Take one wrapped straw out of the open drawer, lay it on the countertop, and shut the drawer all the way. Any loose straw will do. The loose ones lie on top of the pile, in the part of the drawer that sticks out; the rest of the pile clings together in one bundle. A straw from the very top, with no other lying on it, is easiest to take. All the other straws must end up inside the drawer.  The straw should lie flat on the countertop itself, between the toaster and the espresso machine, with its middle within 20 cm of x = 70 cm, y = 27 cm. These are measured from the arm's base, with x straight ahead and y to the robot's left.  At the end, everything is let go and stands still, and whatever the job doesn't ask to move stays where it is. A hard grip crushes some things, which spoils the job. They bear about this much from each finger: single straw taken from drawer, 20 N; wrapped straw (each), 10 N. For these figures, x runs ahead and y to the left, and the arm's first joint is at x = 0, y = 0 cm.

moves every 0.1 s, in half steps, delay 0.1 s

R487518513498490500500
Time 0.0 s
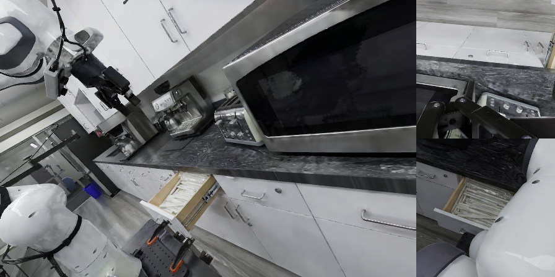C519 R441510384519598506424511564087e325459320

R474534526498480500500
R461552541496468502500
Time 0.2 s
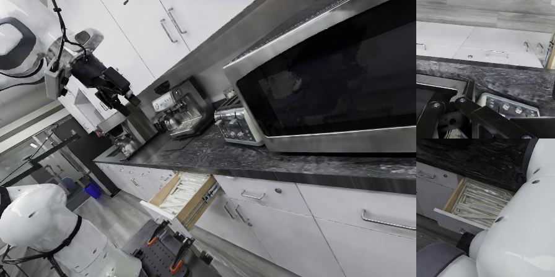C519 R440511384518598506423511563087e325459320

R452562552498460500500
R448564556498456500500
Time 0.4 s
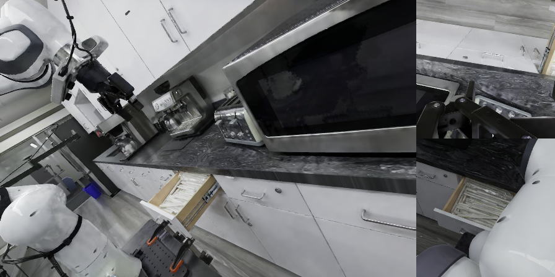C519 R437516388516599505417511555087e326459319

R444566556498456500500
R444564554500456500500
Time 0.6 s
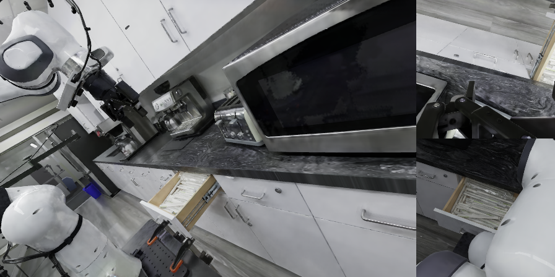C519 R434521392515599505411511545087e327459317

R444564554500456500500
R442564554500456500460
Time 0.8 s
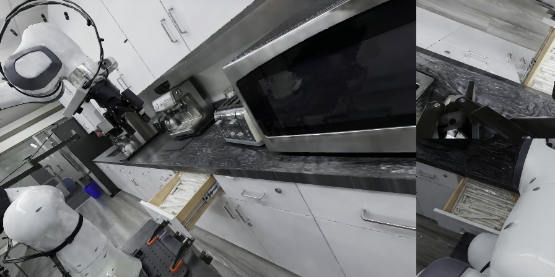C519 R430527395514599506407511535087e328460315

R442564556500456502460
R442564556500456502460
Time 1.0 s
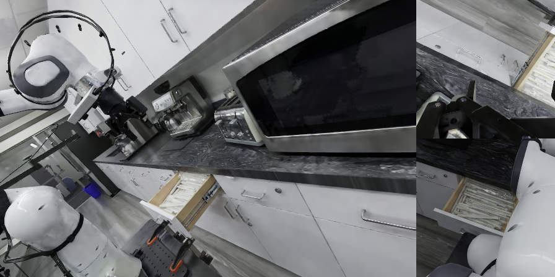C519 R427530398513599506405511528081e329460314

R442562556500456502460
R444564556500456502460
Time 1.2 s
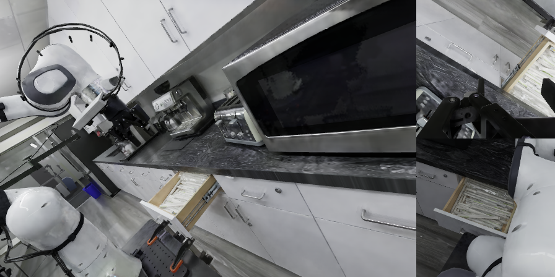C519 R422537403512599506402511515058e331460312

R444564558500456502469
R446566558498456504478
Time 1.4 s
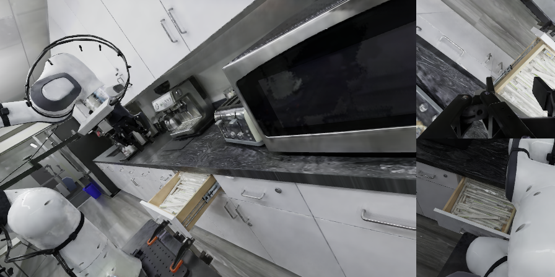C519 R418541406511599507401511504040e334459312

R446566558498456504487
R446566558498456504500
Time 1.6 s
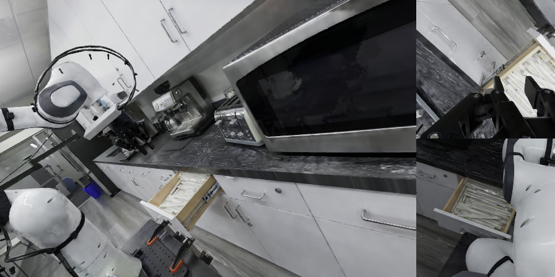C519 R415546410509599507401510493027e337458312

R446566560498456504500
R446566558496456504500
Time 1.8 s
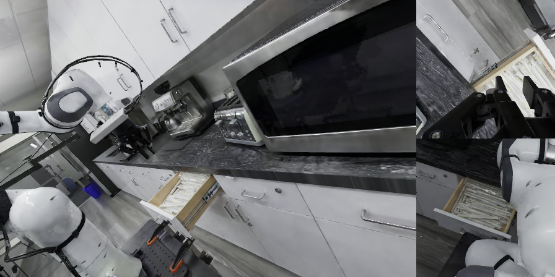C519 R411552414508599507402509482027e340456313

R446566558496456504500
R448568558496456504500
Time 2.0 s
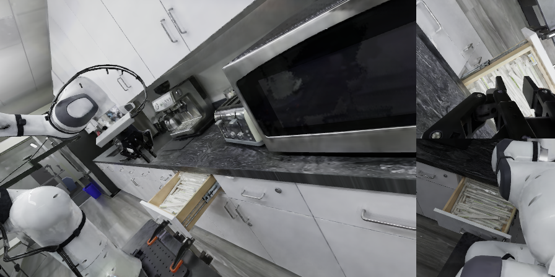C519 R408555417507600506404509474027e343455315

R448568560496456504500
R448568560496456504500
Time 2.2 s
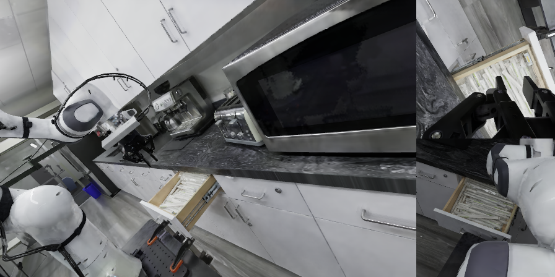C519 R404561422506600506408508461027e348452320

R446568558496458506500
R446568558496458506500
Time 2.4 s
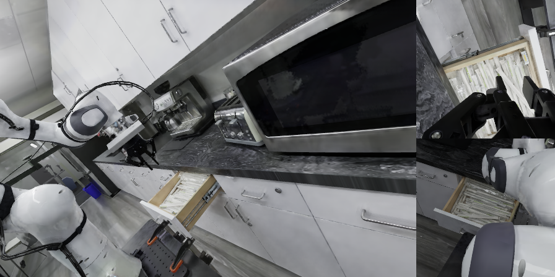C519 R400566426505600505413507452027e352449325

R448570558494458504500
R450568560494458504500
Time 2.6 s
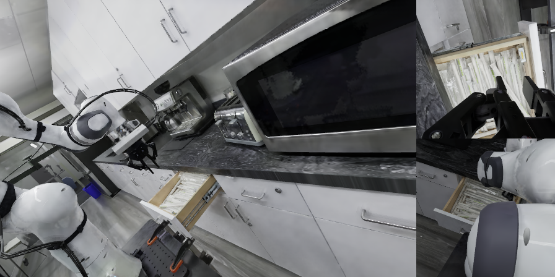C519 R396572429503600504418505443027e355447330

R450568562494458504500
R453566564494458504500
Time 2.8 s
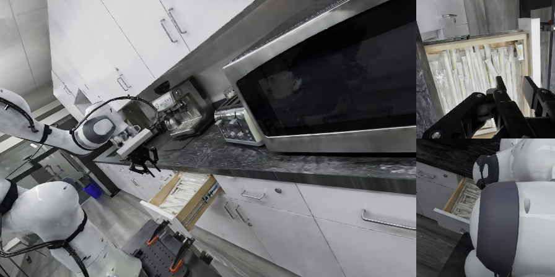C519 R393576431503600504423504436027e357446335

R453568566494458504500
R455572564494460504500
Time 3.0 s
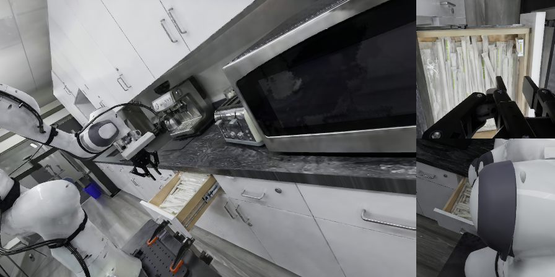C519 R388582436502600502432503427027e360445345

R457574563496464504500
R458578561496468504500
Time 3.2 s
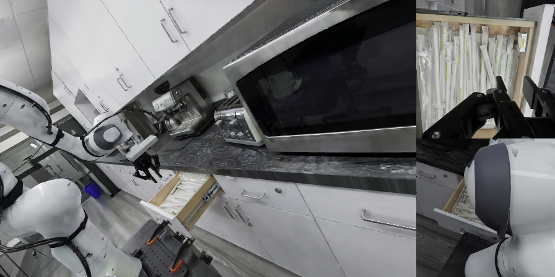C519 R385586439501600502438502422027e361445351

R462582559496470504500
R464584555496474502500
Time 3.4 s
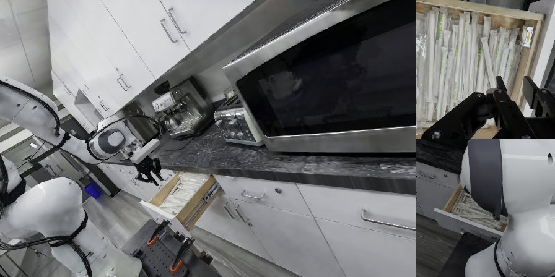C519 R381592443500600501446500416027e362446362

R466588553496476502500
R469586546498482502500
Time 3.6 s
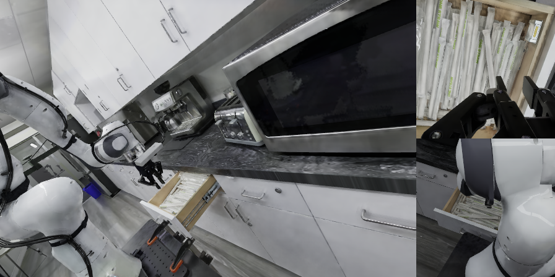C519 R379598445499600500451499413027e362447370

R475578542498486502500
R481568538498490502500
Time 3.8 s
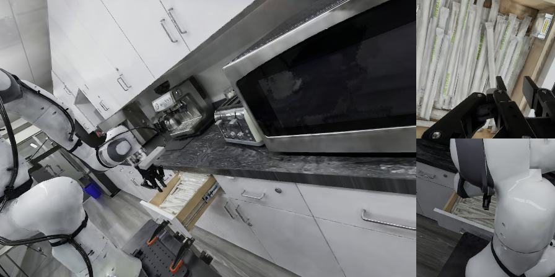C519 R377605448499600499454498411027e362449378

R488546529500494502500
R490536527
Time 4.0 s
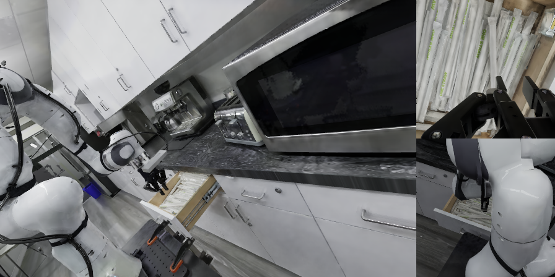C519 R376608449499600498455498411027e362451382

R492530523
R492526521
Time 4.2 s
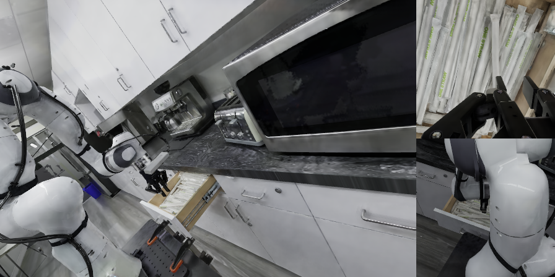C519 R375611450499600498456498410027e362453387

R491524519
R493522517
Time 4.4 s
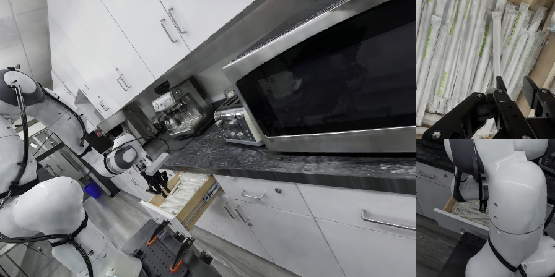C519 R375613450499600498456498410027e362454388

R493520517502498500500
R495520516
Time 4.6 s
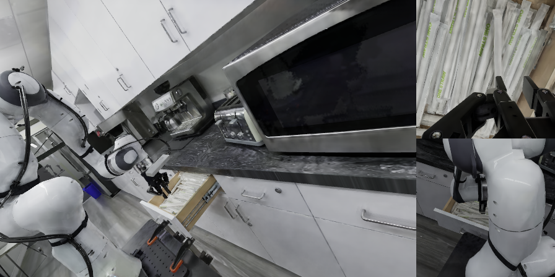C519 R374615451499600498456498410027e362455390

R495520516
R495514514
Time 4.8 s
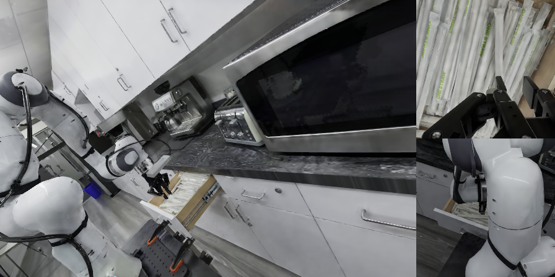C519 R374616451499600498456498410027e362456392

R495508514
R495504512
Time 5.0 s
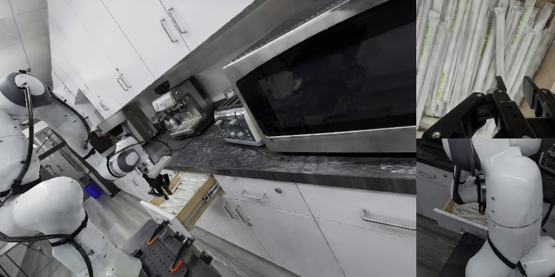C519 R374617451499600498457498410027e362456393

R495500512
R495498512
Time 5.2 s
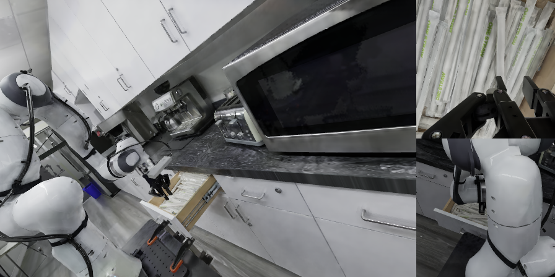C519 R374617452499600498457498410027e362457393

R497498510
R497500508
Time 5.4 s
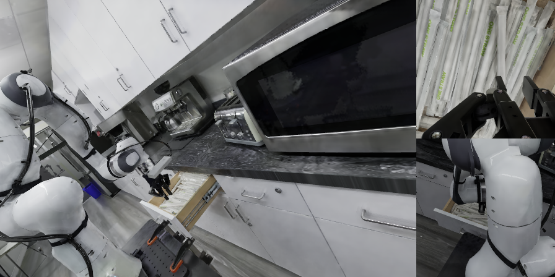C519 R374617452499600498457498410027e362457393

R498500506
R498502502
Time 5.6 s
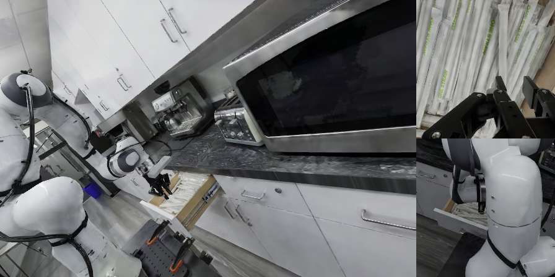C519 R374617453499600499457498410027e362457393

hold
hold
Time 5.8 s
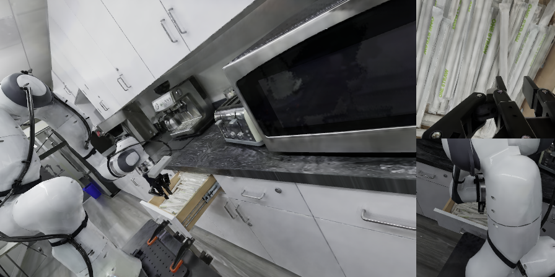C519 R373617453499600499457499410027e362457394

hold
hold
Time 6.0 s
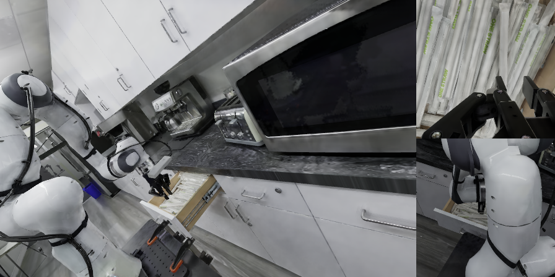C519 R373617453499600499457499410027e362457394

hold
R500504500
R502510502
R502514502
R502518502
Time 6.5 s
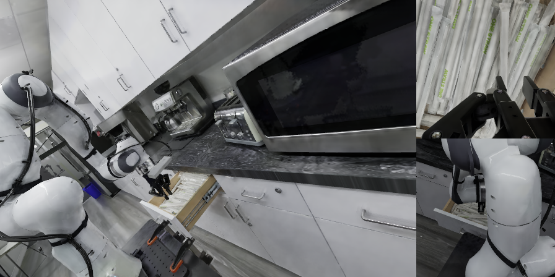C519 R373618453499600499457499410027e362457394

R502520502500498500500
R502518502
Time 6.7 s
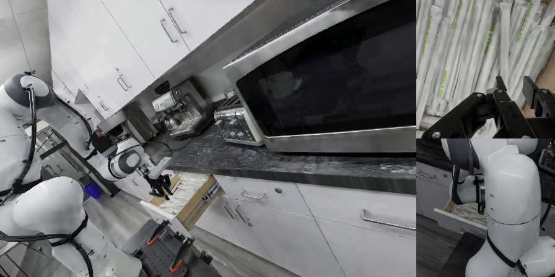C519 R373619453499600499457499410027e362458396

R502518502
R504518502
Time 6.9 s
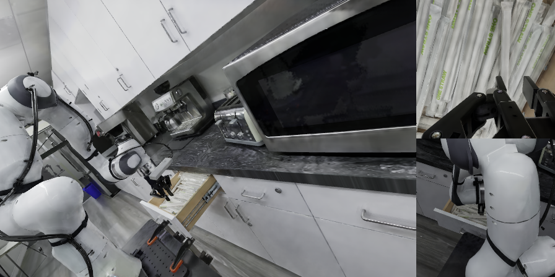C519 R373621453499600499458499409027e362459397

R504516502
R504518502
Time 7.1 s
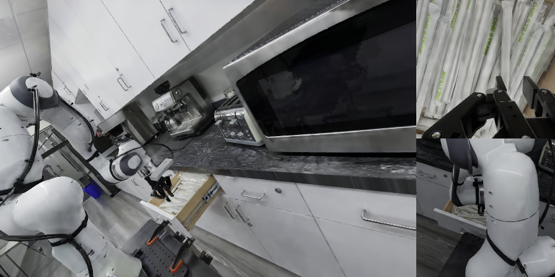C519 R373622453500600499458499409027e362460398

R504518502
R506516502502500500500
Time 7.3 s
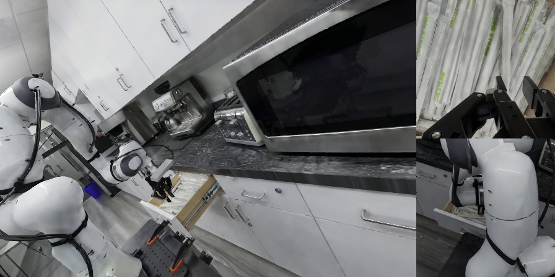C519 R373623453500600499458499409027e362460399

R506518502
R506520502
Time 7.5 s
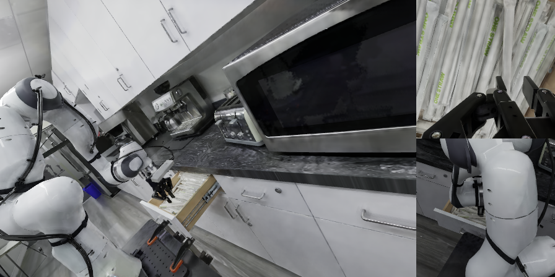C519 R373624453500600499458499409027e362461400

R506518502
R506518502
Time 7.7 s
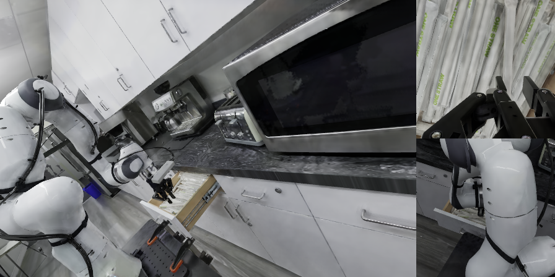C519 R373625453500600500458500409027e362462401

R506518502
R506516502
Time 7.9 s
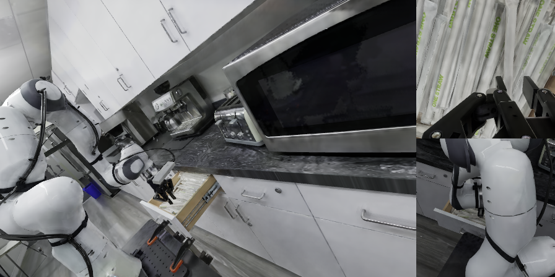C519 R373627453500600500458500409027e362463402

R506518502
R506518502
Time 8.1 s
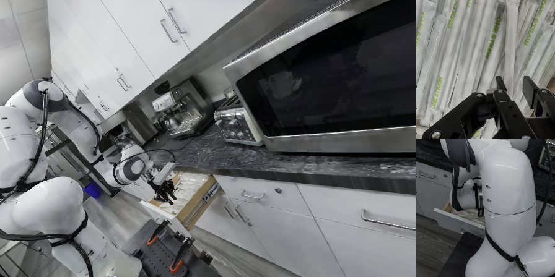C519 R373628453500600500458500409027e363464403

R506516500
R504516500
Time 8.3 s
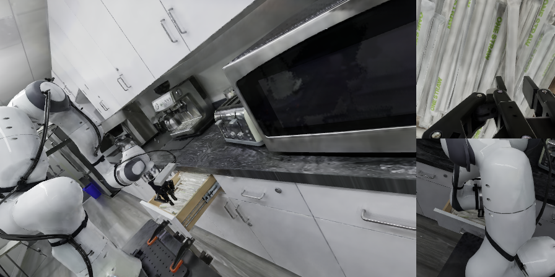C519 R373629453500600500458500409027e363465404

R504518500
R504518502
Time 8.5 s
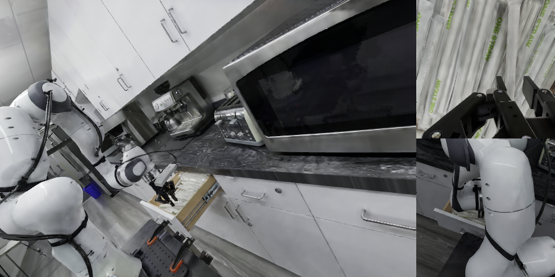C519 R373630453500600500458500409027e363465405

R504516502
R506516502
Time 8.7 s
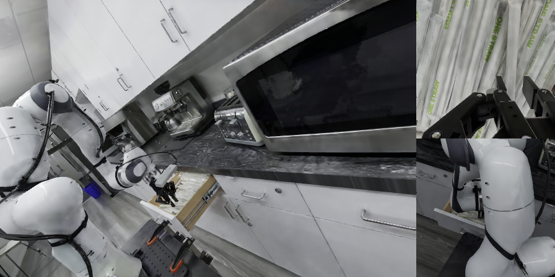C519 R373632453500600500458500409027e363467406

R506516502
R504510500
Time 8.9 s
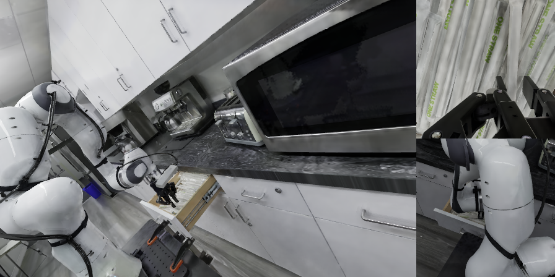C519 R373633453500600500458500409027e363467407

R504506500
R504502500
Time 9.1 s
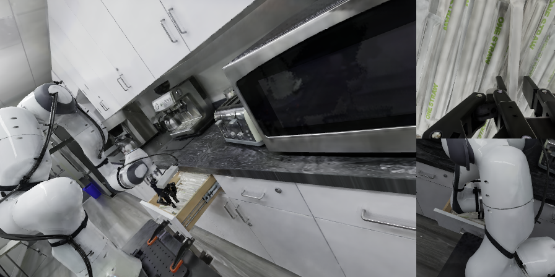C519 R373633453500600500458500409027e363468408

R504500502
R504500502
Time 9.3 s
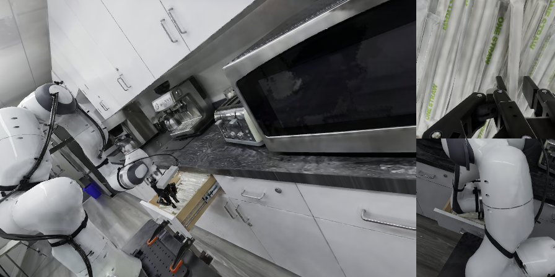C519 R373633453500600500458500409027e364468408

R504500500
hold
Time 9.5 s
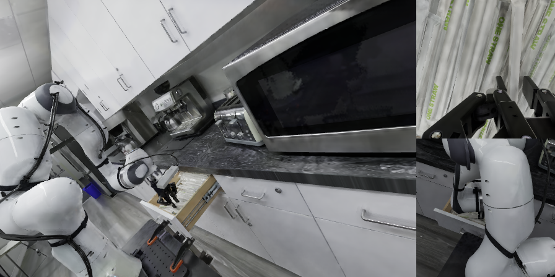C519 R374633454500600500458500409027e364468408

hold
hold
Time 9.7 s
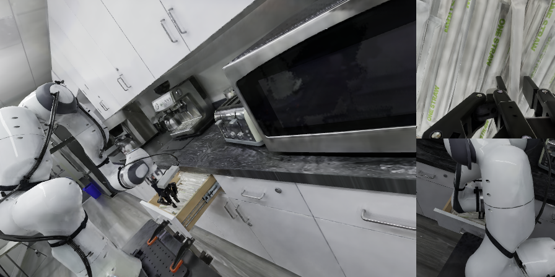C519 R374633454500600500458500409027e365468408

hold
hold
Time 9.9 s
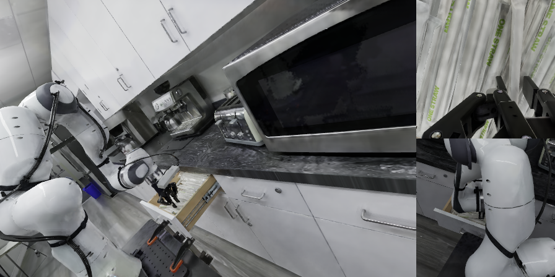C519 R374633454499600500458500409027e365468408

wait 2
R500500500500500500481
R500500500500500500481
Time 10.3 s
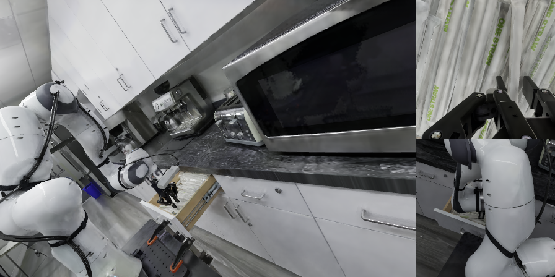C519 R374633454499600500458500409025e365468408

R500500500500500500483
R500500500500500500493
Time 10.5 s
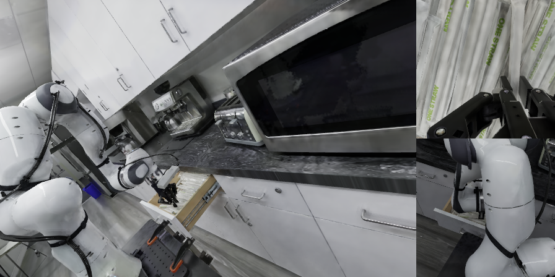C519 R374633454499600500458500409009e365468408

hold
hold
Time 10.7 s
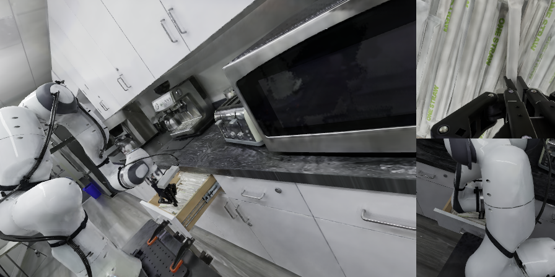C519 R374633454499600500458500409008e365468408

R502486500
R502472502
R504444502
R504418504
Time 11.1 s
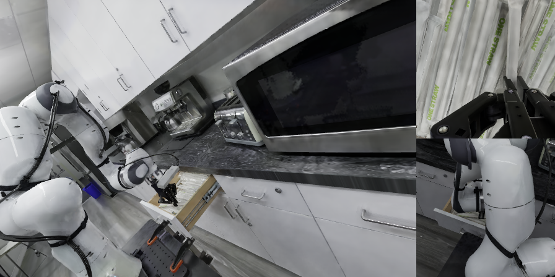C519 R374632454500600501458500409009e365467407

R506392500
R507374491
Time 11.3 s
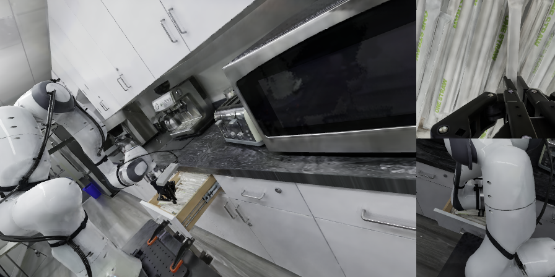C519 R374627457499600501458501409009e365464403

R505398484
R498430478
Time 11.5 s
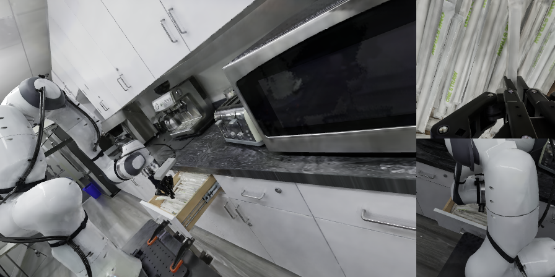C519 R376620458499600502459501409009e364460398

R494462474
R492482475
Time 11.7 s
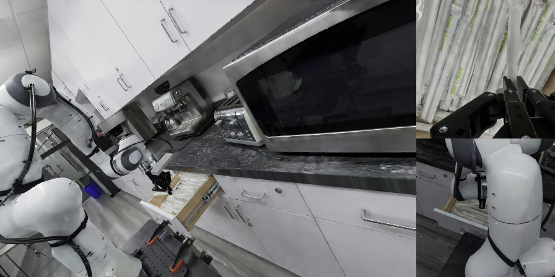C519 R376616457499600502459502409009e364457394

R492490477494502498500
R493490481
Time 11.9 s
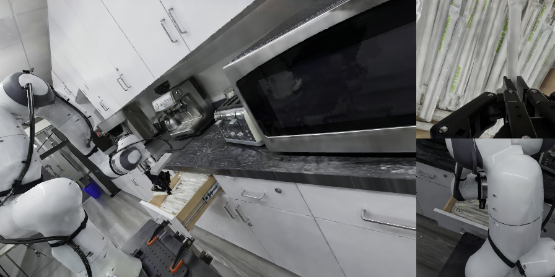C519 R376616456499600501459501409009e363457394

R495488486
R495488492
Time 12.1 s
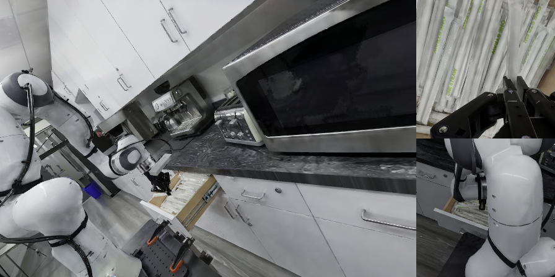C519 R375616455500600500458500409009e363457393

R500490496
R502494498
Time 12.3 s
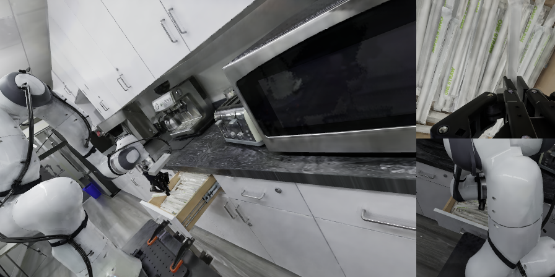C519 R375615455500600499458499409009e362456392

hold
hold
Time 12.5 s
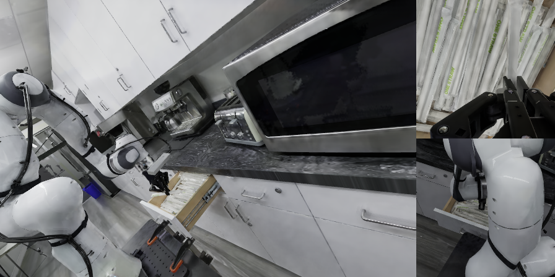C519 R375614454500600500458499409009e362456391

R500504502
R500504502
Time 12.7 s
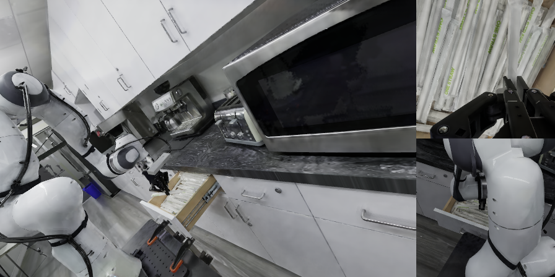C519 R375614454500600499458499409009e362455391

R500504502
R500504502
R500504502
R500504502
R500504502
R500504502
R500504502
R500504502
R500502504
R500502504
R500500504
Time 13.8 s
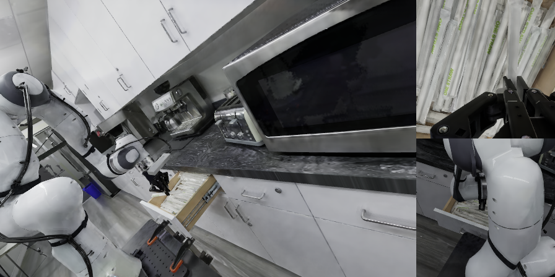C519 R375615454500600499458499409009e362456391

R500500506
R505476510502502500500
R511452515502504500500
R517426519500508500500
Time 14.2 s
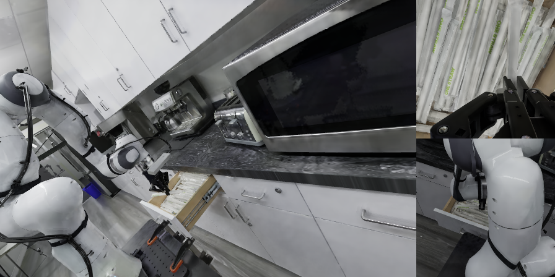C519 R375614455500600500458500409009e362455391

R526404520500510500500
R532394524500512500500
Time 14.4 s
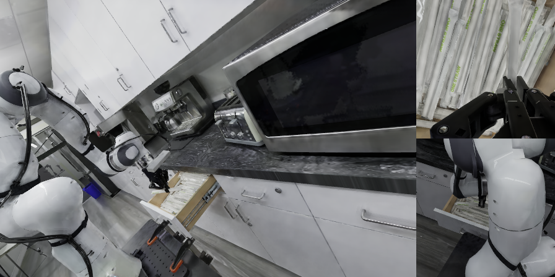C519 R376610457500600500457500410009e362454389

R536394525500512500500
R544404531500514500500
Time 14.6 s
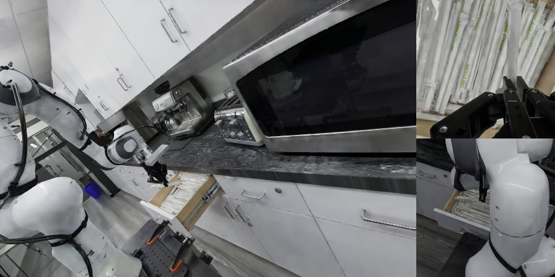C519 R378603460500600500454500411009e363452384

R551416536498514500500
R559432544498514502500
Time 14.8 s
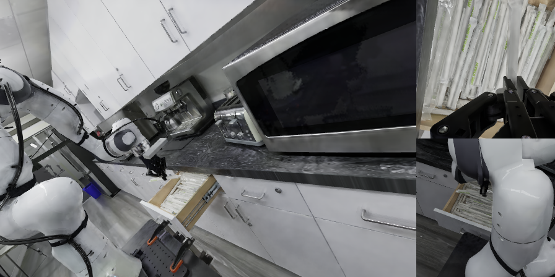C519 R381596463500600500452501412009e363450381

R564446549498514502500
R566462555498514500500
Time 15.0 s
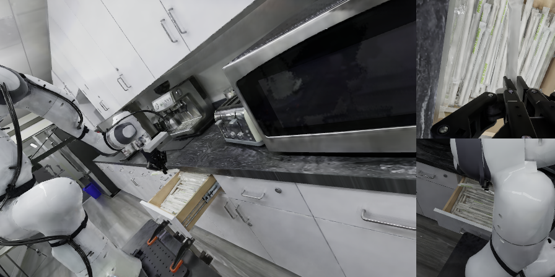C519 R387590467500600501448501414009e364450379

R569476561498514500500
R569492567496514502500
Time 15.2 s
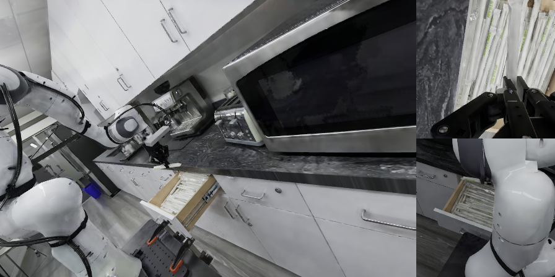C519 R391588470500600501446501416009e364450380

R569504571496512502500
R570510575496512502500
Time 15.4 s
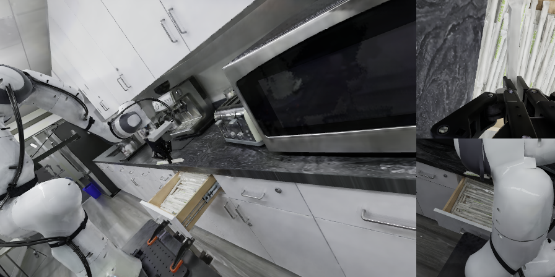C519 R397586476501600501443501418009e366452384

R570512577496512504500
R568512577496514504500
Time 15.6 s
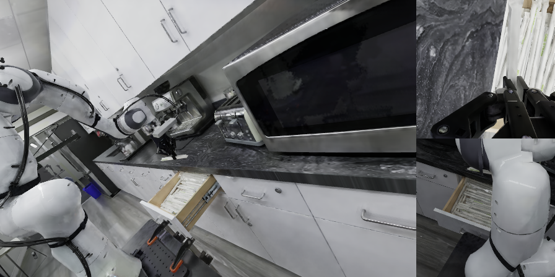C519 R401586480502600501442502419009e367454387

R566510579498514506500
R564510579498514506500
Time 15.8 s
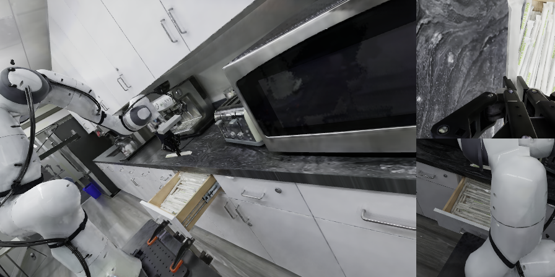C519 R409587486502600500439501421009e370457393

R564510581498514506500
R562520582498512506500
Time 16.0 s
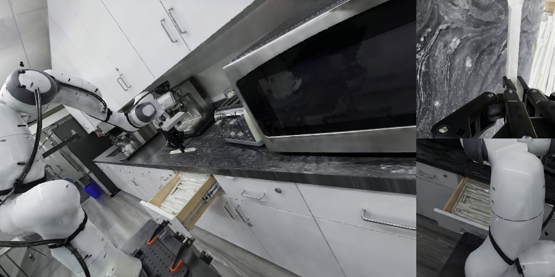C519 R414587491503600500437501423009e372460397

R562528582500512506500
R541526561500510506500
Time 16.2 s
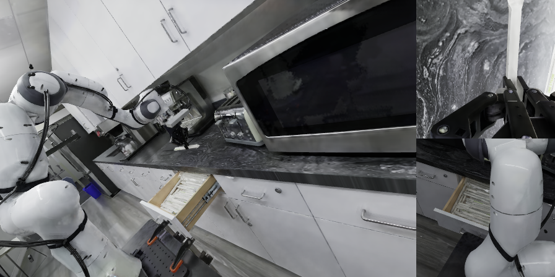C519 R418587495503600500435501424009e373463400

R532538552501508508500
R523544544501508508500
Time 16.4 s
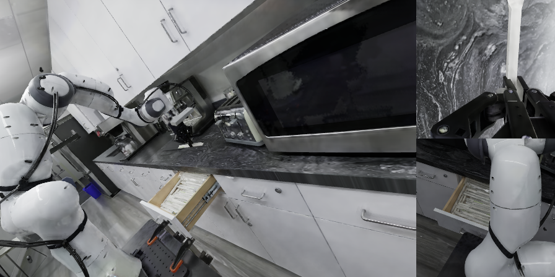C519 R423590499503600500434502425009e376467405

R519546541501508508500
R510534531501506508500
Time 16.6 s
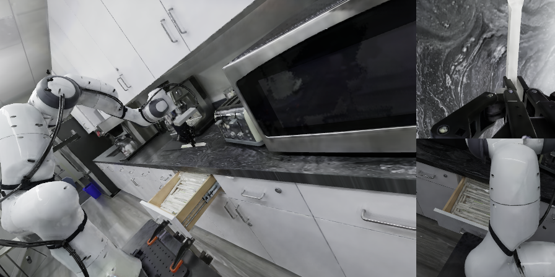C519 R424592501503600500433502426009e377470407

R504534526501504508500
R500530522501504508500
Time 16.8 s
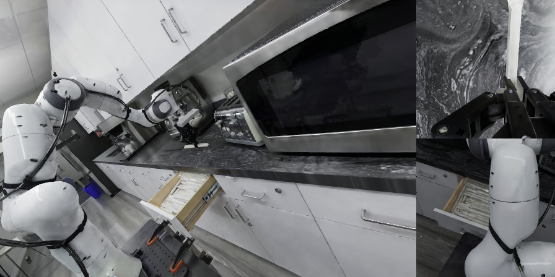C519 R426596503503600499432501426009e378473409

R497528518501504508500
R495526516501504508500
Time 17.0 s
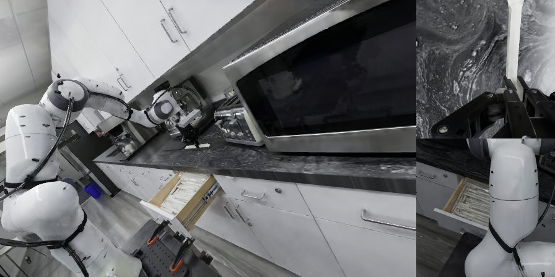C519 R427597504503600499432501426009e378474411

R495526514503504508500
R493524515503504508500
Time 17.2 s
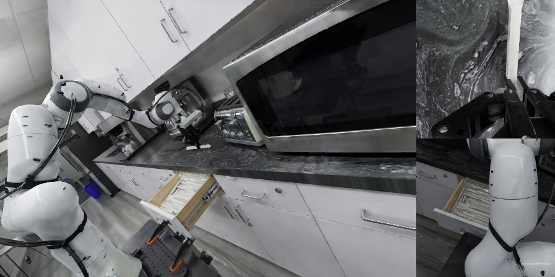C519 R427599504503600498432501426009e379475412

R493522517503504508500
R493522517503504508500
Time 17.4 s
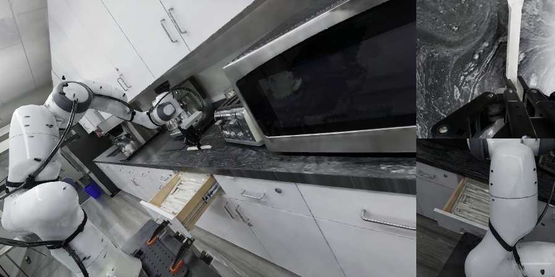C519 R427600504503600498432500427009e379476412

R493518517505504508500
R493514515505504508500
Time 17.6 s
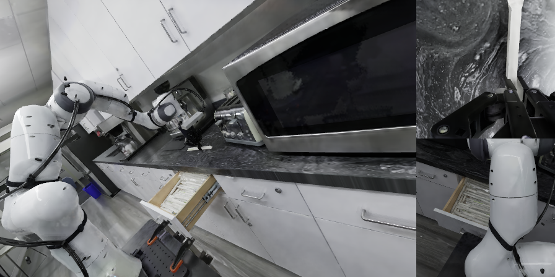C519 R428601504503600498432500427009e379477413

R491508515505504508500
R491506515504504506500
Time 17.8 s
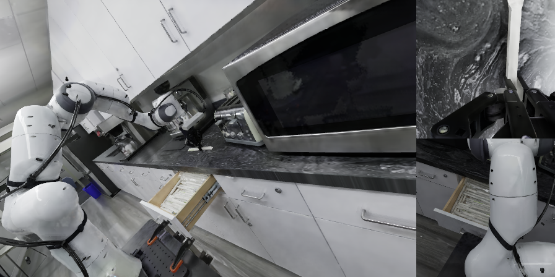C519 R428602504503600498432500427009e380478413

R491504513504504506500
R491504513504504506500
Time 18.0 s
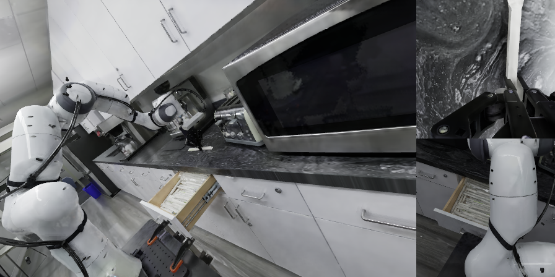C519 R428602505502600498432500427009e380478413

R493504511504502506500
R496504506
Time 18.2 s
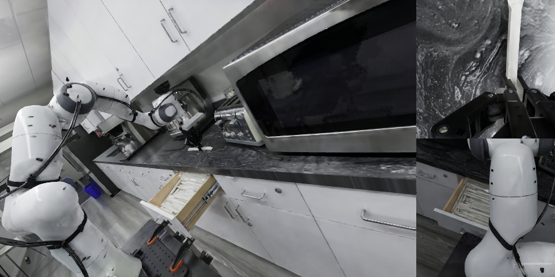C519 R427602506501600499431500428009e380478413

R498504504
hold
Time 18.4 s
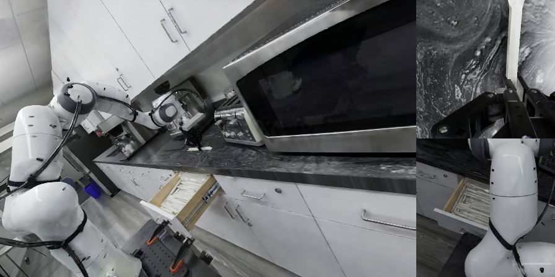C519 R427602506500600499430499428009e380478413

hold
hold
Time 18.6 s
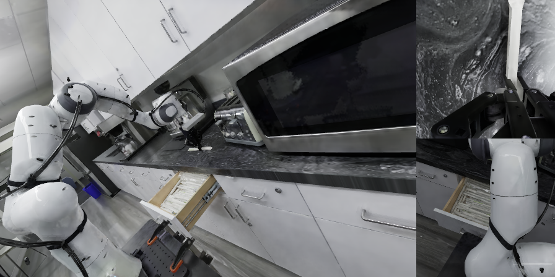C519 R427602506500600500430499428009e380478413

hold
hold
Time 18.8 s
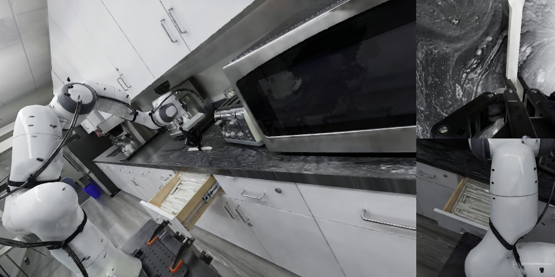C519 R427602506500600500431500428009e380478413

hold
hold
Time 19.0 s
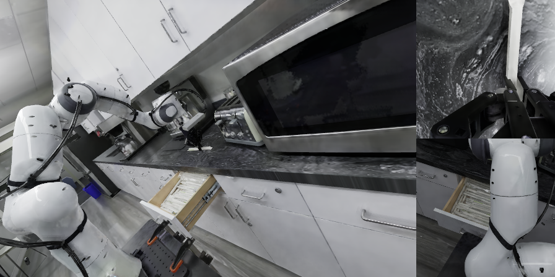C519 R427602506500600500431500428009e380478413

R500502498498500500518
R500502498498500500518
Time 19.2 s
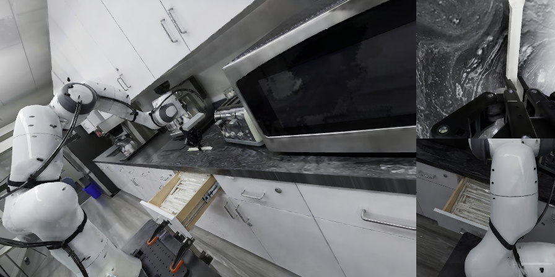C519 R427603506500600500431500428010e380478413

R500502498500500500516
R500500498498500500508
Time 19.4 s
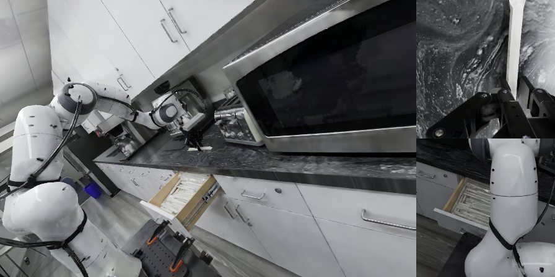C519 R427603506500600500431500428023e380478413

hold
hold
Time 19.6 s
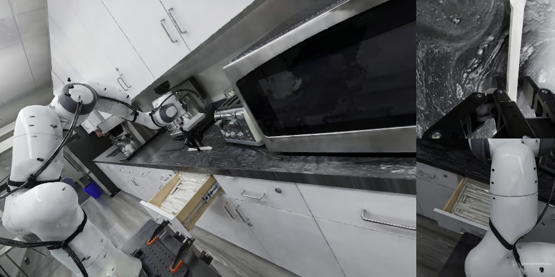C519 R427603506500600500431500427027e380479413

hold
hold
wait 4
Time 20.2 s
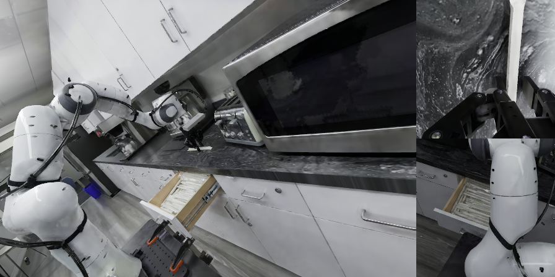C519 R427603506499600500431499427027e380479414

hold
R500478498500502500500
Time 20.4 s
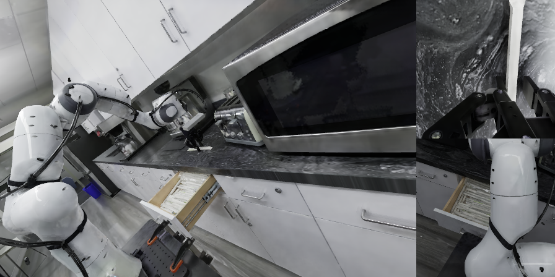C519 R427603506499600499431499427027e380479414

R500458496500506500500
R491432491500512498500
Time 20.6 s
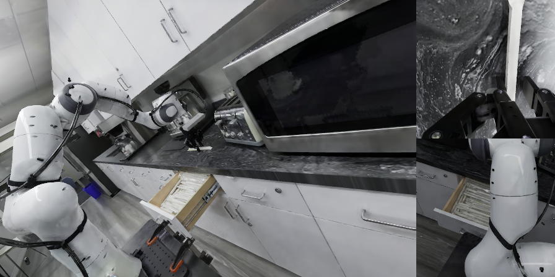C519 R426603506499600499431499427027e380479413

R481410483502520498500
R457418467502526498500
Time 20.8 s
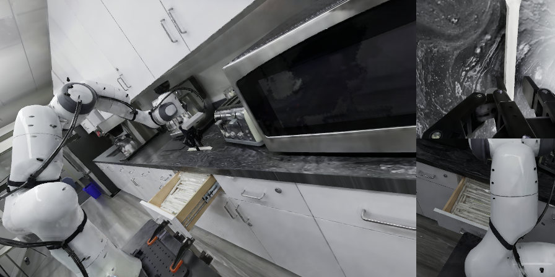C519 R426599506499600499429498430027e380477412

R436436449502532498500
R419462432500536498500
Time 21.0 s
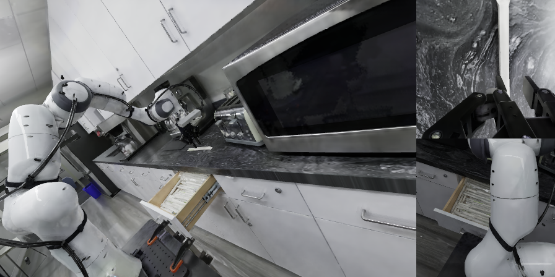C519 R423594506498600499424498435027e378473410

R412480422500536496500
R414488422502538496500
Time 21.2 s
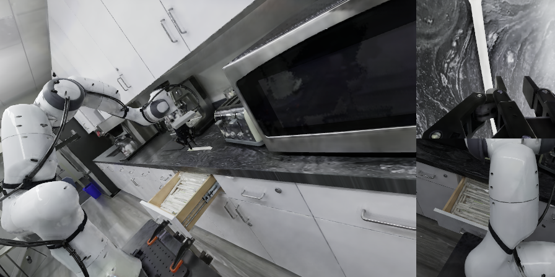C519 R418593502498600498420497440027e376471408

R416490422504538494500
R420490424506538494500
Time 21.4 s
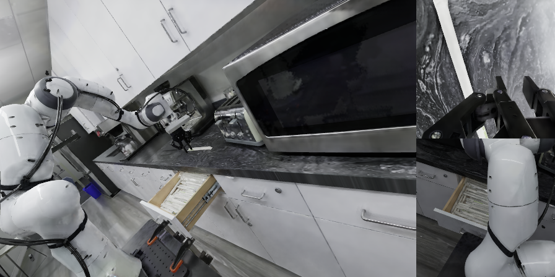C519 R410594497498600497414496449027e372467405

R420488424506538494500
R420486424506538496500
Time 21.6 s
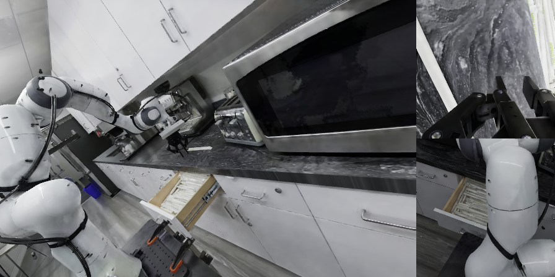C519 R405595494498600497411496455027e370465403

R420484424508536495500
R422484426508536495500
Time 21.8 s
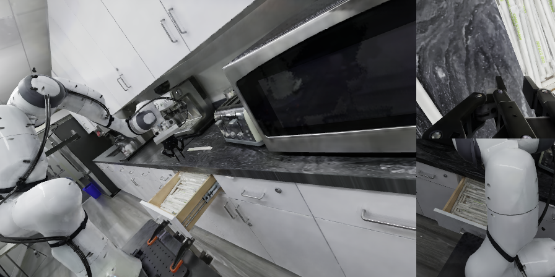C519 R397596489498600496406497465027e367461399

R420484426508536495500
R420486426506538496500
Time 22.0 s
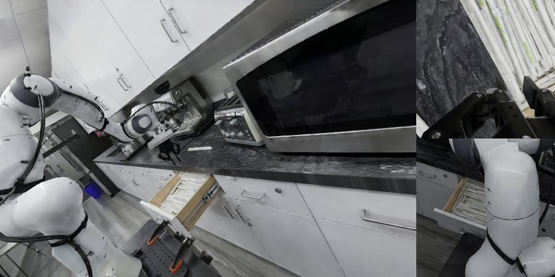C519 R391596484498600497404497474027e365459396

R420486428506538494500
R422486428508536493500
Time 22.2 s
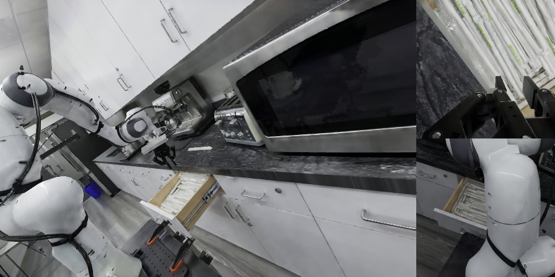C519 R385596480497600496401497483027e363457393

R425486429508536493500
R424486427508536493500
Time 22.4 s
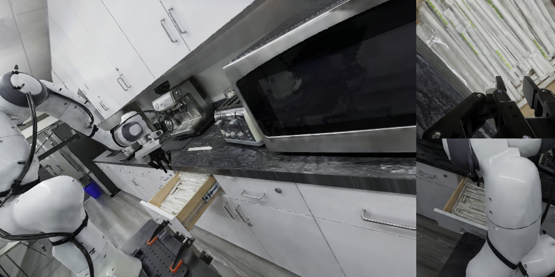C519 R378597476498600496400497492027e361455391

R426486427508536495500
R425486429508534495500
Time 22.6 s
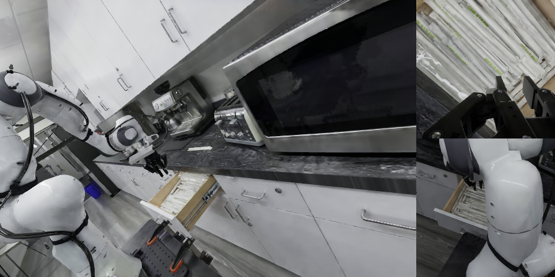C519 R373598472498600496400498501027e360453388

R423488430508534495500
R421488432508534495500
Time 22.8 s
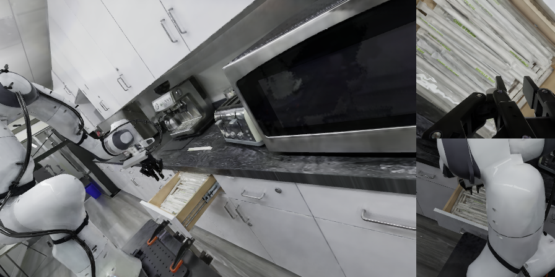C519 R367598467498600496400499510027e358452385

R421488432508534495500
R421488432508534495500
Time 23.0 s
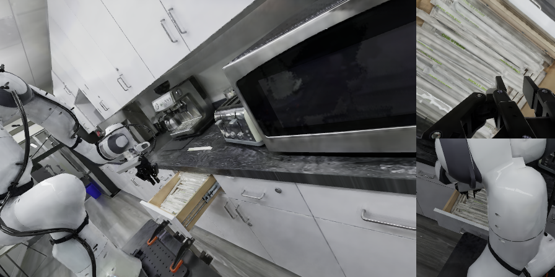C519 R361599463499600496402499518027e357451382

R421488434508536497500
R421488434508536497500
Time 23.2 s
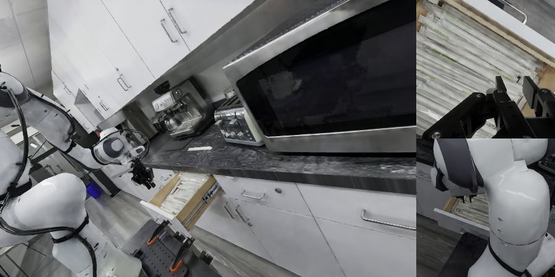C519 R356599460499600496403500525027e356450381

R421488434510536497500
R423494436510534497500
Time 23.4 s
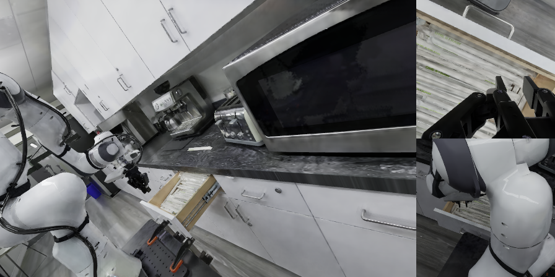C519 R350600456499600496406500534027e355450378

R423500436510536497500
R429516439510536497500
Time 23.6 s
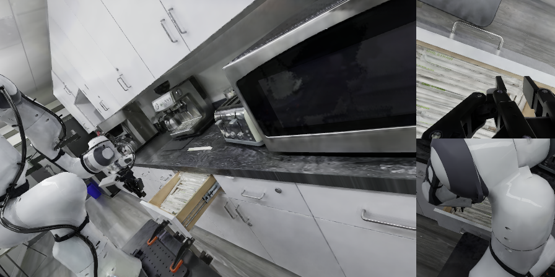C519 R342601450499600496410501544027e353449376

R436528443510536497500
R450548454510534499500
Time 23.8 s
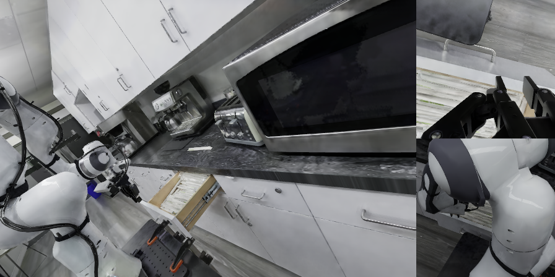C519 R338602447499600497414501550027e352449376

R463568467510532499500
R481584481508526501500
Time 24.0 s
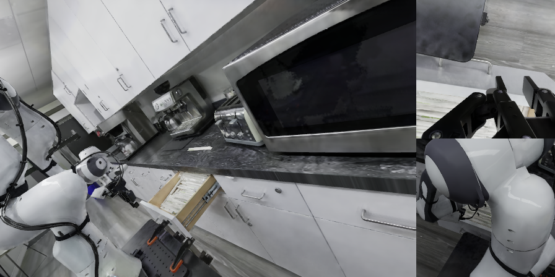C519 R333607443499600499419500559027e350450378

R493594492508524501500
R509586509508520501500
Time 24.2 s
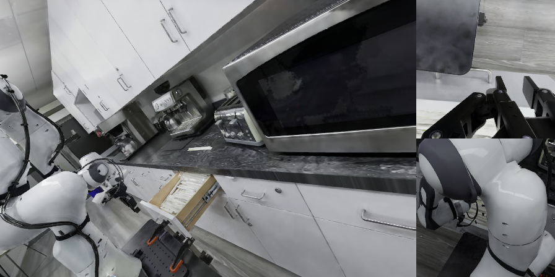C519 R332612443500600500422500562027e349452382

R520574525510516501500
R529548542512512503500
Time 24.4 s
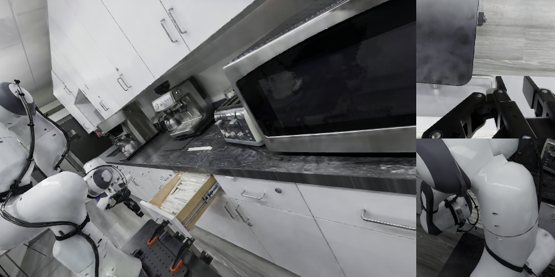C519 R334620442500600501425499566027e347456391

R538526553512510503500
R542506557512506503500
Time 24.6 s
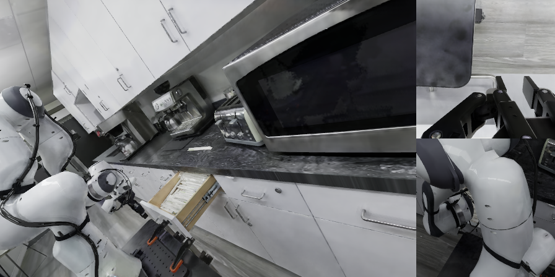C519 R336624445500600503427498568027e347459396

R544494559512502503500
R547488563516500501500
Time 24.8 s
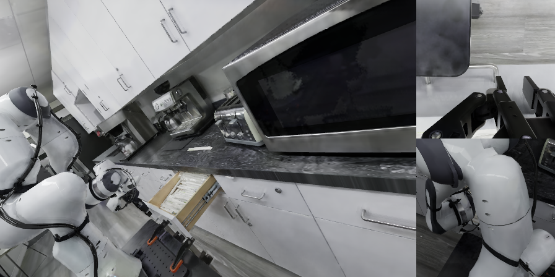C519 R340624449499600504428496569027e348461398

R555486570520500501500
R566486583526500500500
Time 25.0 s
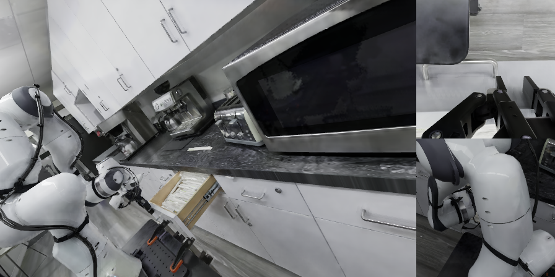C519 R342625451499600506428495569027e350461399

R577486595528502500500
R584486600528502498500
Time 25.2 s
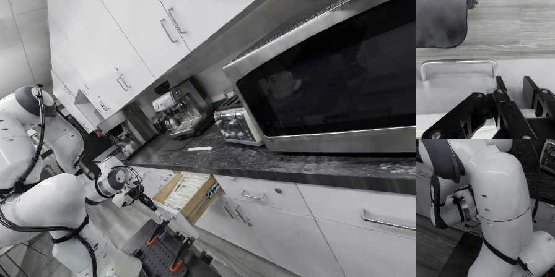C519 R346625456499599511428492569027e352462401

R584486600528502498500
R584486600528500498500
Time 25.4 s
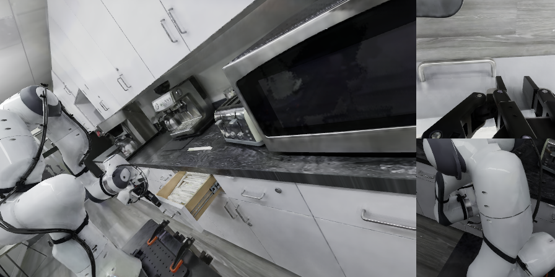C519 R350625460499599514429489570027e354464403

R582486598530500498500
R581484596530500496500
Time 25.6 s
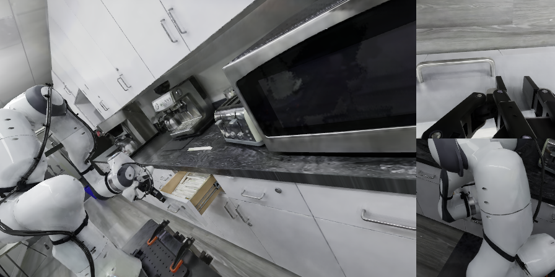C519 R356625466500598519430486570027e357465405

R579484596532502496500
R577484595532502496500
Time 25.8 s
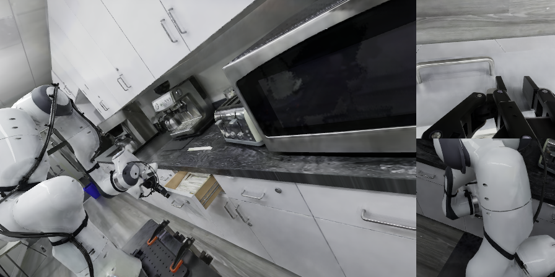C519 R362625473501596526430482569027e360468408

R577484595532502494500
R579484594532502494500
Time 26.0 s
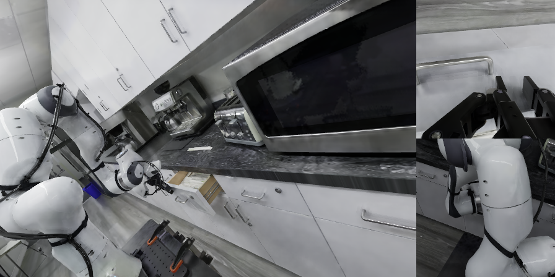C519 R366625477502595530431479569027e362470410

R581482596531502492500
R562482576524500494500
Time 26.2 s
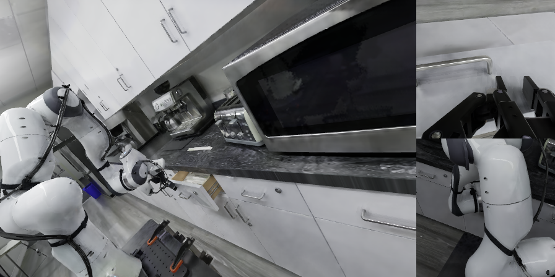C519 R371625482504593536431476569027e364472412

R559480572518500495500
R555480566514498495500
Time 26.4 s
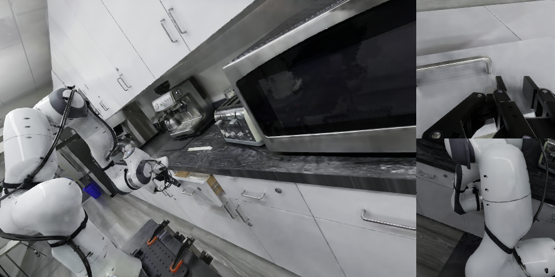C519 R376625488505592540432474568027e367475414

R551480562510498495500
R540480551508496495500
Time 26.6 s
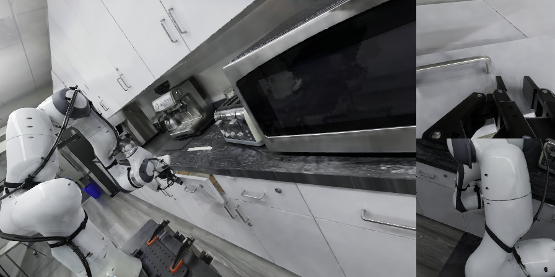C519 R379625491506591541432474568027e368476415

R538480547506496496500
R533480542506496496500
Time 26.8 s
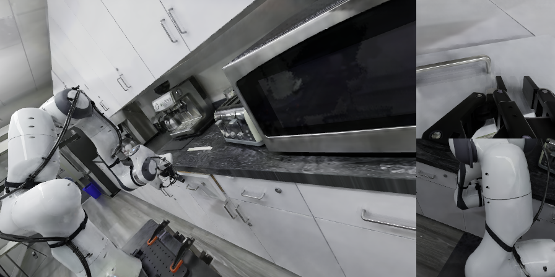C519 R381625493506591542432474568027e369477415

R531480538506496496500
R529480536506496496500
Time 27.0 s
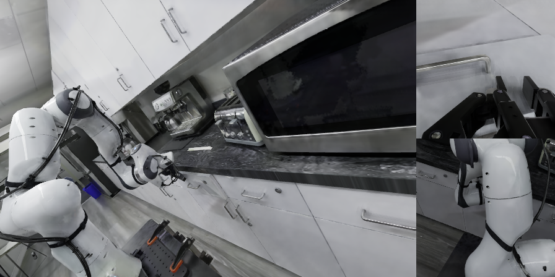C519 R382625495507591542432474568027e369478415

R527482534506498496500
R526482532506498498500
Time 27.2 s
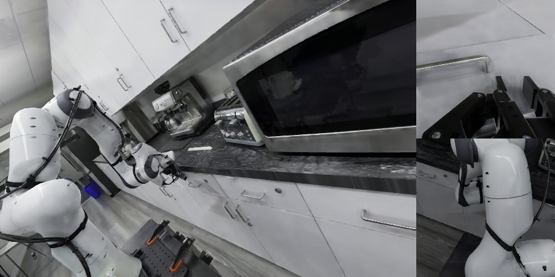C519 R384625497507591542431474568027e370478416

R526480532506498498500
R531480536506498498500
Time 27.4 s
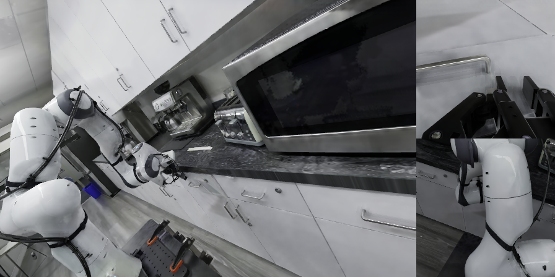C519 R384625497507591541431475568027e370478416

R531480536506498498500
R531478536508498497500
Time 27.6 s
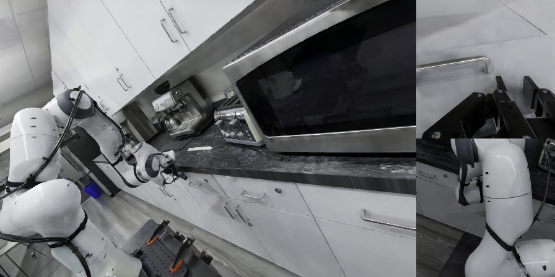C519 R384626497507591541431475568027e370478416

R533478536508500497500
R533476536508500497500
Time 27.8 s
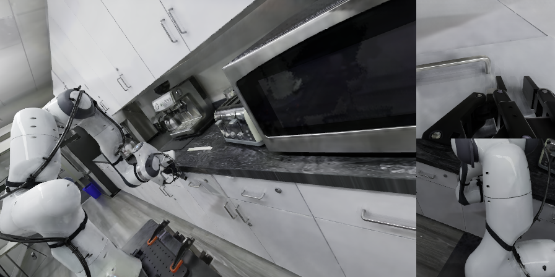C519 R384626497507591540431475568027e370478416

R533476536508500497500
R533476536510500497500
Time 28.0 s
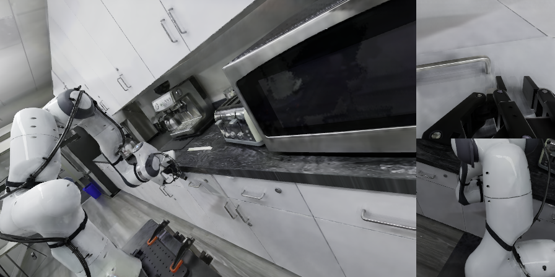C519 R384626497507591540431475568027e370478416

R533476536510500497500
R533476536510500497500
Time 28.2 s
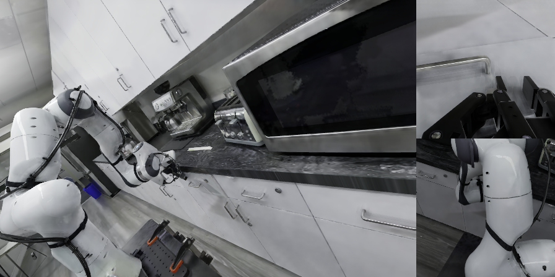C519 R384626497507591540431475568027e370478416

R533476536510500497500
R521462518508500497540
R512448501504500498540
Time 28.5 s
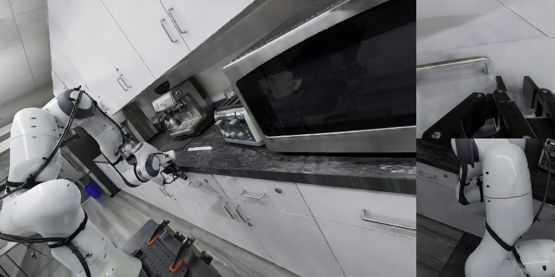C519 R384626497507591540431475568028e370478416

R501434482502498498540
R489420463500498500540
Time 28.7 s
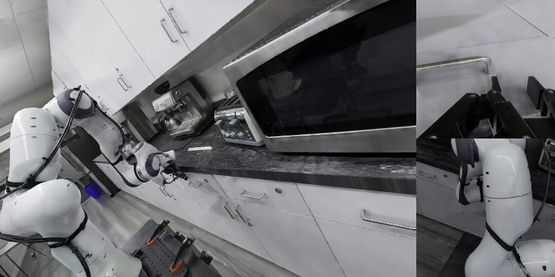C519 R384625497507591540431476568046e370477415

R478412443498496500540
R466412424494496502533
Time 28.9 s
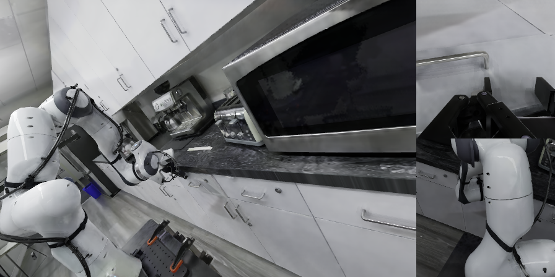C519 R384621496507591540431475568062e369474413

R457414413492496503524
R453416407490496503516
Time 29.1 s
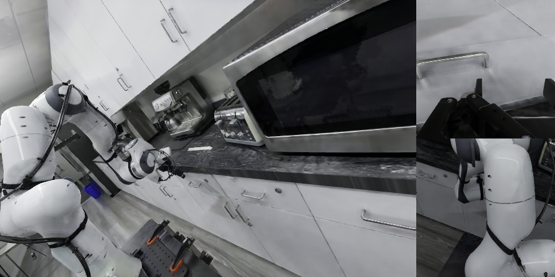C519 R382618493506592539430476568075e369471410

R464432426492498503507
R476448446
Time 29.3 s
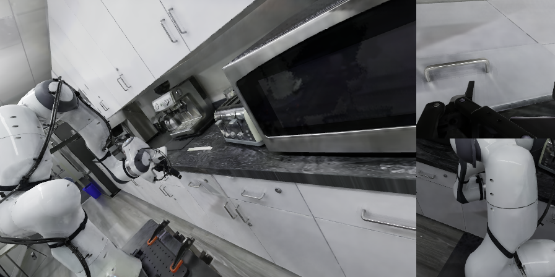C519 R379613487505593536430477567087e367465404

R485462463
R490474475
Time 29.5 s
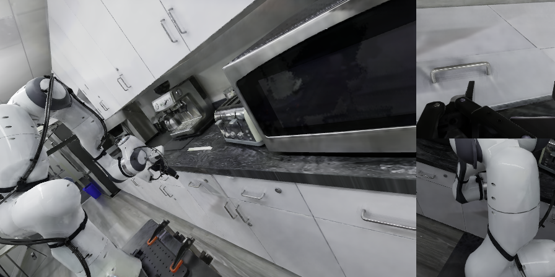C519 R378611485505593535429478567087e367463402

R490478479
R491480485
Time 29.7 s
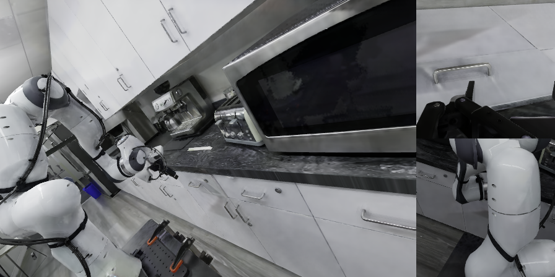C519 R378610484505594535429478567087e367462400

R493482490
R496488496
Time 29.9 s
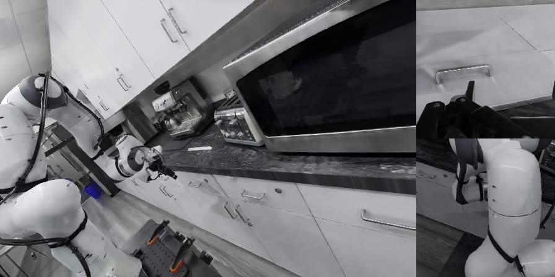C519 R377609483504593535430478567087e366461399

R498494500
hold
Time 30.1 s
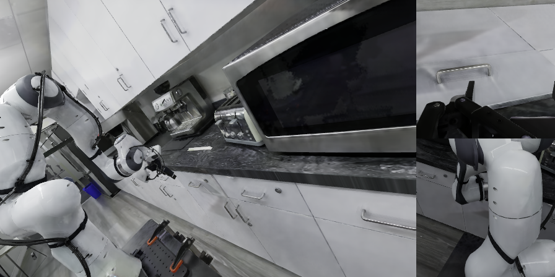C519 R377608482504593535430478568087e366460398

R500504502
R500506502
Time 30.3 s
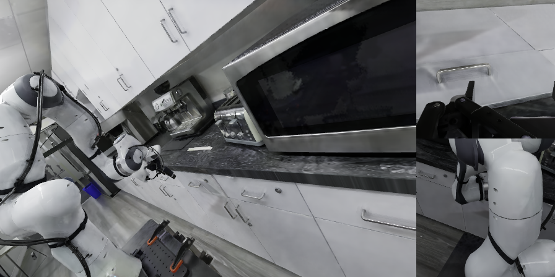C519 R377608482504593535430478568087e366460398

R500506504
R500506504
R500504504
R500504504
R500504504
R500504504
R500504504
R500504504
R500502506
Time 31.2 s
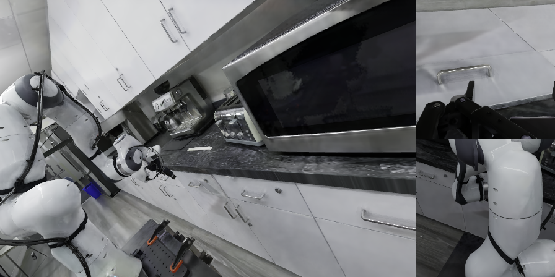C519 R377608482504594535430478568087e366460398

R500500506
R502500506
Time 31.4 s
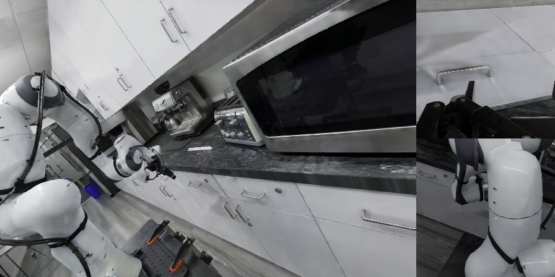C519 R377608482504594535430478568087e366460398

hold
hold
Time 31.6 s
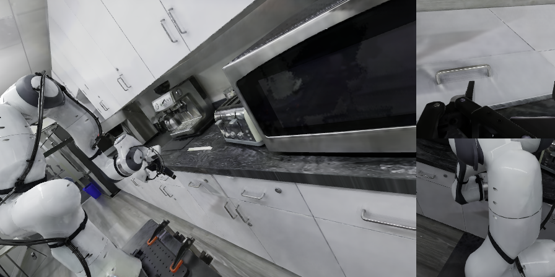C519 R377608482504594535430478568087e366460398

hold
hold
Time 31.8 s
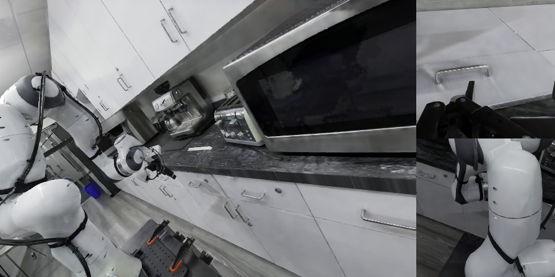C519 R377608483504594535430478568087e366460398

hold
hold
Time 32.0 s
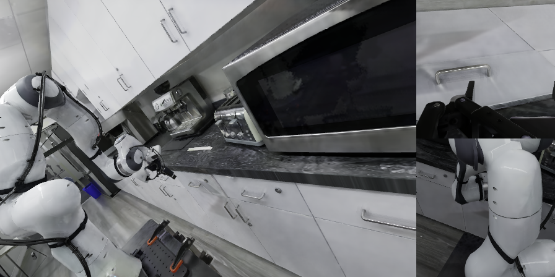C519 R377608483504594535430478568087e366460398

hold
hold
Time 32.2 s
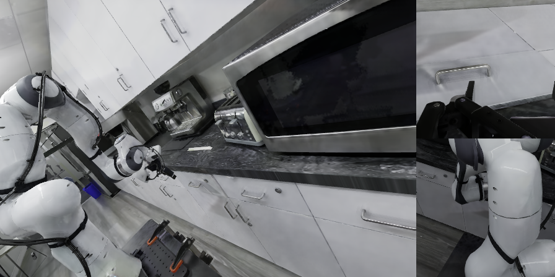C519 R377608483504594535430478568087e366460398

hold
hold
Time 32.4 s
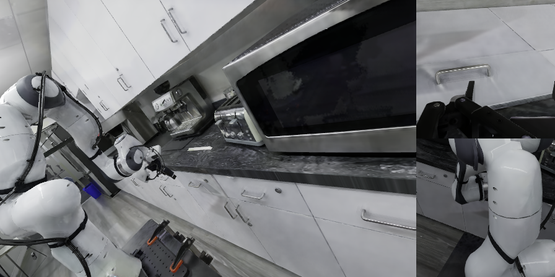C519 R377608483504594535430478568087e366460398

hold
hold
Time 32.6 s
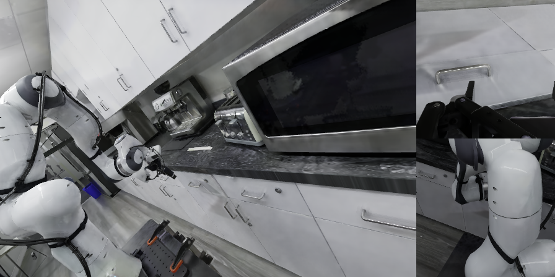C519 R377608483504594535430478568087e366460398

hold
hold
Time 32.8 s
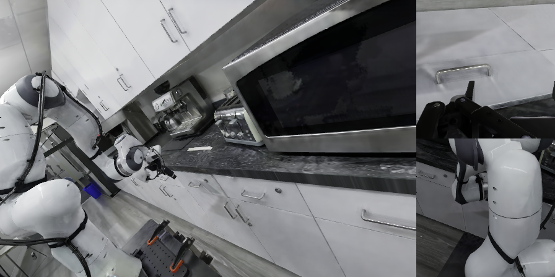C519 R377608483504593535430478568087e366460398

done
